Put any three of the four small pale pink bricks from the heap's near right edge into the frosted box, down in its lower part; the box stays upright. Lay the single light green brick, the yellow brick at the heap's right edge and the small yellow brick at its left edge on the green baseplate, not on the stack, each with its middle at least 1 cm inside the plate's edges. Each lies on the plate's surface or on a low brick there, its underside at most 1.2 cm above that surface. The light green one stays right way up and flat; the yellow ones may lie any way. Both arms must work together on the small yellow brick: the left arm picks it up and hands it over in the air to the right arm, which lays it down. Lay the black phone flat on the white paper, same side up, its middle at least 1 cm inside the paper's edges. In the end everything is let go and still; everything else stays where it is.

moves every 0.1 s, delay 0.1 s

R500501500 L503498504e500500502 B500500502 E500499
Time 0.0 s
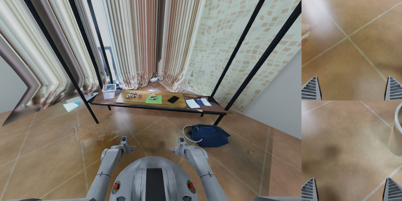C536 R566713342500589545600498504119e554606228 L449713346497587549600500505119e440606228 E500536

L513491515502502498500e499501508
L529481529505505496500e497501516
L542470543507507495500e496501524
L553458556509508495500e495500534
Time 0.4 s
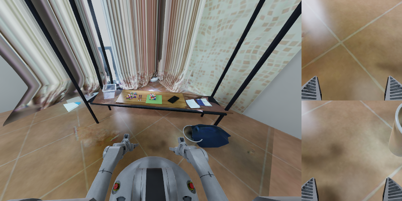C536 R566713342500589545600498504119e554606228 L460707355505584553600495499119e439606234 E500536

L564447563510510494500e494498542
L573438562511513493500e493495547
L579431558511516494500e492492552
L583426550511517495500e492487556
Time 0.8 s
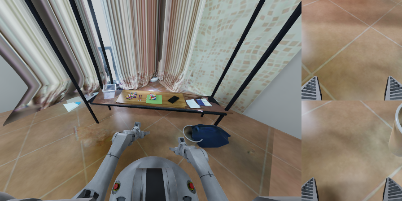C536 R566713342500589545600498504119e554606228 L492684378524575562597487479119e437604251 E500536

L584423541511518496500e491481559
L581426528510520498500e490475561
L574432516509521500500e490469562
L563442504507521503500e489463560
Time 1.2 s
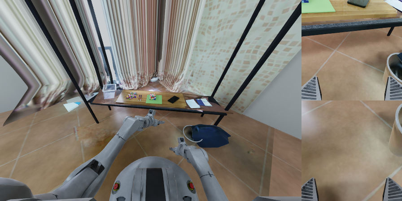C536 R566713342500589545600498504119e554606228 L529656387546565560585486450119e433595274 E500536

L549454495505520506500e489456558
L533467489503519509500e489451555
L513480487502517512500e488446550
L491492487501514514500e486441544
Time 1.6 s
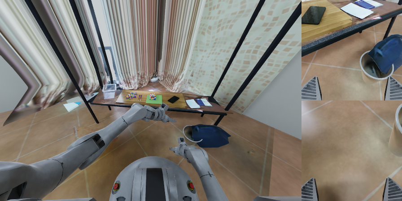C536 R566713342500589545600498504119e554606228 L547646376554572544566496425119e428574296 E500536

L469501491499510516500e485438537
L450504498498507518500e485436531
L433505502496503519500e485434525
L418503505495499519500e484434517
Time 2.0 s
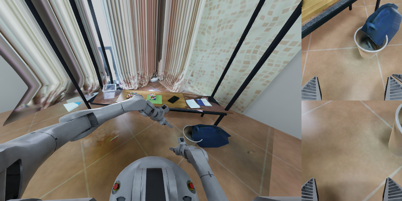C536 R566713342500589545600498504119e554606228 L531651369541585533558503419119e423554307 E500536

L406497509495495518500e482435510
L399490510495492517500e481437503
L398483507494489516500e481440498
L401477503494486514500e482444493
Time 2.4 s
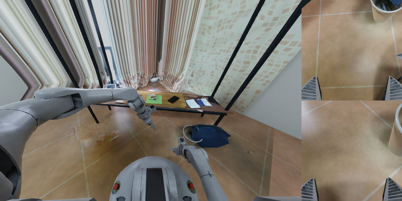C536 R566713342500589545600498504119e554606228 L492653366516596524564509424119e417530309 E500536

L406472499494485511500e481448488
L414469495494484508500e481452484
L425467490494483506500e482457482
L436467488495483504500e484463480
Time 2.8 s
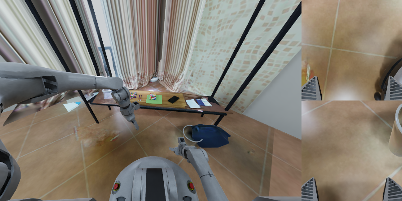C536 R566713342500589545600498504119e554606228 L456645359499599514579509439119e410512304 E500536

L446468486495483502500e484468479
L457470484496484501500e485473479
L466474484496486500500e487477480
L475477485497488498500e489481482
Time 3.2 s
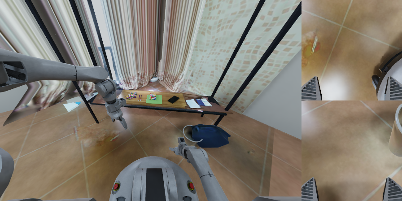C536 R566713342500589545600498504119e554606228 L438635349495600504590506458119e404501296 E500536

L481481487498490498500e490485483
L488484491498492498500e492489487
L493488493499494498500e495493491
L495493496499497499500e496496494
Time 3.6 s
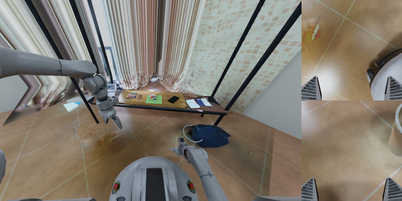C536 R566713342500589545600498504119e554606228 L432629344497600500595502469119e401496291 E500536

L499496500e499499498
hold
hold
hold
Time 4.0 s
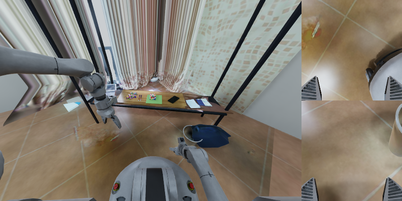C536 R566713342500589545600498504119e555606229 L432628344498600500595502470119e400495290 E500536

hold
R497496506501499500500e501500502
R486486525505495501500e503501508
R471469552510490502500e507503516
R458450575515485502500e512504526
R445432589519481501500e516503533
R432416594522476501500e519502540
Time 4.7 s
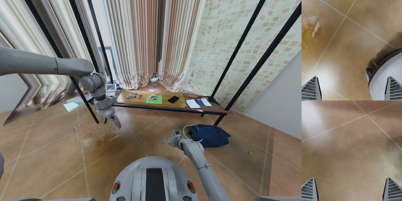C536 R543692372483577561596499529119e560607239 L432628344498600500595502470119e400495290 E500536

R420404589524472500500e523499547
R415396577525468498500e527495551
R413396559525465495500e530490556
R417403539524463492500e533484558
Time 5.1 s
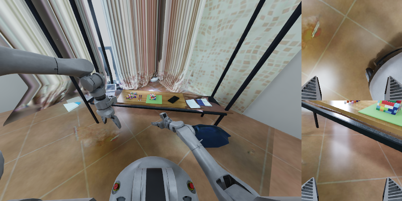C536 R509659396455558568576485563119e568605255 L432628344498600500595502470119e400495290 E500536

R427417518522462488500e536478559
R444436502520462483500e539470559
R468457490518463479500e542463556
R496477485514465476500e543456551
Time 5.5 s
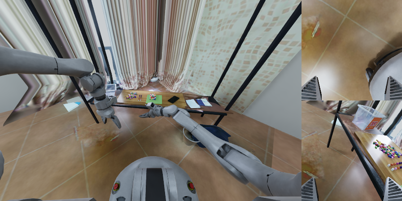C536 R480635392431556545518453586119e584592278 L432628344498600500595502470119e400495290 E500536

R526495484511469473500e544451545
R555504488508473471500e544446537
R582509492505477469500e543443529
R603507497503481469500e541442520
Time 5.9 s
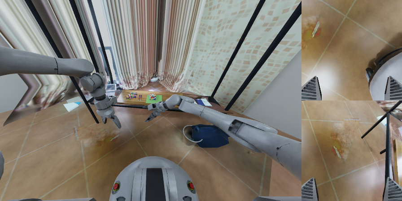C536 R496640383442577525469450581119e599576290 L432628344498600500595502470119e400495290 E500536

R617501499500486471500e539444511
R624494498498490473500e536446503
R625487494497493475500e533450496
R620480490496496477500e530456491
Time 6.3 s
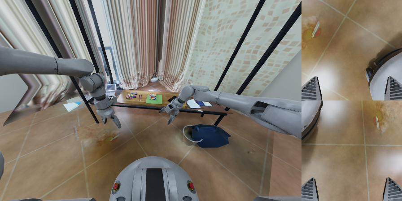C536 R543643378473595513439473574119e613556293 L432628344498600500595502470119e400495290 E500536

R610476487496498480500e525462487
R596476485496499484500e521469485
R580477484496500488500e517475485
R563480485497501491500e513481487
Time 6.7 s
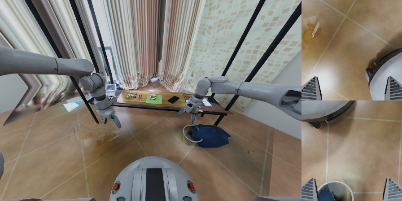C536 R582636370496600504433494574119e622544289 L432628344498600500595502470119e400495290 E500536

R545484489498501493500e509487490
R526490494499500496500e505492494
R511495498e502497498
R505498500
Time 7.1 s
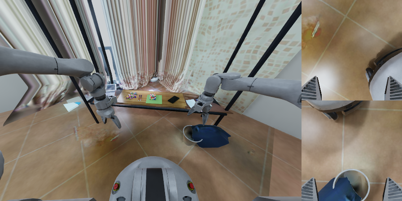C536 R594632366502600502433500574119e625539286 L432628344498600500595502470119e400495290 E500536

R502499501
R501499501
R501499501
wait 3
B505501499
B510502499
B515503499
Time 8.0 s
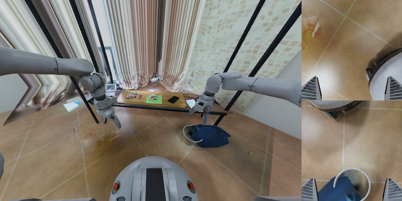C536 R594632367502600502433500574119e625539286 L432628344498600500595502470119e400495291 E500536

B518504499
B520504498
B521505498
B521505498
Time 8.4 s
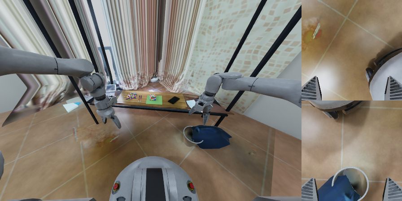C536 R595632372502600502433500574119e625539291 L432628349498600500595502470119e401495295 E500536

B521505499
B521505499
B521505498
B521505498
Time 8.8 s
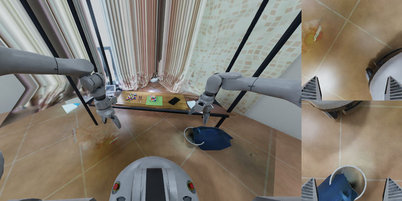C537 R592634370502600502432500574119e624541289 L430630346498600500595502470119e399497292 E500536

B521505498
B521505498
B521505499
B522505499
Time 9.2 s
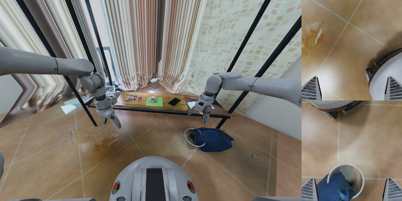C536 R594633370502600502434500575119e624541289 L431630350498600500595502468119e399497296 E500536

B522505498
B522505498
B521505498
B521505498
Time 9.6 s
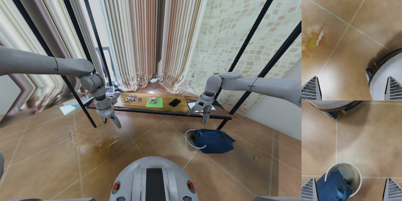C536 R594633372502600502433500574119e625540291 L431629350498600500595502470119e400496295 E500536

B521505499
B521505499
B521505498
B521505498
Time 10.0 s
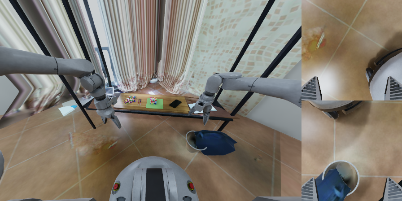C536 R594633371502600502434500575119e624541289 L431630350498600500595502469119e399496296 E500536

B521505498
B521505498
B521505498
B522505499
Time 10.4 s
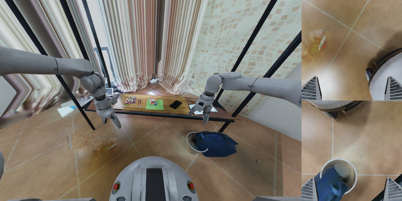C536 R593635368502600502435500576119e622542287 L429631350498600500595502467119e397498296 E500536

B522505499
B522505498
B521505498
B521506498
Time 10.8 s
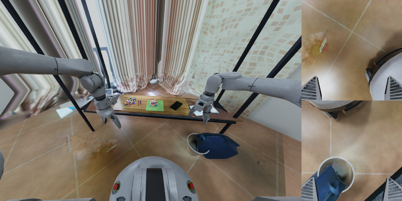C537 R596632371502600502433500575119e626539290 L433628350498600500595502469119e401495296 E500536

B521506498
B521506499
B521505499
B521505498
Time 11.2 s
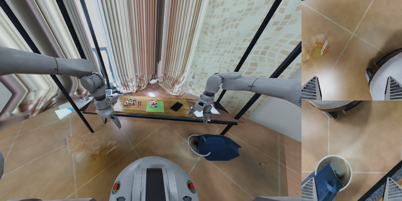C537 R591633369502600502434500575119e621540287 L428629348498600500595502469119e397496294 E500536

B521505498
B521505498
B521505498
B522505499
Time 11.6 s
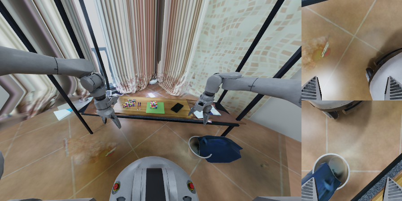C536 R593633371502600502433500574119e624540290 L430629348498600500595502470119e399496294 E500536

B522505499
B522505498
B521505498
B521505498
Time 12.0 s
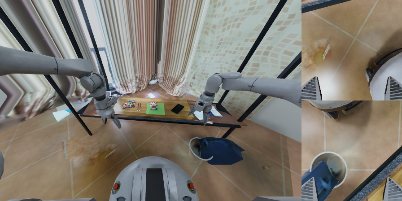C536 R593633369502600502433500574119e623540288 L430629347498600500595502469119e399496293 E500536

B521505498
B521505498
B521505499
B521505499
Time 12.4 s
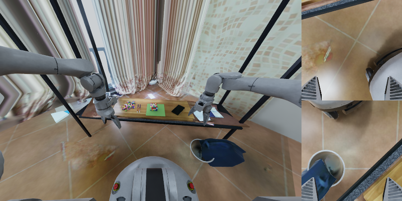C536 R593634372502600502433500574119e624541291 L430630349498600500595502470119e399497295 E500536

B521505498
B521505498
B521505498
B521505499
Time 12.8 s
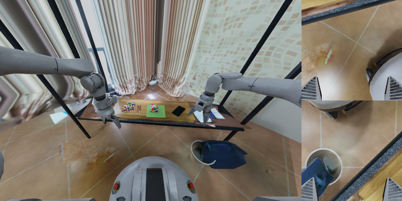C537 R593634368502600502433500575119e623541286 L429630347498600500595502469119e398497293 E500536

B521506499
B521506498
B522506498
B522505498
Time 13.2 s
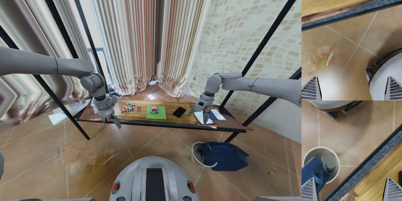C536 R594632370502600502433500574119e624539289 L431628348498600500595502470119e400495294 E500536

B522505498
B521505499
B521505499
B521505498
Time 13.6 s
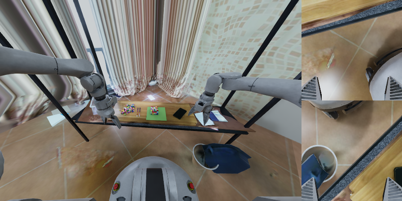C536 R594631370502600502433500574119e624538289 L431627349498600500595502469119e399494295 E500536

B521505498
B521505498
B521505498
B521505499
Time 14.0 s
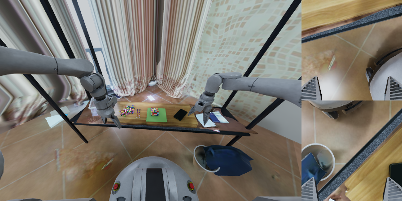C537 R593636366502600502434500575119e623543285 L430632345498600500595502469119e398499292 E500536

B521505499
B521505498
B521505498
B521505498
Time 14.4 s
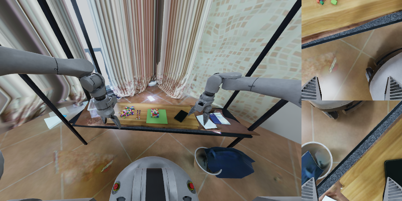C537 R593635370502600502433500574119e624542289 L430631348498600500595502469119e399498294 E500536

B521505498
B522505499
B522506499
B522506498
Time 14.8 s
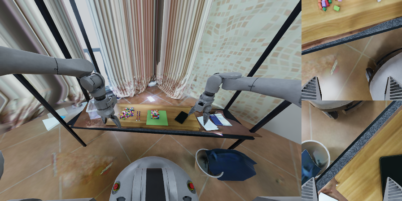C537 R590635370502600502433500574119e620542289 L427631348498600500595502469119e396498294 E500536

B521506498
B521505498
B521505498
B521505498
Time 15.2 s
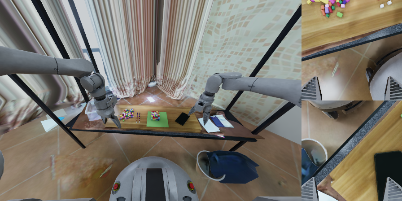C536 R591632366502600502434500575119e620540285 L428629346498600500595502468119e396496292 E500536

B521505499
B521505499
B521505499
B521505498
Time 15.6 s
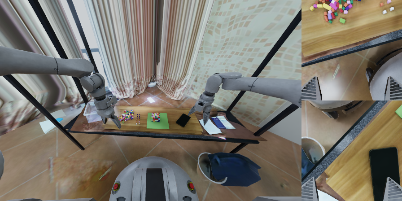C536 R591633371502600502434500575119e620540290 L427629351498600500595502468119e396496297 E500536

B521505498
B521505498
B521505498
B521505498
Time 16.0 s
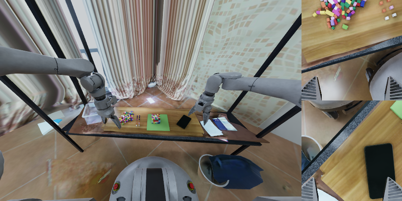C536 R590634373502600502434500575119e620542291 L427631352498600500595502468119e395498298 E500536

B521505499
B522505499
B522506498
B522506498
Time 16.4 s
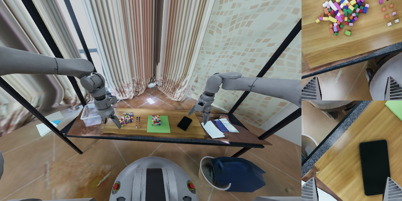C537 R593636369502600502434500575119e623544288 L430633348498600500595502469119e398500294 E500536

B521506498
B521505498
B521505499
B521505499
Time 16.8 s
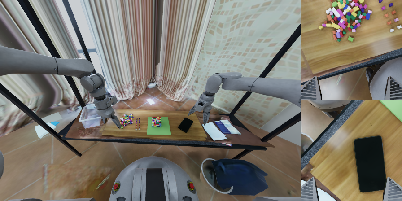C537 R597635368502600502433500574119e627542287 L434631347498600500595502469119e403498293 E500536

B521505498
B521505498
B521505498
B521505498
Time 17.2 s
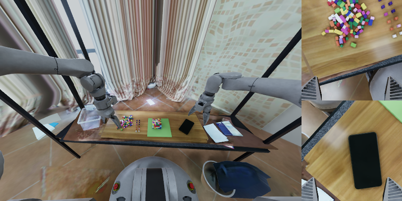C537 R593634371502600502433500574119e624541290 L430630349498600500595502469119e399497295 E500536

B521505499
B521505499
B521505498
B521505498
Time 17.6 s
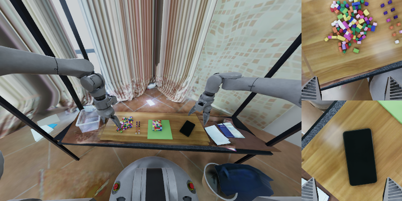C536 R593635373502600502433500574119e623542292 L430631351498600500595502469119e399498297 E500536

B521505498
B521505498
B521506499
B521506499
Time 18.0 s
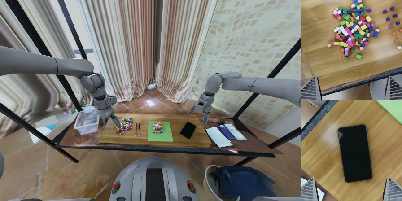C537 R595634370502600502433500574119e625541289 L432630349498600500595502469119e400497295 E500536

B521506498
B522505498
B522505498
B517504499
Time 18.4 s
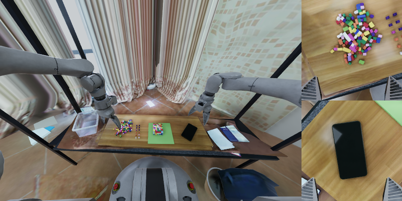C537 R593635366502600502434500575119e622542285 L429631347498600500595502468119e398498293 E500536

B512503499
B507503500
hold
hold
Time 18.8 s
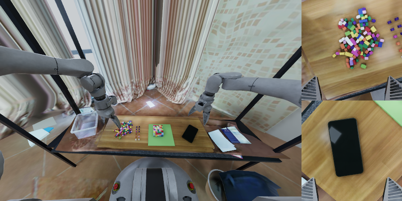C536 R593633369502600502433500575119e623540288 L430629348498600500595502469119e399496294 E500536

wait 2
R498504500e499499501
R492512497500498500500e499498502
R485522494500495500500e499495503
R482528492501493500500e499491503
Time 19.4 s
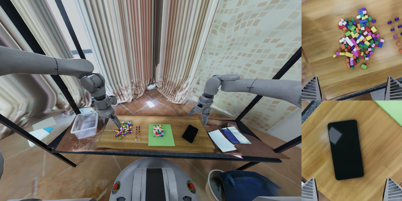C536 R591639366502600501432501573119e623539288 L430629348498600500595502469119e399496294 E500536

R483529490502493500500e500488503
R487527487502493500500e500486502
R491523487501493500500e500487502
R495516490501495500500e500488502
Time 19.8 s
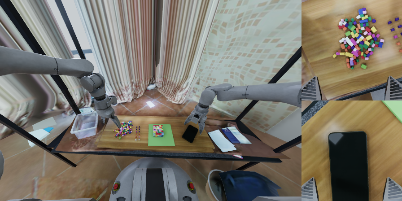C536 R586653359502600501425501566119e624536288 L430629348498600500595502469119e399496294 E500536

R497509494501497499500e500492501
R499501501e500496501
hold
hold
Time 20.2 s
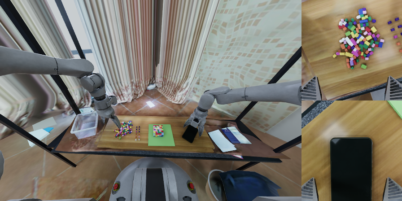C536 R585655357502600502424500565119e624533288 L430629348498600500595502469119e399496294 E500536

hold
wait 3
R499504500500500500481
R499508501500500500481
R500510499500500500492
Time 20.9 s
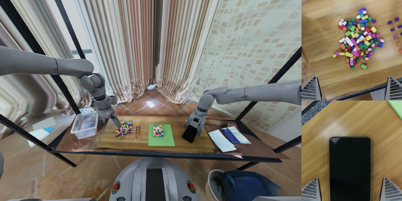C536 R584656358502600503423500564098e623534289 L430629348498600500595502469119e399496294 E500536

R501510498
R501507498
R501504498
R502503499
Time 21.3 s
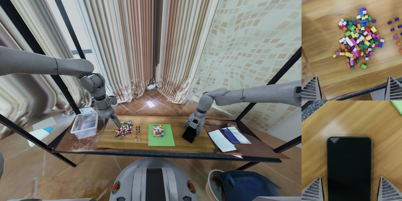C536 R584658358502600503423500564099e623534289 L430629348498600500595502469119e399496294 E500536

R501503499
R501502498
R501502498
R501502499
R501501499
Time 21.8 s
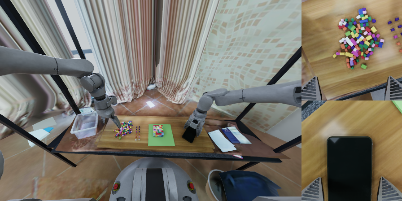C536 R584658357502600503423500564099e623535289 L430629348498600500595502469119e399496294 E500536

R501503500
R500504500
R500505500
R500505500
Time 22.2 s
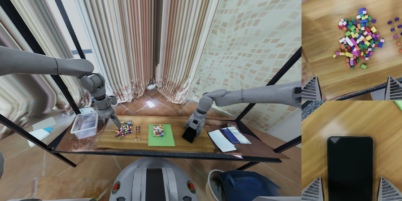C536 R585660357502600503423500564099e623535289 L430629348498600500595502469119e399496294 E500536

R500503500500500500460
R500502500500500500460
R500501500500500500460
R500501500500500500460
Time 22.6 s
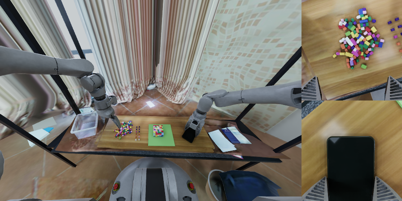C536 R584660357502600503423500564079e623535289 L430629348498600500595502469119e399496294 E500536

R500501500500500500460
R500501500500500500460
R500497500
R500493500
R500487500
R499484501
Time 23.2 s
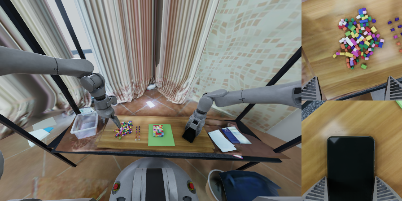C536 R585658357503600502423500564079e623535289 L430629348498600500595502469119e399496294 E500536

R498483501
R498486500
R497492500
R497496500
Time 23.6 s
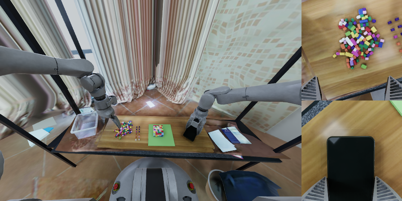C536 R585654357503600503423500564079e624533288 L430629348498600500595502469119e399496294 E500536

R497498500
R497498500
R497498500
R497498500
R498498501
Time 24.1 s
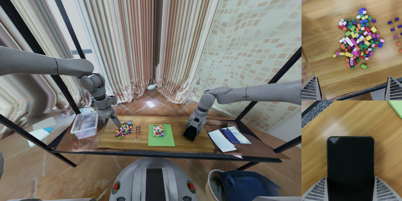C536 R585654357502600503423500564079e624533288 L430629348498600500595502469119e399496294 E500536

R499498501
R499499501
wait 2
R499499502500501501490e500500501
R498499506501506502490e500500500
R497498512502512505490e501499499
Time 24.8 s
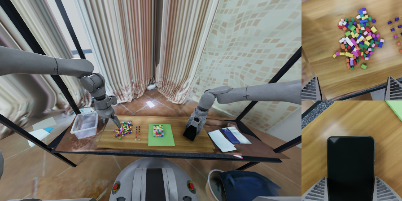C536 R584653359500600503427498568079e624533287 L430629348498600500595502469119e399496294 E500536

R499497518503519507490e502499497
R505496523503525507490e503499495
R511495529504531508490e503499494
R521495532504535508490e504498492
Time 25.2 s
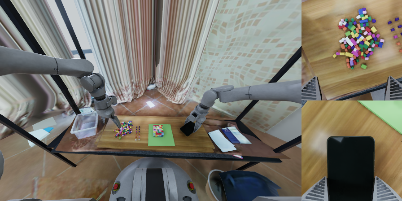C536 R584651367491599508452488587079e625532286 L430629348498600500595502469119e399496294 E500536

R533494533504538507490e505498492
R544495530504541506490e505498491
R555497523503543505490e505498490
R564499514501544503490e505498490
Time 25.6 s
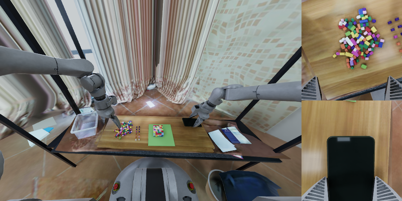C536 R600649378488597520509482598079e627531283 L430629348498600500595502469119e399496294 E500536

R569501502499543501490e504499491
R569505487497542501490e504499490
R566508473494541501490e504499490
R559508462492538500490e504500491
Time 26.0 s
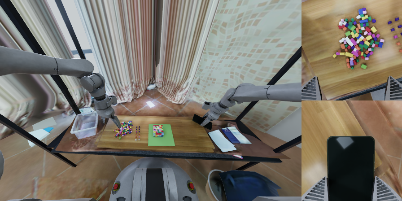C536 R626650373497598520564487576079e628531279 L430629348498600500595502469119e399496294 E500536

R550508453491534500490e504500491
R539508448490530500490e503500491
R528506451490526501490e503500493
R519505453490522501490e502500494
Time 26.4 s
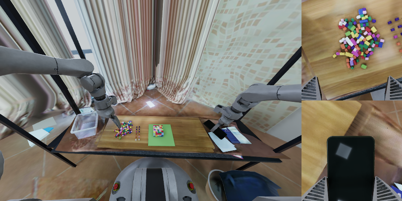C536 R642653351501600505592497539079e629531276 L430629348498600500595502469119e399496294 E500536

R513503459491517501490e502500495
R508502468493512501490e502500495
R505502479496507500490e501501496
R504502489498503500490e501500497
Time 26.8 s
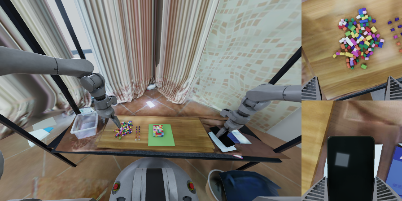C536 R644653341501600498597500526079e630531275 L430629348498600500595502469119e399496294 E500536

R501502494
R501501497
R501501498
R501501497
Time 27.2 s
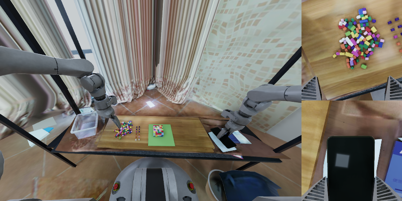C536 R644654340500600497597500525079e630531275 L430629348498600500595502469119e399496294 E500536

R501502497
R501501498
R500501498
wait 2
R501509499e499503502
R500523499e498508506
R501527499e497509507
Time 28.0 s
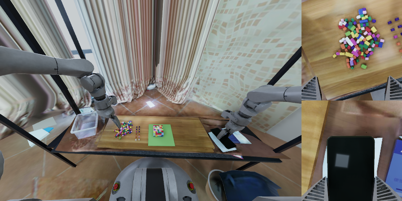C536 R644659339500600497597501524079e630532275 L430629348498600500595502469119e399496294 E500536

R500516500e498505505
R500504502
R500500503
hold
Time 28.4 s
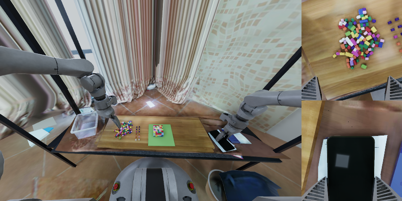C536 R644661339500600496597501525079e629533276 L430629348498600500595502469119e399496294 E500536

hold
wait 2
R499500501500500500514 L500500500500500500460
R499500501500500500513 L500500500500500500460
R500500501500500500512 L500500500500500500460
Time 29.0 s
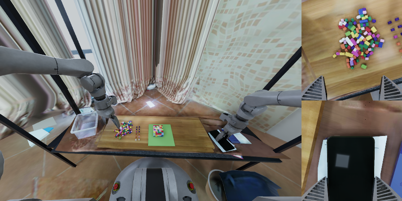C536 R644661339500600497597501525087e629533277 L430629348498600500595502469075e399496294 E500536

L500500500500500500460
L500500500500500500460
L500500500500500500482
hold
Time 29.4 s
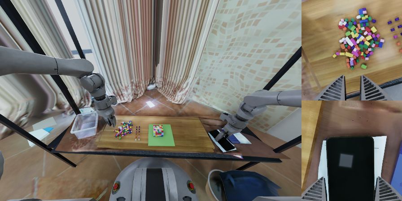C536 R644662340500600497597500525088e629533277 L430629348498600500595502469024e399496294 E500536

hold
hold
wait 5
R500487500e502495496
R500459501e504486490
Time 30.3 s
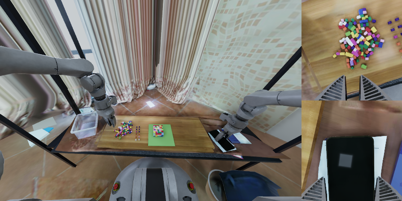C536 R644658340500600496597501525090e630531275 L430629348498600500595502469024e399496294 E500536

R501438500e506481484
R501446501e505484486
R500473501e502492492
R501492500
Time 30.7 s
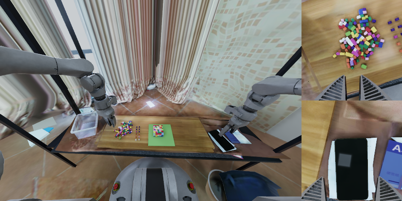C536 R644641340500600497597501525090e631527272 L430629348498600500595502469024e399496294 E500536

R502500497
R502501497
R502501497
R502501497
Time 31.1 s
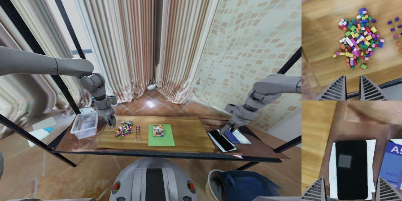C536 R644641340500600497597501525090e631527272 L430629348498600500595502469024e399496294 E500536

R502501497
hold
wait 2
L501507500500501501500e503500503
L504523499501505502500e510501511
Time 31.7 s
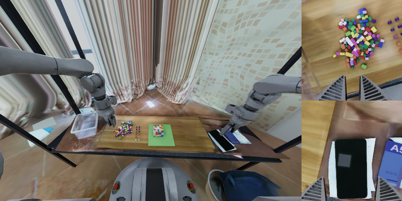C536 R644641340500600497597501525090e631527272 L430630348498600500595502469024e400497296 E500536

L509541498501510502500e517503519
L514550494501515501500e523506524
L517551488500519499500e525507524
L519542484499518498500e522507520
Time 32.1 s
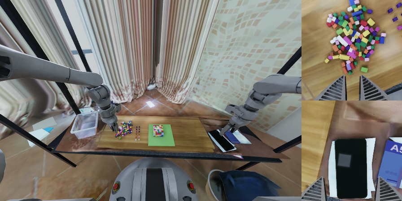C536 R644641340500600497597501525090e631527272 L433649345496600501587504451024e406498302 E500536

L515527487499513498500e515505513
L508512494499506499500e507502506
L503503499
hold
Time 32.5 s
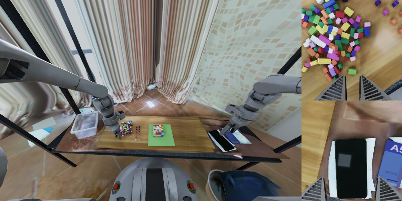C536 R644641340500600497597501525090e631527272 L437656341498600500581502442024e411500306 E500536

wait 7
L501502504500505500500
L503504507500509500500
L502506503500506500500
L500508499
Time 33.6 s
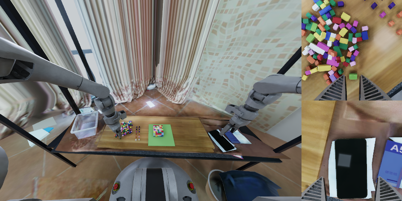C536 R644641340500600497597501525090e631527272 L438657343498600501576502435024e412500307 E500536

L500507499
L500506500
L500504501
L500502501
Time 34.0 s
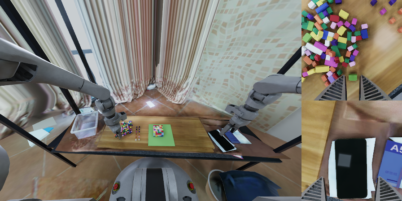C536 R644641340500600497597501525090e631527272 L438659343498600500576502435024e412502308 E500536

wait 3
L500501500
hold
hold
L500502500
L500504500
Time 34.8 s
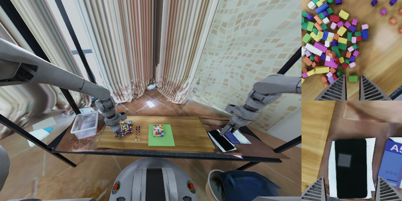C536 R644641340500600497597501525090e631527272 L438659343498600501576502435024e413502308 E500536

L500504500
L500504500
L500504501
L500503501
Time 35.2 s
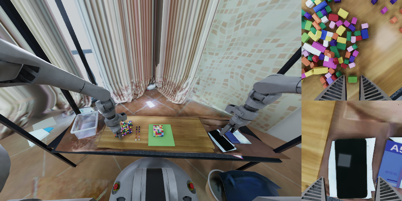C536 R644641340500600497597501525090e631527272 L438661343498600500576502435024e413503309 E500536

L500502501500500500495
L500501501500500500495
L501500501500500500492
L501500501500500500492
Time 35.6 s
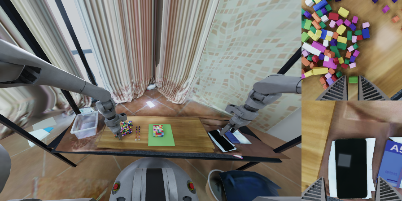C536 R644641340500600497597501525090e631527272 L438662343498600500576502435016e413504309 E500536

L501500501500500500493
L501500500500500500494
L501500500500500500495
L500500500500500500495
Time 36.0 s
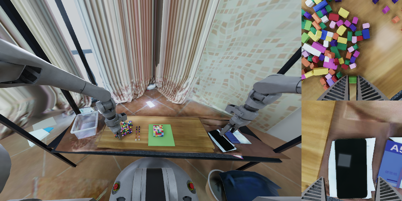C536 R644641340500600497597501525090e631527272 L438662343498600501576502435014e413503309 E500536

L500494499500500500506
L500488499
L499484499
L498484499
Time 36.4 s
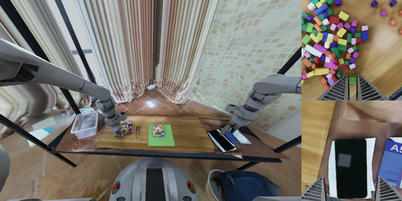C536 R644641340500600497597501525090e631527272 L438658344498600501576502435014e413501308 E500536

L498487498
L499493497
L499498497
L498500496
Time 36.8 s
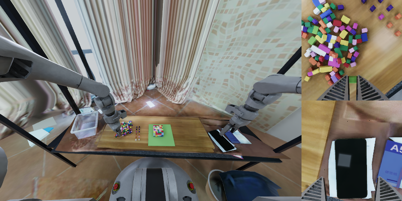C536 R644641340500600497597501525090e631527272 L438655344498600501576502435014e412499307 E500536

L498500496
L498500497
L498500497
L499500498
hold
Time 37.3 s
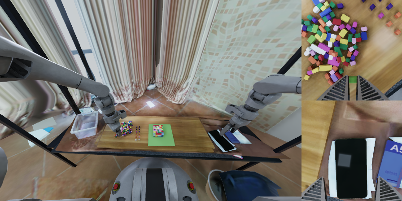C536 R644641340500600497597501525090e631527272 L438655343498600501576502435014e413499307 E500536

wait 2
L505500503501501501500e505500503
L522499512502503503500e518502511
L548498519502507503500e535506521
L571501515501510504500e549512526
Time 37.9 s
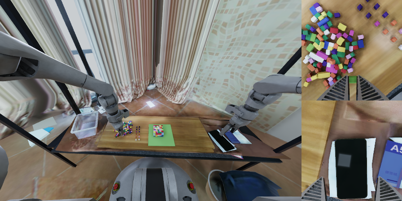C536 R644641340500600497597501525090e631527272 L448653348496600503573505432014e420500311 E500536

L592503502501511503500e558518526
L605506482499512500500e560522522
L604505467497513498500e557523516
L587503462496511498500e547521510
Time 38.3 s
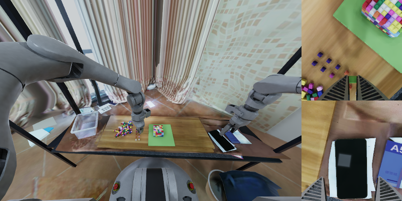C536 R644641340500600497597501525090e631527272 L493652343497600504560505420014e440506319 E500536

L555503470496507498500e530515505
L522503486498503499500e513508502
L505501497
L502500501
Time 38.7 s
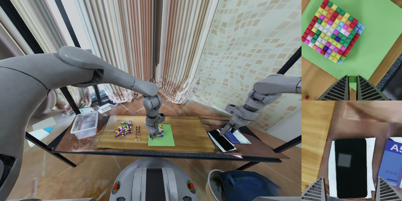C536 R644641340500600497597501525090e631527272 L502653338498600501557502418014e448510321 E500536

L502500501
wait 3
L501508500e503506501
L501523500e506516503
L501527500e506519503
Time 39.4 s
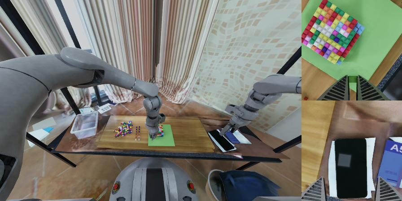C536 R644641340500600497597501525090e631527272 L503656338498600501556502418014e449511321 E500536

L502516499e504512502
L501506500
L501502502
L501501502
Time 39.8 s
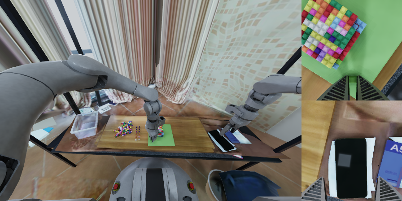C536 R644641340500600497597501525090e631527272 L503660337498600501557502418014e450515321 E500536

hold
hold
L500501501500500500514
L500500501500500500509
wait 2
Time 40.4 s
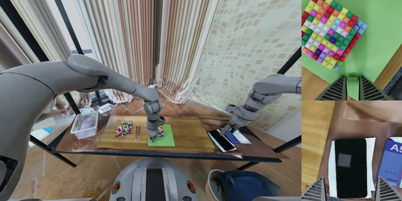C536 R644641340500600497597501525090e631527272 L503660338498600501557502418022e450514321 E500536

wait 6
L500492500e499494499
L500475500e496482497
L499470498e494479496
L500482500e496488498
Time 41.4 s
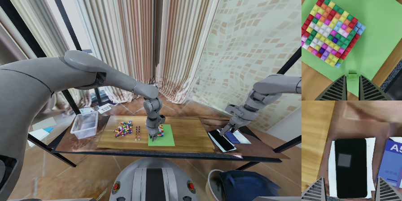C536 R644641340500600497597501525090e631527272 L503653338498600501557502418022e449511321 E500536

L500494500
L500499498
L500499498
L500499498
L501499498
hold
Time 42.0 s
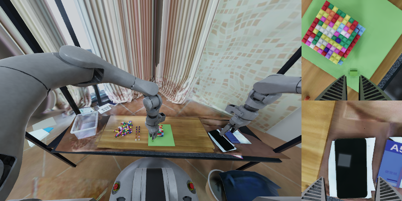C536 R644641340500600497597501525090e631527272 L503652338498600501557502418022e449509320 E500536

hold
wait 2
L490501504500497501500e496498500
L465502515501489502500e482494498
L433504527502479502500e463489495
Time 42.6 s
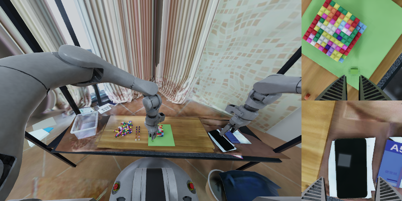C536 R644641339500600497597501525090e631527272 L497653339496600501561503421022e444508320 E500536

L412503531502472501500e449485490
L404500525502467500500e441485484
L409499515502465498500e439487478
L422500506502467497500e444490475
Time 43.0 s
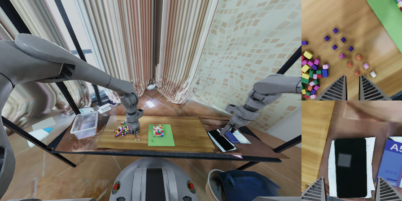C536 R644641340500600497597501525090e631527272 L454655346494600499591505459022e424503314 E500536

L443501500501473496500e456494477
L467500499501483497500e472497484
L488499501501493498500e487498492
L498500502
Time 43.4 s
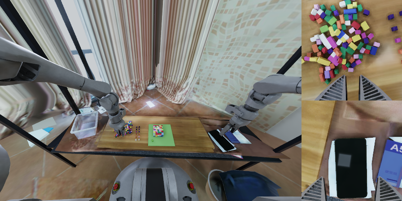C536 R644641340500600497597501525090e631527272 L442655345497600499598502478022e413502308 E500536

hold
hold
hold
hold
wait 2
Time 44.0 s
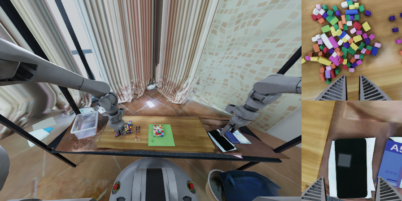C536 R644641340500600497597501525090e631527272 L442655345498600499598502479022e412502308 E500536

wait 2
L499503500500500500495
L499506501500500500495
L499508501
L499508500
L500507500
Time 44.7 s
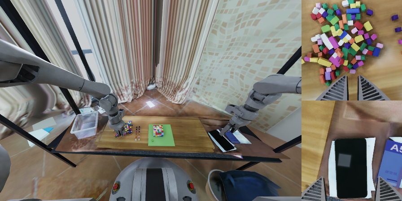C536 R644641340500600497597501525090e631527272 L442658345498600499598502479018e412503309 E500536

L500506501
L500503501
hold
L501500501
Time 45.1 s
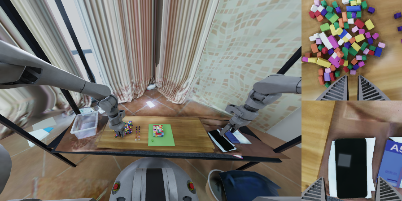C536 R644641340500600497597501525090e631527272 L442660345498600499598502479018e413505309 E500536

hold
L501501501
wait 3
L500502501
L500503501
L500504500
L500504499
L500504499
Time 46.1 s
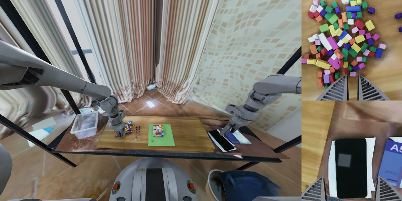C536 R644641340500600497597501525090e631527272 L441661345498600499598502479018e413505310 E500536

L501504500
L501502502
L501501503
L501500503
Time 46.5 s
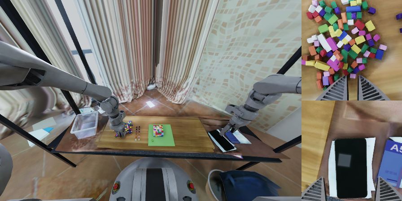C536 R644641340500600497597501525090e631527272 L442662346498600500598502479018e414506310 E500536

L501500502
hold
L501501498
L501501498499500500495
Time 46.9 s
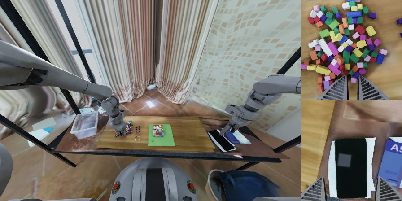C536 R644641340500600497597501525090e631527272 L442662348498600500598502479018e414506311 E500536

L501500497499500500495
L501500497499500500494
L500500497499500500495
L500500497499500500495
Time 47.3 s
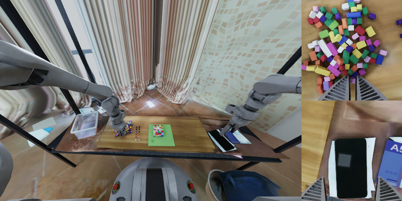C536 R644641340500600497597501525090e631527272 L442662348497600500598502479008e415506311 E500536

L500500498500500500495
L500500498500500500495
L500500499500500500495
L500494501500500500506
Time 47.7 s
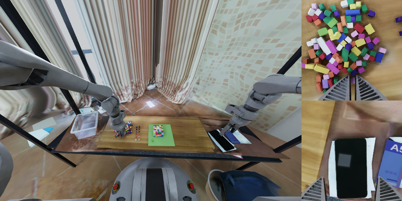C536 R644641340500600497597501525090e631527272 L442662347498600499598502479008e414506311 E500536

L500488501
L499485499
L499485498
L499487498
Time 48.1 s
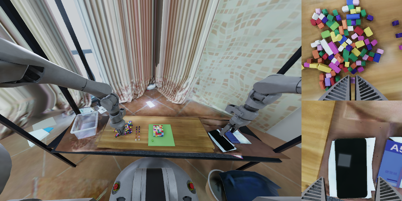C536 R644641340500600497597501525090e631527272 L442656348498600500598502479008e414503309 E500536

L500493498
L500498498
L499500498
L499500498
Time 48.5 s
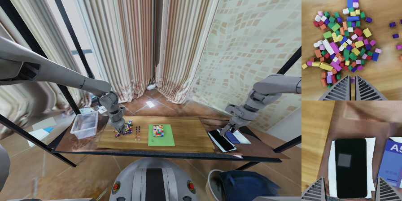C536 R644641340500600497597501525090e631527272 L442655347498600500598502479008e413501309 E500536

L499500498
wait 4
L498499502501501500500e498499499
L493494510503502500500e496496496
L485487520505504499500e494492493
L477480528506506499500e491488489
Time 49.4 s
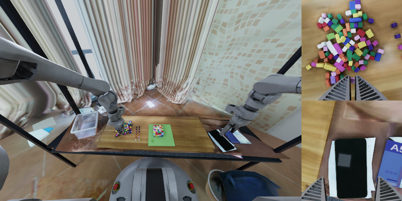C536 R644641340500600497597501525090e631527272 L439653350498600503597502475008e412500307 E500536

L467474534507506500500e489486486
L458469534507507501500e487484483
L452464532507507502500e486483480
L446461528506506503500e485483478
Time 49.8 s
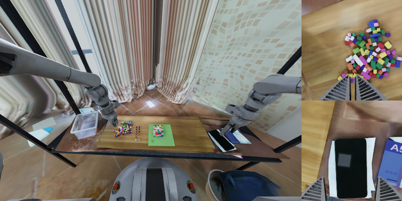C536 R644641340500600497597501525090e631527272 L423642362498599512593506465008e407494300 E500536

L441459522505505504500e485484477
L439460515504504505500e485485476
L440461509503502505500e486488477
L443464504502500505500e487490478
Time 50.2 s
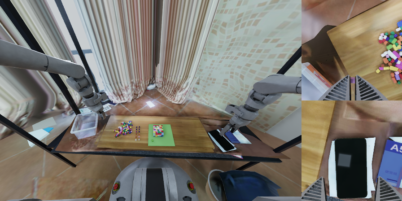C536 R644641340500600497597501525090e631527272 L399627367492598516590515458008e401489292 E500536

L449467500501499505500e489492481
L457473497500499504500e491494484
L468480497e493496488
L481488498501498501500e496498492
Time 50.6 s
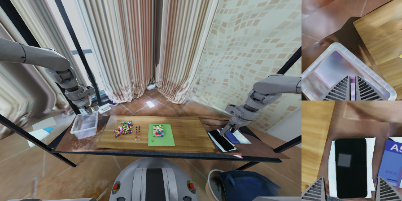C536 R644641340500600497597501525090e631527272 L381616366486598516589520459008e398486286 E500536

L492494501e498499496
L498497501
hold
hold
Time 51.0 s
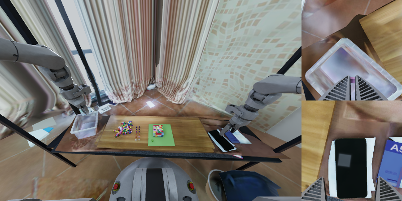C536 R644641340500600497597501525090e631527272 L379615366485597517589520460008e397487286 E500536

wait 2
L499506503e502503505
L495522508e503511514
L489543513e504524524
L484561513e504535531
L479573509e505544533
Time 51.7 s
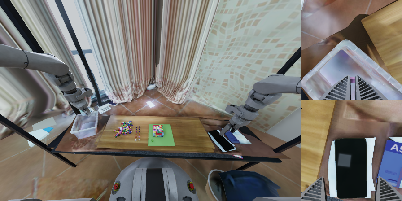C536 R644641340500600497597501525090e631527272 L375629370486597518590520461008e398494291 E500536

L478577503e506549531
L479573496e505548525
L483560492e504541518
L489540493e503528510
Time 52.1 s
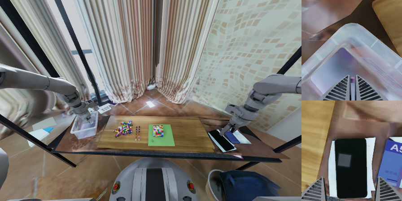C536 R644641340500600497597501525090e631527272 L367657370485597517590521461008e400509300 E500536

L496518497e501513505
L499505500
L500501502
L500500502
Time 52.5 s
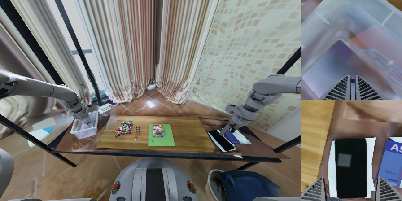C536 R644641340500600497597501525090e631527272 L366660369485598517590520460008e400513302 E500536

L500500502
hold
L500500501500501500514
L500500501500501500509
hold
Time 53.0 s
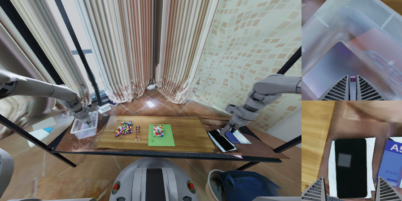C536 R644641340500600497597501525090e631527272 L367660370485597517589520460017e400513302 E500536

hold
hold
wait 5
L501494500e500496500
L505479501e499485495
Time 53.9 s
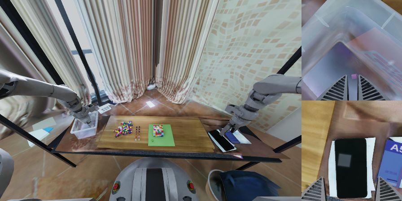C536 R644641340500600497597501525090e631527272 L366658370485597517589521459017e400510301 E500536

L514458504500499499500e497471489
L517441502e495461482
L518432499e494456475
L519429496e494457471
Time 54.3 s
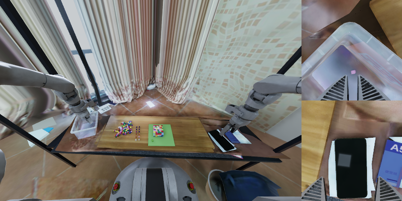C536 R644641340500600497597501525090e631527272 L371640369485598516590520460017e399500295 E500536

L516434493e494462470
L513447492e495471473
L508466494e497482482
L504484497e498492491
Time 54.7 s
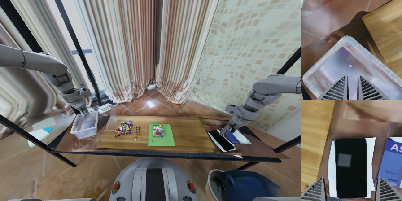C536 R644641340500600497597501525090e631527272 L376619366485597517590520460017e397488286 E500536

L502495498
L502499498
L502500499
hold
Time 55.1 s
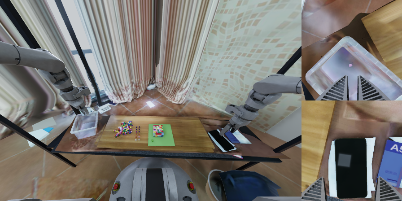C536 R644641340500600497597501525090e631527272 L376618366486598517590520460017e397487285 E500536

hold
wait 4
L506502502500501501500e503500504
L524509510499503501500e511501515
L550520516498506501500e522505530
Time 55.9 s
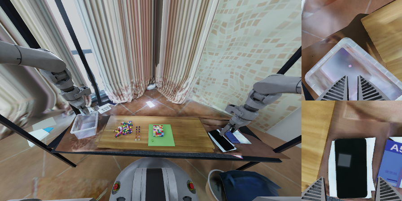C536 R644641340500600497597501525090e631527272 L381619368485597517589521459017e400488289 E500536

L574536514496509500500e531511541
L599551506494511499500e539520548
L615563490492511497500e543530549
L621569470489511495500e544537545
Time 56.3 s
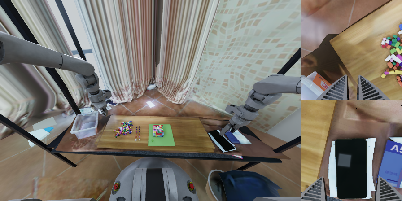C536 R644641340500600497597501525090e631527272 L419635373490599513583516447017e412494303 E500536

L613564456489510494500e541539537
L592552454490507495500e533534527
L558532466493504497500e522524516
L523515484497502499500e510512507
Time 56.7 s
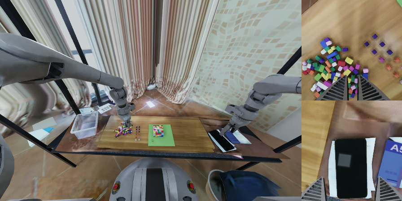C536 R644641339500600497597501525090e631527272 L457654358497600501578503438017e424504315 E500536

L505505498
L502501502
L502501502
L502500502
L501500502
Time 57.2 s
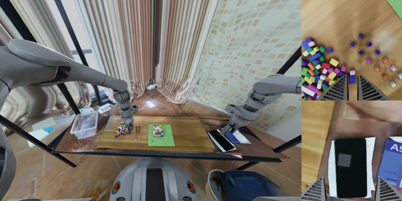C536 R644641340500600497597501525090e631527272 L457655357497600501578502437017e426507316 E500536

hold
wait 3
L503503504
L506506507500502500500
L504505505
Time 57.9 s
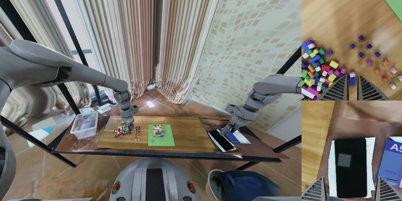C536 R644641340500600497597501525090e631527272 L459656358498600501577502436017e427507317 E500536

L501505501
L500507501
L500507501
L500506500
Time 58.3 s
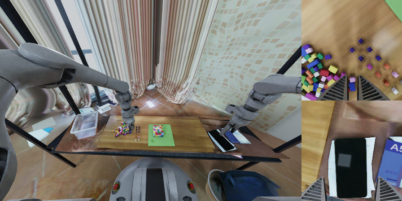C536 R644641340500600497597501525090e631527272 L459658358498600501577502436017e428509317 E500536

L500504500
L500502501
L499501501
hold
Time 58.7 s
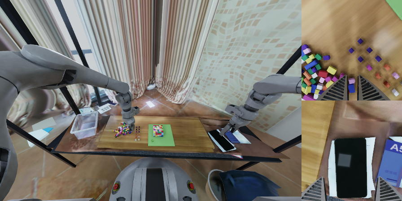C536 R644641340500600497597501525090e631527272 L459659359498600501577502436017e428510318 E500536

hold
L499501501
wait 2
L500503500
L500504500
L500504500
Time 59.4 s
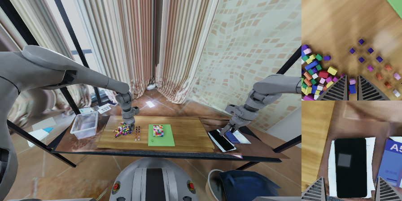C536 R644641340500600497597501525090e631527272 L459660359498600501577502436017e429510318 E500536

L500504500
L499504500
L499504499
L500503499500500500495
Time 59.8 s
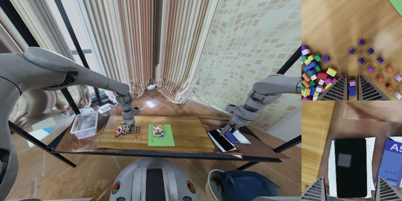C536 R644641340500600497597501525090e631527272 L459661359498600501577502436017e429511318 E500536

L500501500500500500495
L499500500500500500494
L499500500500500500495
L499500500500500500495
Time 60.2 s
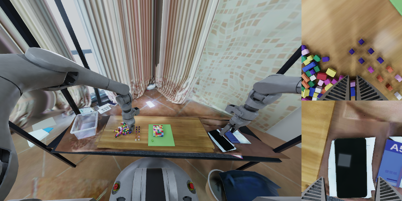C536 R644641340500600497597501525090e631527272 L459662359498600501577502436009e429511318 E500536

L500500500500500500495
L500500500500500500495
L500500500500500500495
L500494500500500500506
L500488500
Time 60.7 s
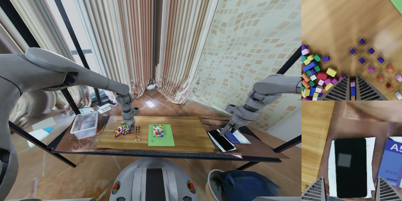C536 R644641340500600497597501525090e631527272 L459661359498600501577502436008e428510318 E500536

L500485499
L499484499
L500486499
L500492499
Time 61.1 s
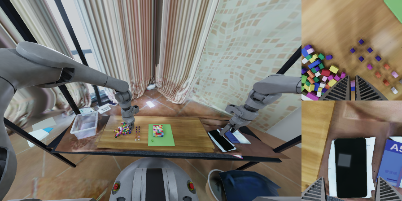C536 R644641340500600497597501525090e631527272 L459656359498600501577502436008e428508317 E500536

L500497499
L500498498
L500499498
hold
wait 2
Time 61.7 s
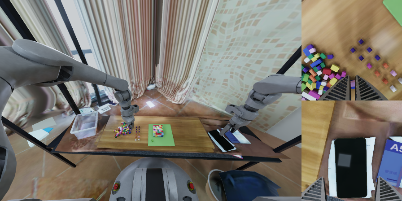C536 R644641340500600497597501525090e631527272 L459655359498600501577502436008e427507316 E500536

hold
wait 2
L496498503e500499500
L483493512501500501500e496494497
L463485524504499502500e489488493
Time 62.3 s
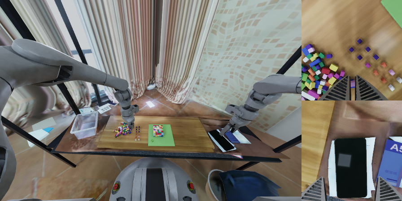C536 R644641340500600497597501525090e631527272 L457654360498600501576502436008e426505315 E500536

L447476532506499502500e481481487
L436468535507499501500e476477483
L428462533507498501500e473476478
L423456528506498502500e471476475
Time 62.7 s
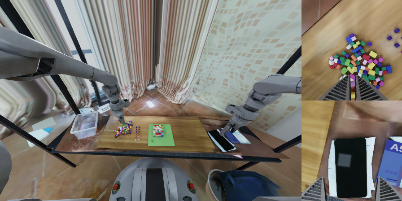C536 R644641340500600497597501525090e631527272 L431643370494600508577509437008e418498309 E500536

L420455519505498502500e470477472
L420457506503497501500e470479469
L427460497502497500500e471482468
L436465491e474486469
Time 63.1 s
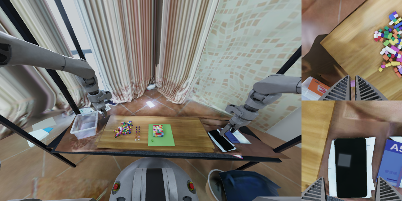C536 R644641340500600497597501525090e631527272 L396626370491599510578513439008e406490297 E500536

L447471486501498500500e477490471
L460477486500498500500e482494476
L471485485e487497483
L481491490499499499500e492498489
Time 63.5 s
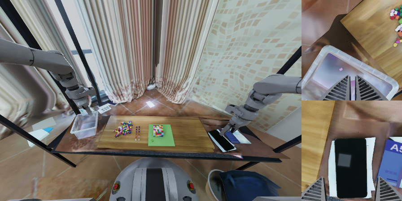C536 R644641340500600497597501525090e631527272 L381619364490599509580513441008e400488290 E500536

L494495498e497500496
L498498502
L499499502
L499499502
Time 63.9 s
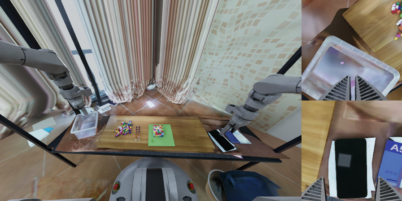C536 R644641340500600497597501525090e631527272 L379618363492599508580512441008e398487288 E500536

L499499502
hold
hold
hold
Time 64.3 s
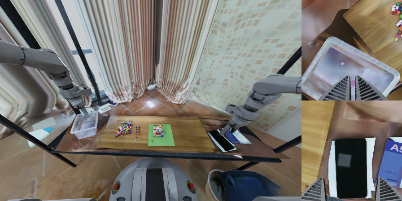C536 R644641340500600497597501525090e631527272 L379618364492599509580512441008e399489289 E500536

hold
L499506502e500503503
L496522506e502513512
L492543509e503525522
L488562507e504538528
L485574503e504547530
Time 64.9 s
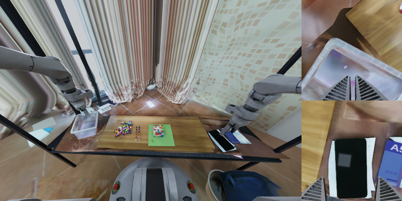C536 R644641340500600497597501525090e631527272 L376631368491599510579513441008e399496294 E500536

L484579497e505552527
L484575491e504551521
L486562488e504544515
L491541489e502529508
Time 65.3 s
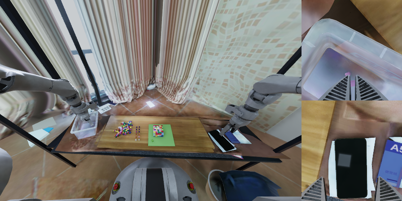C536 R644641340500600497597501525090e631527272 L369658367491599510579513441008e401512302 E500536

L497519494e501513503
L500507497
hold
hold
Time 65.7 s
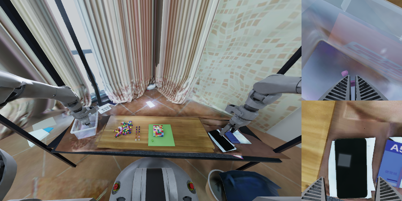C536 R644641340500600497597501525090e631527272 L368663366491599509580512441008e401518304 E500536

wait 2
L501501500500500500514
L501500500500500500510
L501500500500500500506
hold
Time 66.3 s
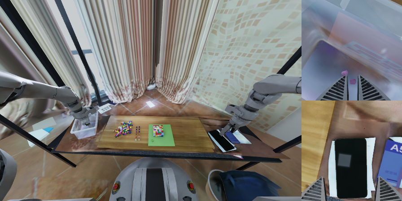C536 R644641340500600497597501525090e631527272 L368663366491599509579512441018e401517304 E500536

hold
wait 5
L501494500e499496499
L505479502e498484495
L508459503e496471490
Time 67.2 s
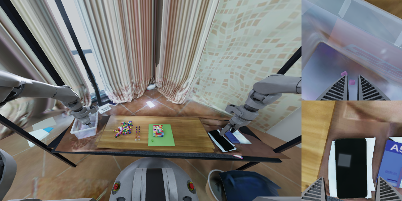C536 R644641340500600497597501525091e631527272 L370660366491599509580512441018e401513302 E500536

L511442504e495460484
L513431503e494455479
L513429500e494455474
L512435497e495461473
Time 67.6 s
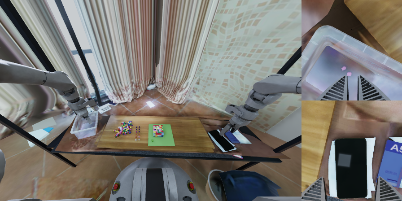C536 R644641340500600497597501525091e631527272 L376633365491599508580512441018e399498295 E500536

L509447496e496470476
L505466497e497481484
L501485499e499492493
L499496499
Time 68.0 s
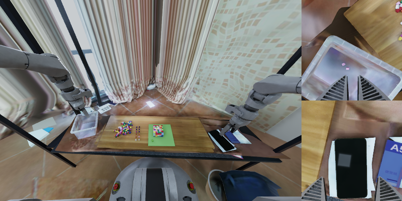C536 R644641340500600497597501525091e631527272 L378621364492599509580512441018e398490289 E500536

L498500498
L498501498
L498501498
L498501498
L498501499
hold
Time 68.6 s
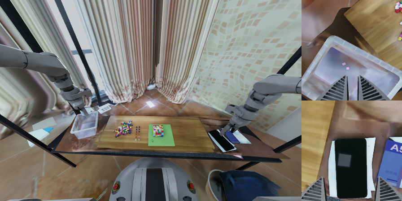C536 R644641340500600497597501525091e631527272 L378621364491599509579512440018e398490289 E500536

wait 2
L501501502500501500500e500501501
L504502509501504500500e502502503
L511503520503508499500e504503506
L518506528504513498500e506505510
L525509533505517498500e507507513
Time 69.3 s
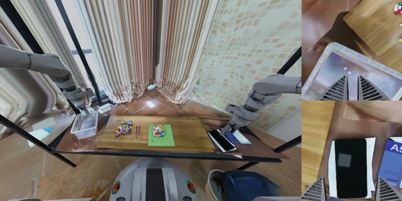C536 R644641340500600497597501525091e631527272 L381623370493599512573513433018e399492291 E500536

L532511535504520498500e509509516
L541514533503523497500e510512518
L547520527502526496500e511514519
L554523519501529495500e512516520
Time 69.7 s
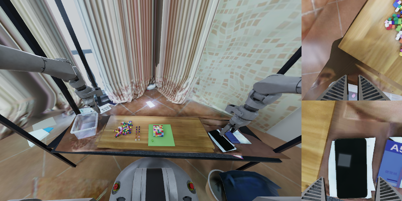C536 R644641340500600497597501525091e631527272 L396628384502598519549515414018e403496298 E500536

L560525511500531495500e513518520
L564528501499532495500e514520520
L564530489497532494500e514522519
L562530479496532494500e514523518
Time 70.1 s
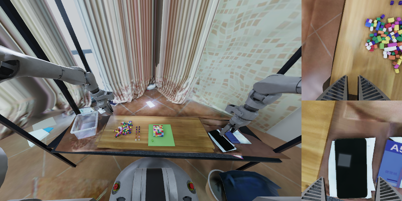C536 R644641340500600497597501525091e631527272 L420637386516598513508512401018e408503305 E500536

L557531470495531494500e514524516
L552529463494530494500e513524515
L545526459493528495500e512524513
L538523458493525495500e511522511
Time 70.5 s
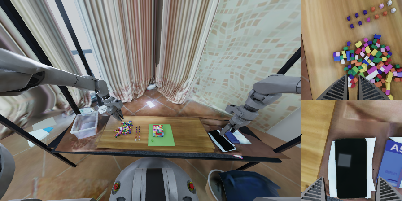C536 R644641340500600497597501525091e631527272 L441648373526597497467506406018e413512311 E500536

L529520460494522496500e510519509
L522515466495518496500e508516507
L517510475496513497500e506512505
L510506485498508498500e504508503
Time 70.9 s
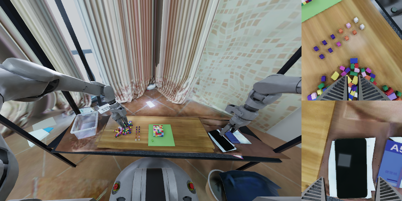C536 R644641340500600497597501525091e631527272 L451655358528594482443501418018e416518314 E500536

L505503493499503499500e502503501
L502500499
hold
hold
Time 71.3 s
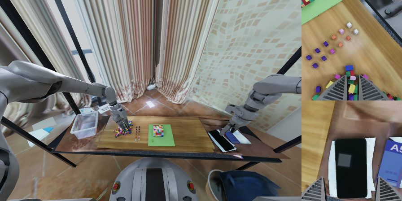C536 R644641340500600497597501525091e631527272 L451655357528594482442501419018e416519314 E500536

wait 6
L505502496500500500495
L509504492500500500495
L505503494500500500493
L500503499500500500495
L498505501501500501495
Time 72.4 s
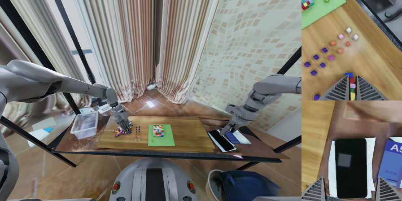C536 R644641340500600497597501525091e631527272 L454657355528594481442501419004e416519314 E500536

L499506501501500500495
L500506500
L499504500
hold
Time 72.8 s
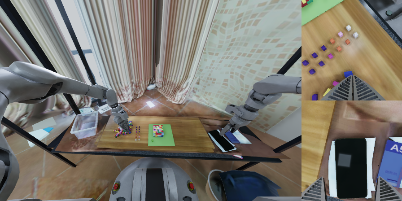C536 R644641340500600497597501525091e631527272 L454658355528594482442502418000e416520314 E500536

hold
L500501501500500500506
hold
hold
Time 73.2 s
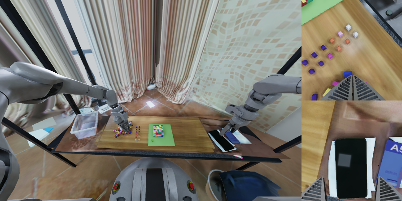C536 R644641340500600497597501525091e631527272 L453659355528594482442502418000e416520314 E500536

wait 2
L500502500
L500503500
L500504500
L500504501
L501503500500493501500
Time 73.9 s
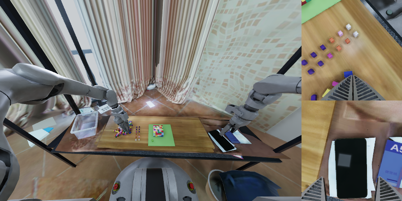C536 R644641340500600497597501525091e631527272 L454660355528594481442501419000e416520314 E500536

L502501499500485501500
L501500498500481500500
L500500497500481500500
L498501495500486500500
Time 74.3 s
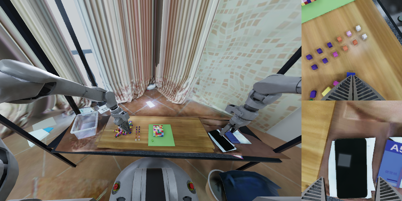C536 R644641340500600497597501525091e631527272 L455660355532594489462502407000e412517311 E500536

L497501493499490501500
L496501492499491501500
L495501492500491501500
L496501490500494500500
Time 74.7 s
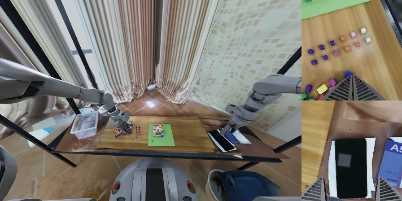C536 R644641340500600497597501525091e631527272 L455660353533594493474502403000e407515308 E500536

L497501489
L498501492
L498501493
L498501492
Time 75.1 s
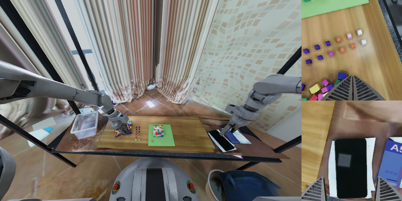C536 R644641340500600497597501525091e631527272 L455660350534594494476502403000e404513306 E500536

L498501491
L497501495
L497496498
L497491499
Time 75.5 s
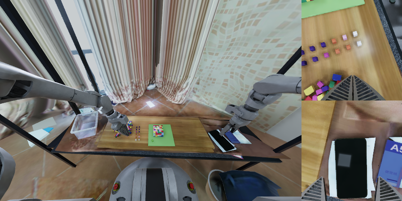C536 R644641340500600497597501525091e631527272 L454659348534594494476502403000e404511305 E500536

L496492500501499507518
L493495501503498514518
L494495502504498516512
L493495502504498516500
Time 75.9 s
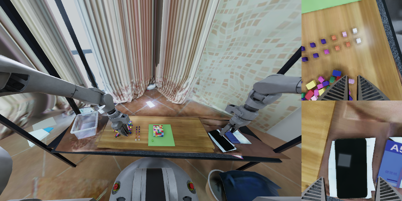C536 R644641340500600497597501525091e631527272 L452657348520598497478502402016e407506306 E500536

L493495502504498516500
L494495502504498517500
L495497500502499510500
L497500498501500504500
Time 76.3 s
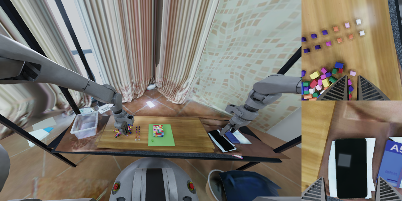C536 R644641339500600497597501525091e631527272 L451655349501600502480502402017e415501309 E500536

L498501499
L498500498
hold
hold
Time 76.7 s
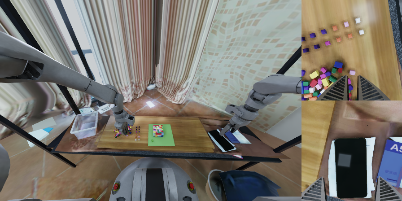C536 R644641340500600497597501525091e631527272 L450655349500600503480503402017e416501310 E500536

hold
hold
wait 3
L505503500499504500500
L510506500499508500500
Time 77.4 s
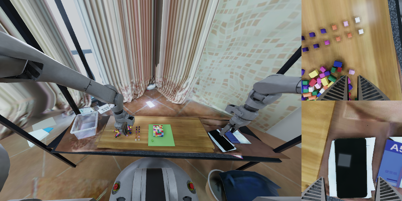C536 R644641340500600497597501525091e631527272 L450655348499600502479502402017e416501310 E500536

L508505500500507499500
L504506499
L502507500
L502507500
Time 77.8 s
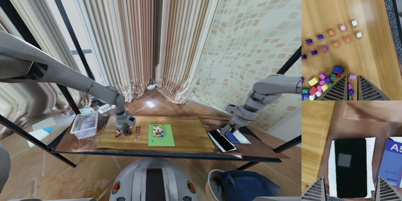C536 R644641340500600497597501525091e631527272 L452658348500600502474502404017e418502311 E500536

L502506501
L502504502
L502502502
L502500502
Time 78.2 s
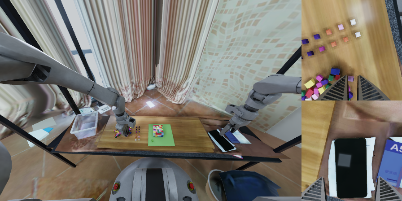C536 R644641340500600497597501525091e631527272 L452659348500600502474502404017e418503312 E500536

L502500502
L502500502
L503500502
L502501502
hold
L500502500
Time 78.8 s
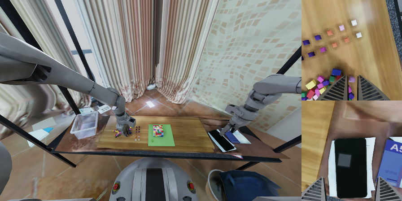C536 R644641340500600497597501525091e631527272 L452660348500600502473502404017e418503312 E500536

L500503500
L500504500
L500504500
L501504500
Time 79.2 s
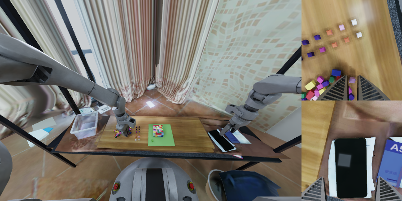C536 R644641340500600497597501525091e631527272 L452661348500600502473502404017e418504312 E500536

L501504500
L500502500500500500495
L500501500500500500495
L500500500500500500494
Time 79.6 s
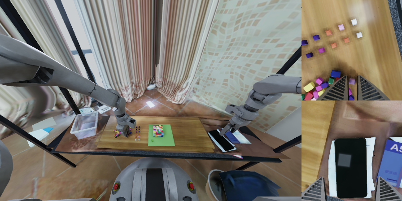C536 R644641340500600497597501525091e631527272 L452662348500600502473502404011e419505313 E500536

L500500500500500500495
L500500500500500500495
L500500500500500500495
L500500500500500500495
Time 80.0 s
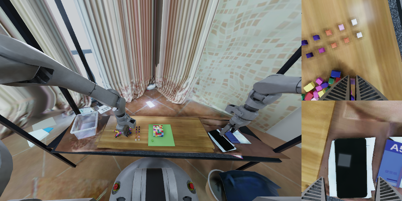C536 R644641340500600497597501525091e631527272 L452662348500600502473502404008e419504312 E500536

L500500500500500500495
L500494500500500500506
L500488500
L500485499
L499485499
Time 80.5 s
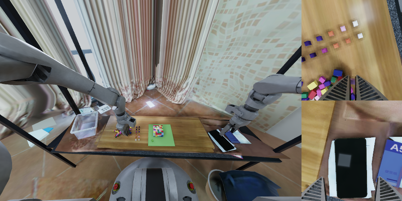C536 R644641340500600497597501525091e631527272 L453658349501600503472503404008e418502311 E500536

L498487498
L497493498
L497498498
L498500497
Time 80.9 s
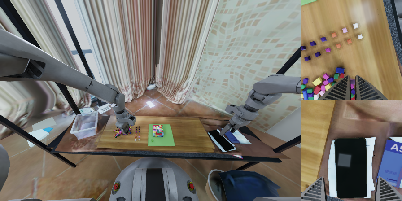C536 R644641340500600497597501525091e631527272 L453655349501600503472503404008e417500310 E500536

L498500497
L498500497
L498500497
L498500498
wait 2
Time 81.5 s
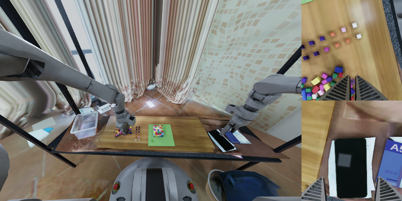C536 R644641340500600497597501525091e631527272 L452655348500600502473502404008e416499309 E500536

hold
L488495507500497502500e498498498
L458481526501489504500e489491490
L420460546503478505500e477484479
L393441551504470505500e467479469
L384429540504465502500e463480461
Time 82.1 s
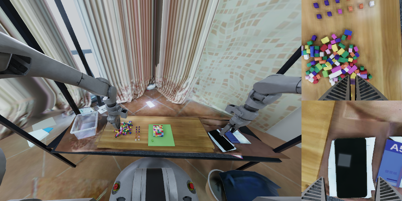C536 R644641340500600497597501525091e631527272 L424641360493600501499501400008e410495303 E500536

L387429522504464499500e463484458
L404437506504467496500e467489460
L429451496503474494500e475494467
L458469496502484495500e484498479
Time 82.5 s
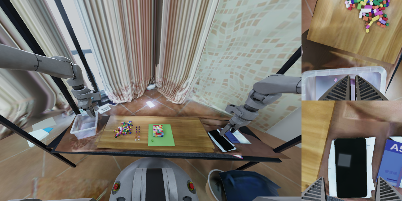C536 R644641340500600497597501525091e631527272 L385618361496600500544502410008e398491290 E500536

L483486501502493498500e493500491
L496496502
L499498502
hold
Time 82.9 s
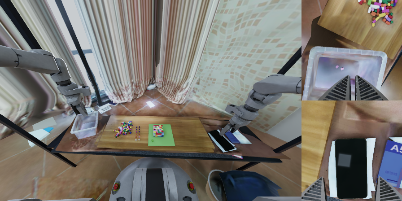C536 R644641339500600497597501525091e631527272 L381614361498600501549502413008e395491286 E500536

L499500501
L499500501
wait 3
L498505502e501503503
L496519504e502510510
L494538506499501499500e503520519
L492555505e504531525
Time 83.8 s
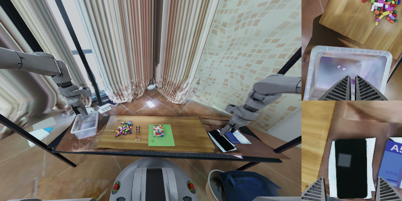C536 R644641340500600497597501525091e631527272 L379621363498600502549503413008e396495289 E500536

L490569501e505538527
L490575496e506543525
L490575492e505545522
L491569488e505543517
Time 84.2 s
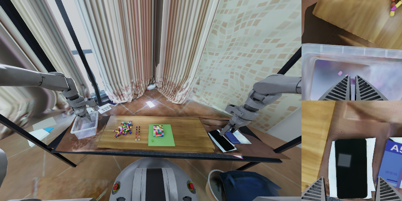C536 R644641340500600497597501525091e631527272 L375647365498600502549503413008e398509298 E500536

L493556486e504535511
L497536489e502522506
L500517494e501509502
L502505499
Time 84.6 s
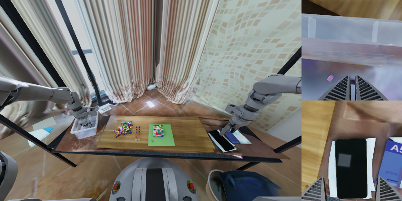C536 R644641340500600497597501525091e631527272 L372663360498600500549501413008e399519302 E500536

L502500502
L502500503
L502500503
L503500502
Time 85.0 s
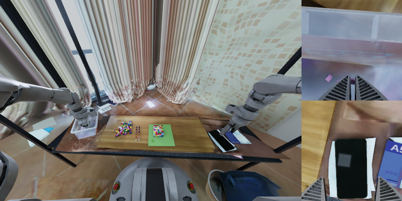C536 R644641340500600497597501525091e631527272 L372663361498600501549501413008e399520302 E500536

L502500501
hold
hold
R500500500500500500460 L500500500501500500514
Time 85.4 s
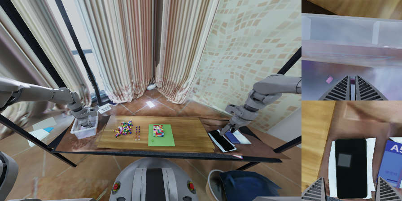C536 R644641340500600497597501525091e631527272 L373663361499600501548501413008e399520302 E500536

R500500500500500500460 L500500500501500500509
R500500500500500500460 L500500499500500500505
R500500500500500500467
R500500500500500500477
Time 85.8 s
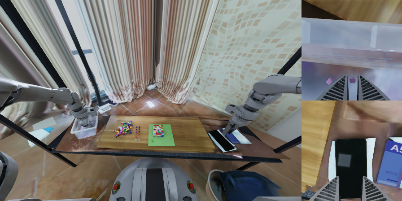C536 R644641340500600497597501525016e631527272 L373663361499600501548502412017e399520302 E500536

R500500500500500500495
hold
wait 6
L501494501e499495499
L503478503e497484495
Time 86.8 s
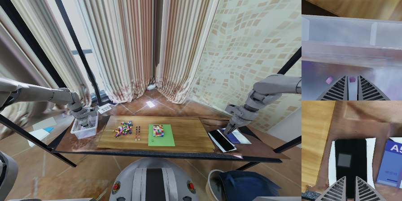C536 R644641340500600497597501525013e631527272 L373662361499600501548502413017e398517301 E500536

L507458505e495471490
L510441507e494462484
L513431508e493458479
L514428506e493459475
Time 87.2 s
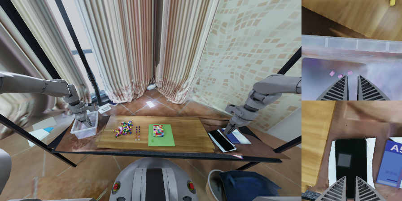C536 R644641340500600497597501525013e631527272 L376643361498600500548501412017e396507296 E500536

L513434503e493464475
L512446502e495473478
L508466501e496483485
L504485501e498493493
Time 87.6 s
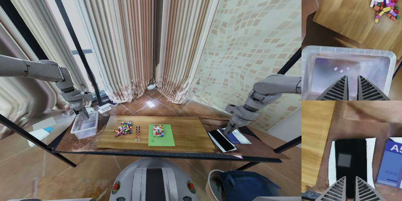C536 R644641340500600497597501525013e631527272 L380622361498600501548502412017e394495288 E500536

L501496500
hold
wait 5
L507497503500500502500e505496504
L523492506498501505500e517487513
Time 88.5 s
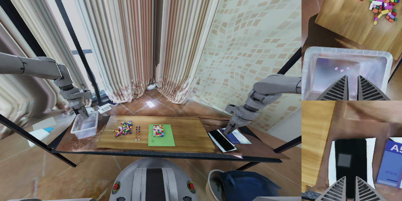C536 R644641340500600497597501525013e631527272 L382621361497600501549502413017e398492290 E500536

L539488506496503509500e532479523
L543489499494505513500e542476527
L537492491494505514500e543479525
L523495490495503511500e532486516
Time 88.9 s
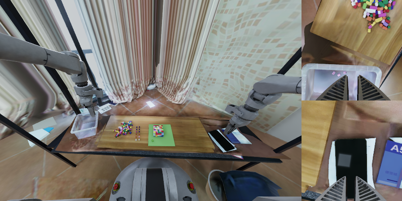C536 R644641339500600497597501525013e631527272 L397617361483598495544503410017e406487295 E500536

L509498494497502505500e515494508
L502501498
L500502498
hold
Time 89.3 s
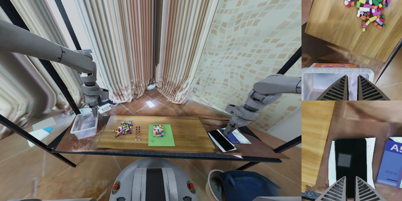C536 R644641340500600497597501525013e631527272 L399616360478597493543503410017e413484299 E500536

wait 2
L502508501500500501500e506503507
L505526505498499506500e524514524
L512549508496500511500e547531543
L525571503494502513500e563549551
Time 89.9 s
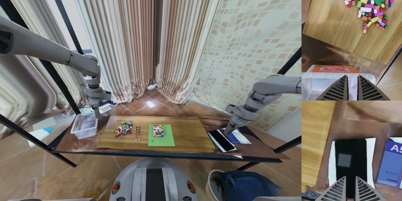C536 R644641340500600497597501525013e631527272 L401625362472596491543504410017e422491306 E500536

L538581494494505512500e568561544
L543577485494506509500e562560531
L533554484495505506500e543544516
L515524492498503503500e519521506
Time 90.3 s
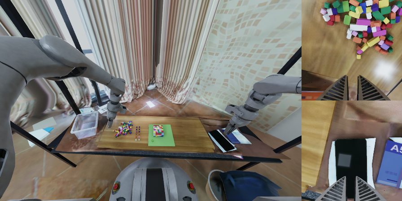C536 R644641339500600497597501525013e631527272 L417654359460591486537502407017e442508320 E500536

L502506498
hold
hold
hold
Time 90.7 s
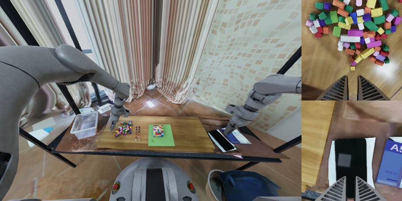C536 R644641340500600497597501525013e631527272 L417655358459590487536503407017e445512321 E500536

hold
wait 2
L501504499
L501508499500502500500
L500509500
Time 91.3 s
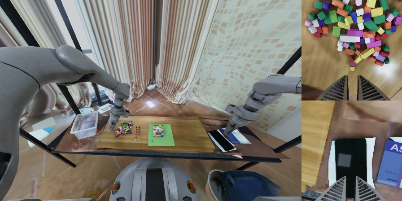C536 R644641340500600497597501525013e631527272 L417656358459590487536503407017e445512321 E500536

L500509500
L501506502
L501502504
L501501504
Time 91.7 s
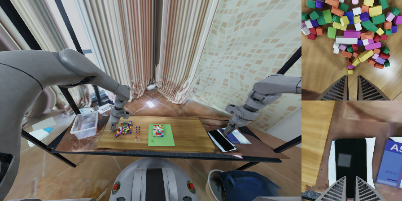C536 R644641340500600497597501525013e631527272 L417658357459590487535502407017e445514321 E500536

L501501503
L501500503
L501500503
L500500503
L500500502
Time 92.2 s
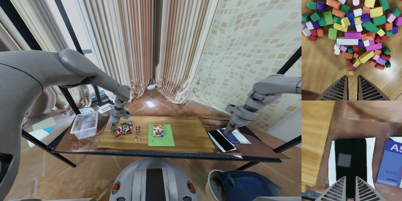C536 R644641340500600497597501525013e631527272 L417658358459590487535503406017e445514321 E500536

L500502501
L500503500
L500504500
L500504500
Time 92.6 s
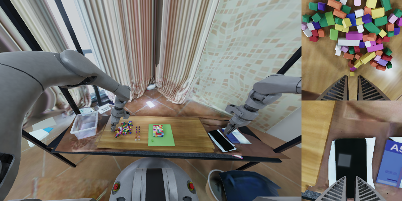C536 R644641340500600497597501525013e631527272 L417659358459590487535503406017e446515321 E500536

L500504500
L500504500
L500503500500500500495
L500502500500500500495
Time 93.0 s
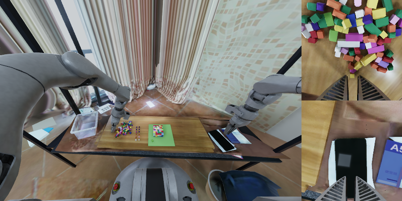C536 R644641340500600497597501525013e631527272 L417660358459590487535503406015e446516321 E500536

L500501500500500500494
L500500500500500500495
L500500500500500500495
L500500500500500500495
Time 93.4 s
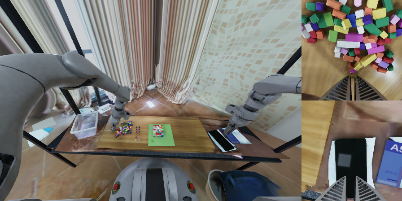C536 R644641340500600497597501525013e631527272 L417660358459590487535503406006e446516321 E500536

L500500500500500500495
L500500500500500500495
L500494500500500500506
L500488500
L500485500
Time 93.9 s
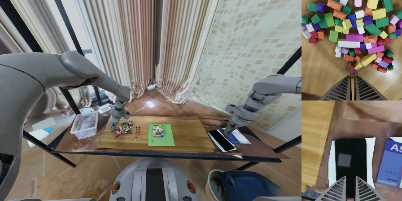C536 R644641340500600497597501525013e631527272 L418659359459590488535503406006e446514321 E500536

L499484499
L497483498
L496483497
L497484497
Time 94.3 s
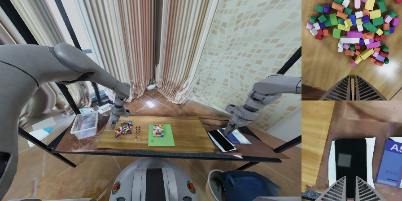C536 R644641340500600497597501525013e631527272 L418653359459591488534503406006e445510320 E500536

L497484498
L497490498
L497495498
L497498496
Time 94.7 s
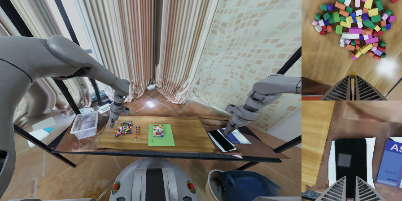C536 R644641340500600497597501525013e631527272 L418649359459591488534503406006e444506320 E500536

L497499496
L497499497
L497499497
L498499498
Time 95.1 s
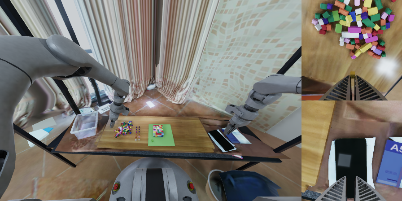C536 R644641340500600497597501525013e631527272 L417649359459590488535503406006e444506319 E500536

hold
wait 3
L505503499500501497500e496499499
L519509497500503490500e484494497
L541513495500507480500e469488493
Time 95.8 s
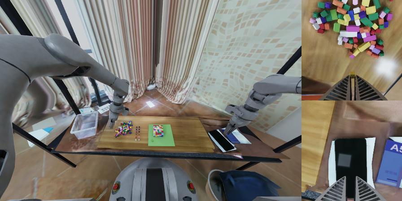C536 R644641340500600497597501525013e631527272 L420650357464592487534501406006e440504318 E500536

L566510494501510472500e456484488
L588499494504511465500e448483482
L603483494507511461500e445484476
L609463495509511461500e447487472
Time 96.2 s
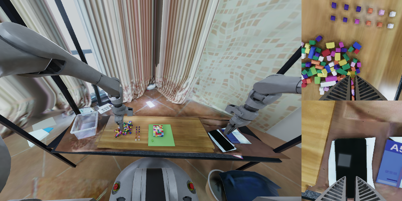C536 R644641340500600497597501525013e631527272 L453651354507600494517493402006e424499312 E500536

L602448496510510465500e454491472
L581447496509508471500e464495476
L550461498506505482500e478498484
L521481501503502492500e491499493
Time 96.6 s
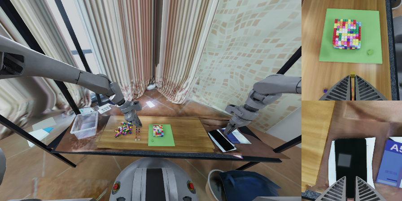C536 R644641340500600497597501525013e631527272 L486632352545589502505500400006e409496304 E500536

L506495502
L502499502
L502499502
L502499502
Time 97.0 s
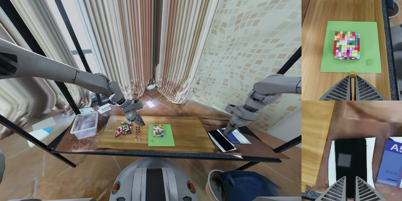C536 R644641340500600497597501525013e631527272 L487631352546589502504500400006e408496303 E500536

L502499502
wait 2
R498501504501499500500e500501500
R490504515503495501500e499502503
R478507531506491503500e498505507
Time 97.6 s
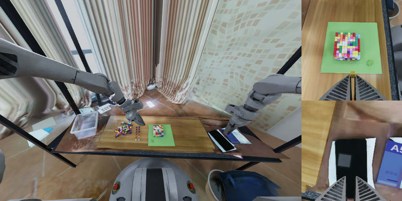C536 R643642342500600499596501527013e631527273 L487631352546589502504500400006e408496303 E500536

R463511543509486504500e496507512
R446516549510482506500e495510515
R427517553511478509500e493515518
R409520547511474512500e492520518
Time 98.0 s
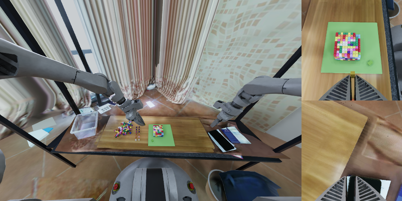C536 R617645368486598515584504553013e628532279 L487631352546589502504501400006e408496303 E500536

R391521536511472515500e491524517
R376517523511471517500e490528516
R366511507511470519500e489531513
R362505490511470522500e488535510
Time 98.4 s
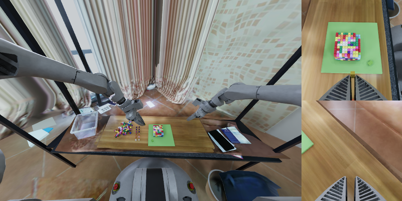C536 R574648381459589522559507581013e625541284 L487631352546589502504501400006e408496303 E500536

R365496475510471523500e488537507
R374488461509473523500e487537504
R388481452508475523500e487536500
R406476449508478522500e488534498
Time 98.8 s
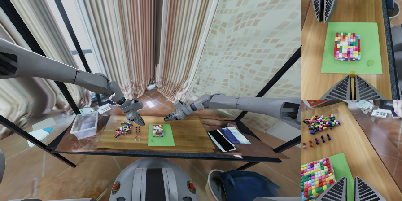C536 R522640372426567512522506597013e620554286 L487631352546589502504501400006e408496303 E500536

R425475451507482519500e490530495
R443476457505485516500e491525495
R460482466504489512500e493519495
R477490479502494507500e496512496
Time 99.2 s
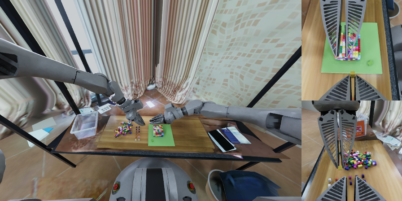C536 R497629357412547500500499600013e617563285 L487631352546589502504501400006e408496303 E500536

R490497489501498503500e499505497
R497500495
R500501498
R500503498
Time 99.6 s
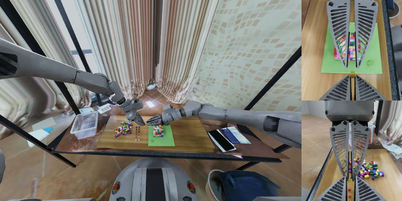C536 R495628355411545499498498600013e616565285 L487631352546589502504501400006e408496303 E500536

R500503498
R500503498
hold
hold
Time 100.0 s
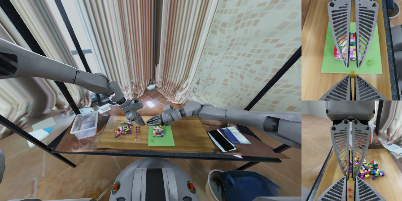C536 R495629354411545499498498600013e616565285 L487631352546589502504501400006e408496303 E500536

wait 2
R499501500
R498502500
R497503500
R497503501
R497503501
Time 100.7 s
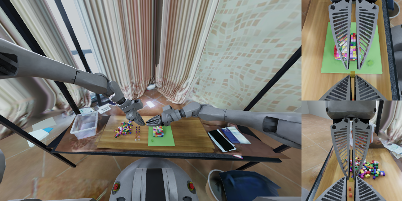C536 R494629354411545499498498600013e616566285 L487631352546589502504501400006e408496303 E500536

R498503500
R499502500
hold
hold
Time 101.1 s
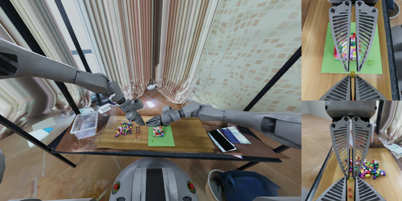C536 R493630354411545499498498600013e615566285 L487631352546589502504501400006e408496303 E500536

R499500500
hold
R498501500
R498501500
R498502500
R498502500
R498502500
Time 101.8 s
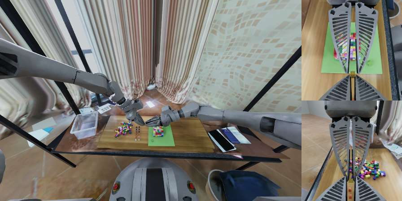C536 R492630354411545499498498600013e615567285 L487631352546589502504501400006e408496303 E500536

R498502500
R498502500
R498502500
R499502500
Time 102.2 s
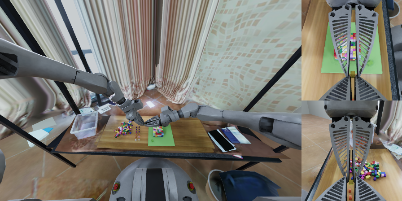C536 R491631354410545499498498600013e614567286 L487631352546589502504501400006e408496303 E500536

R499502500
R499502500
R499502500499500499495
R500502500499500499495
R500501500500500500495
R500501500500500500495
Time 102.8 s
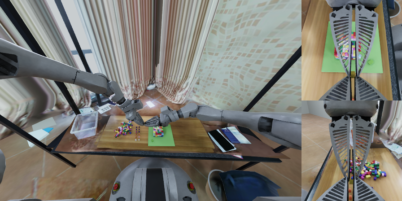C536 R491631354411545499498498600007e614567286 L487631353546589503504501400006e408496303 E500536

R500501499500500500495
R500501499500500500495
R500501499500500500495
R500501499500500500495
R500501499500500500506
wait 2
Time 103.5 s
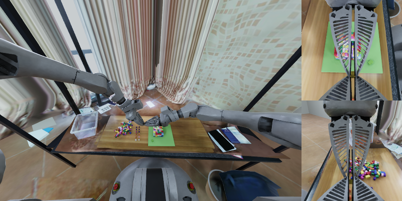C536 R491631354411545499498498600006e614567286 L487631353546589503504501400006e408496303 E500536

hold
L500500499500500500515
L500500499500500500515
L501500499500501500511
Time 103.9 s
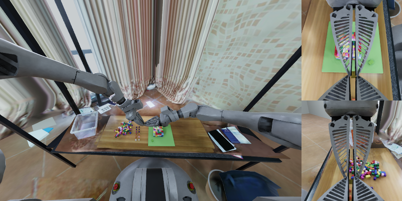C536 R491631354411545499498498600006e614567286 L487631353547588503504501400018e408496303 E500536

L501500498
L497501501
L497501501
L497501501
L493498501
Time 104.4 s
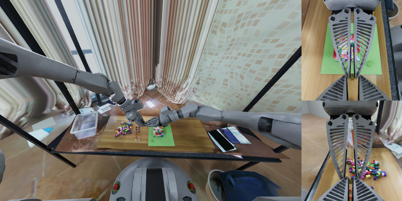C536 R491631354411545499498498600006e614567286 L487631352547588502503501400020e407496302 E500536

L489494501
L490493501
L495496501
L498499500
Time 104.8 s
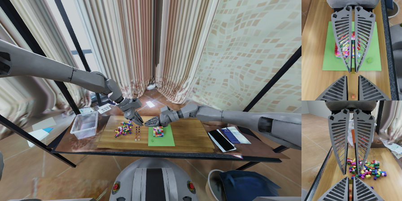C536 R491631354411545499498498600006e614567286 L485629353546589502504501400020e406495301 E500536

hold
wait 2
R503502499499499498500e501496502
R514510496499499491500e506487503
R530518494499499483500e513474503
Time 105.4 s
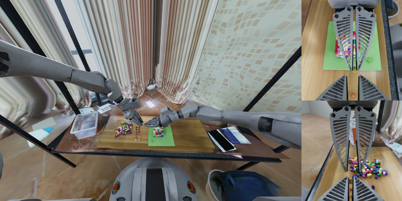C536 R495636351415553497496500600006e617562286 L484629353546589502504501400020e406495301 E500536

R548522495500500477500e517463501
R563519499501502474500e520458498
R572513501501505474500e520457492
R574506502502506475500e518460488
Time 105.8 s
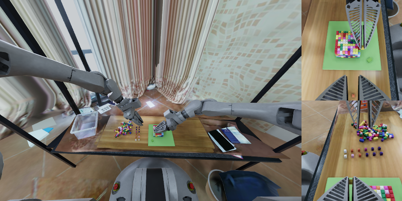C536 R517645346435576497499503600006e622551284 L484629353546589502504501400020e406495301 E500536

R568498503503506478500e515467486
R553493504503506484500e511475486
R533493504502504491500e507485490
R514494506502502496500e503493496
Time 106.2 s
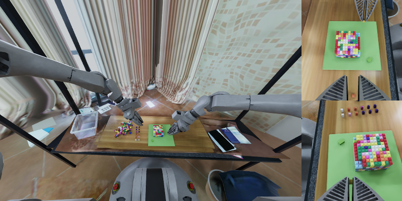C536 R539645346455589503506500600006e627541280 L484629353546589502504501400020e406495301 E500536

R504497503
R502499501
R502500501
hold
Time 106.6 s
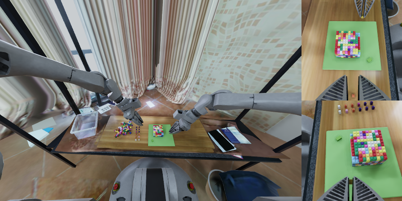C536 R540644346456590504507499600006e627541280 L484629353546589502504501400020e406495301 E500536

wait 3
R501515501e498505503
R501544501e494515508
R499554496e492518509
R497532493e495511505
R497509496
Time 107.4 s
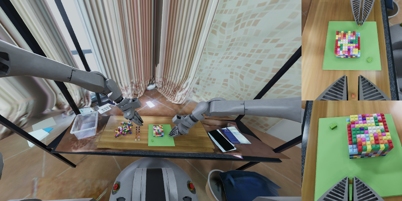C536 R541659346457590504507499600006e626544282 L484629353546589502504501400020e406495301 E500536

R498501499
R498500500
R498500501
R498500501
R498499501
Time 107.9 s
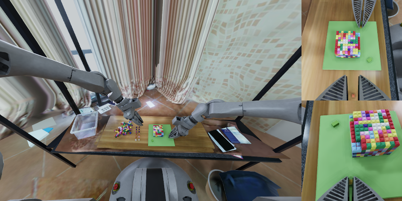C536 R540660346456590503507500600006e625545282 L484629353546589502504501400020e406495301 E500536

hold
R499499500500500500514
R499500500500500500509
hold
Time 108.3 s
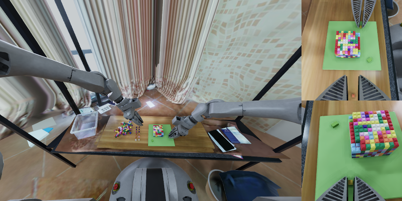C536 R540660346456590504507499600015e625545282 L484629353546589502504501400020e406495301 E500536

hold
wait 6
R500479501e503493496
R500440501e509480490
R501429502e510476487
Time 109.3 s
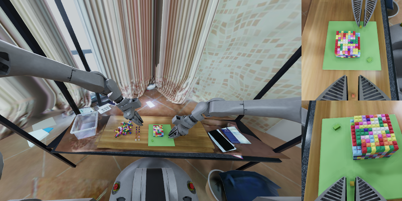C536 R540650345457590502506501600015e626543281 L484629353546589502504501400020e406495301 E500536

R502458505e506486492
R502487504
R501497501
hold
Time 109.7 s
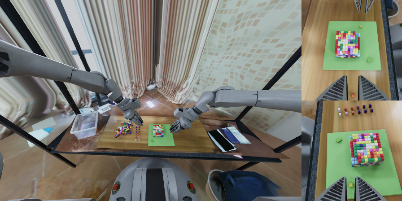C536 R540640346457590504507499600015e628539279 L484629353546589502504501400020e408495302 E500536

hold
L492508505499497503500e505500505
L471529518497491512500e521503517
L446551532495485522500e540509530
L436558535495482528500e554516537
L441552529496483528500e559521535
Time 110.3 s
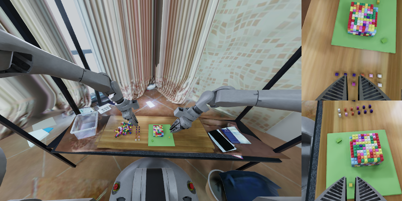C536 R540640346456590504507499600015e628539279 L464647365518598504525499403020e421499310 E500536

L456539518496488524500e554523527
L474524509498493516500e538518516
L491510503499497507500e517509507
L497503500
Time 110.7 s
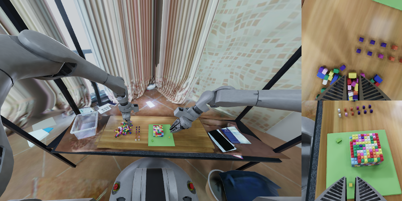C536 R540639346456590504507499600015e628539279 L454655368499600502534502406020e434504317 E500536

hold
hold
hold
hold
hold
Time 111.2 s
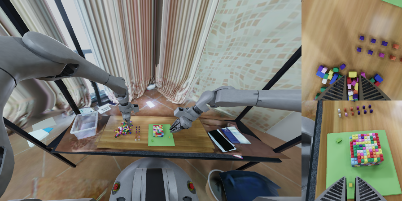C536 R540639346456590504507499600015e628539279 L454655368499600501534502406020e435504318 E500536

hold
L504503502500501500500
L508506503500503500500
L506508501
L504508500
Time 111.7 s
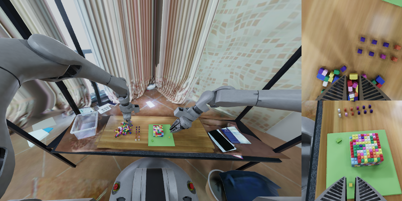C536 R540639346456590504507499600015e628539279 L455657369498600501532502405020e436506318 E500536

L502507500
L502506501
L502504502
L502502502
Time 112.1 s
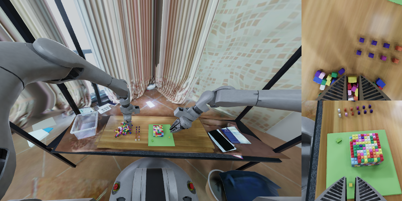C536 R540639346456590504507499600015e628539279 L455659368498600501532502405020e436507319 E500536

L502501501
L502500501
L502500501
hold
hold
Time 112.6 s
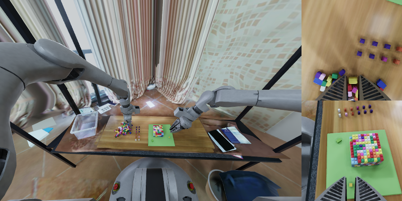C536 R540639346456590504507499600015e628539279 L456660369499600501532502405020e437508319 E500536

hold
L500502500
L500503500
L500504500
L500504500
L500504500
L500504501
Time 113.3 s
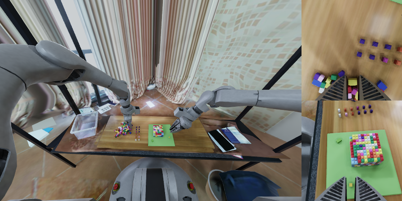C536 R540639346456590504507499600015e628539279 L456661368499600501532502405020e437509319 E500536

L500502501500500500495
L500501500500500500495
L500500500500500500492
L500500500500500500494
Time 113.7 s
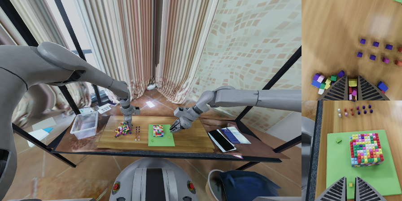C536 R540639346456590504507499600015e628539279 L456662369499600501532502405014e437509319 E500536

L500500500500500500495
L500500500500500500495
L500500500500500500495
L500494500500500500506
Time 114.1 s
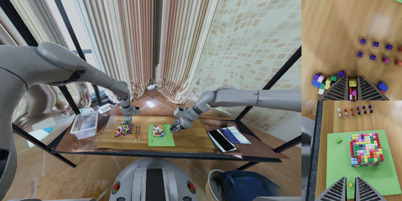C536 R540639346456590504507499600015e628539279 L456662369499600501532502405014e437509319 E500536

L500488500
L500485500
L499484499
L499486498
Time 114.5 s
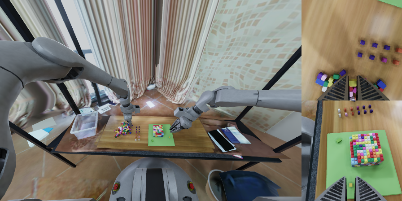C536 R540639346456590504507499600015e628539279 L456657369499600502531502405014e436506319 E500536

L499492498
L499497498
L499499498
L499499497
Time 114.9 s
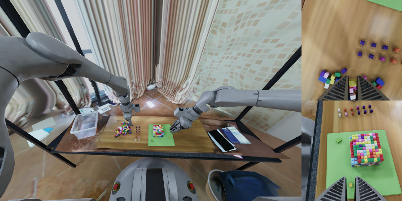C536 R540639346456590504507499600015e628539279 L456655369499600502531502405014e436504318 E500536

L499500498
hold
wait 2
L509500505501503500500e506501501
L533500514501513500500e523506505
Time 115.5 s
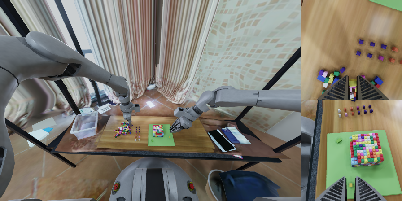C536 R540639346456590504507499600015e628539279 L459654370498600502528502404014e441505319 E500536

L565501519502525499500e543512507
L589504513501533499500e556517506
L597505501499535500500e560520502
L585507490499530501500e553520498
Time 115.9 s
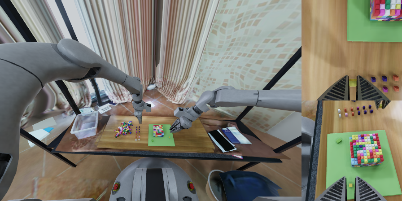C536 R540639346456590504507499600015e628539279 L488654375500600503490503401014e454509320 E500536

L556506488499520501500e535513496
L525504492499509500500e516507498
L507502499
hold
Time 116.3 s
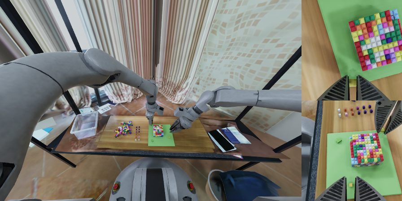C536 R540639346456590504507499600015e628539279 L502656372500600502473502404014e465513319 E500536

hold
hold
hold
hold
hold
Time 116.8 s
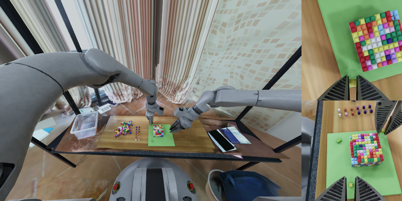C536 R540639346456590504507499600015e628539279 L502656372500600502473502404014e465513319 E500536

L500505500e501504500
L500514500e503511501
L501517499e503513501
L501510499e502508501
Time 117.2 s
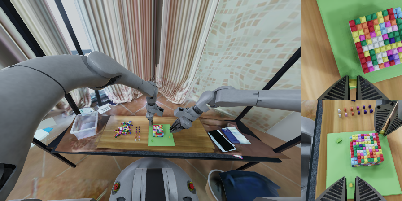C536 R540639346456590504507499600015e628539279 L502660372500600502473502404014e465515319 E500536

L501503500
hold
hold
hold
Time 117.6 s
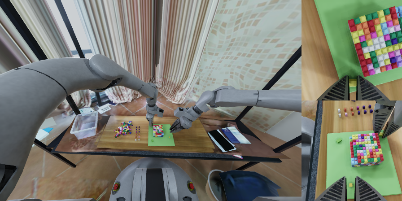C536 R540639346456590504507499600015e628539279 L502661372500600502473502404014e466517320 E500536

L500500500500500500514
L500500500500500500509
hold
hold
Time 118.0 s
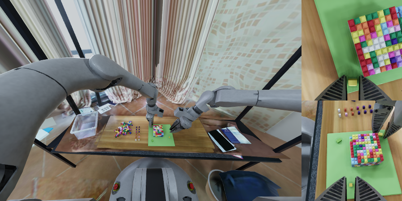C536 R540639346456590504507499600015e628539279 L502661372500600502473502404022e465514319 E500536

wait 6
L500482501e497486499
L500448501e491461495
L500438501e489454492
L499462503e493472495
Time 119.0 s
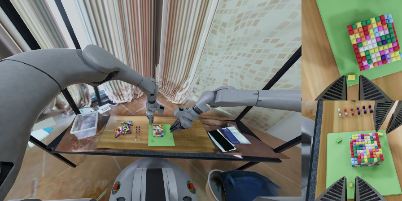C536 R540639346456590504507499600015e628539279 L502646372500600502472502404022e464509319 E500536

L499488501
L499498498
L500499498
hold
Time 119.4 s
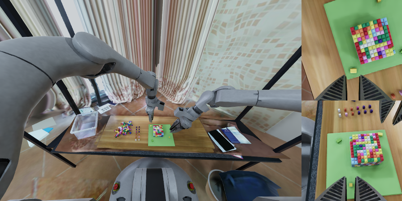C536 R540639346456590504507499600015e628539279 L502643372500600502473502404022e463504318 E500536

hold
hold
hold
hold
hold
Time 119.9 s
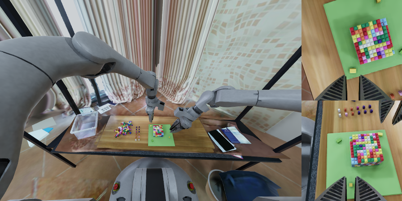C536 R540639346456590504507499600015e628539279 L502643372500600502473502404022e463504318 E500536

hold
hold
hold
hold
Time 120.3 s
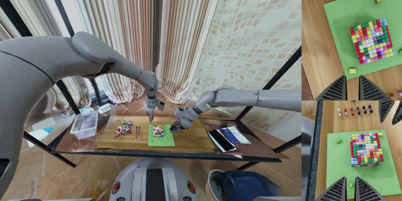C536 R540639346456590504507499600015e628539279 L502643372500600502473502404022e463504318 E500536

hold
hold
hold
hold
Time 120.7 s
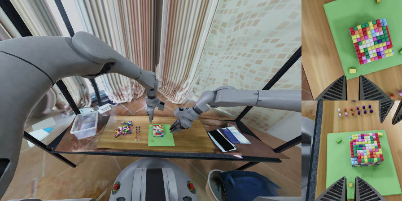C536 R540639346456590504507499600015e628539279 L502643372500600502473502404022e463504318 E500536

done
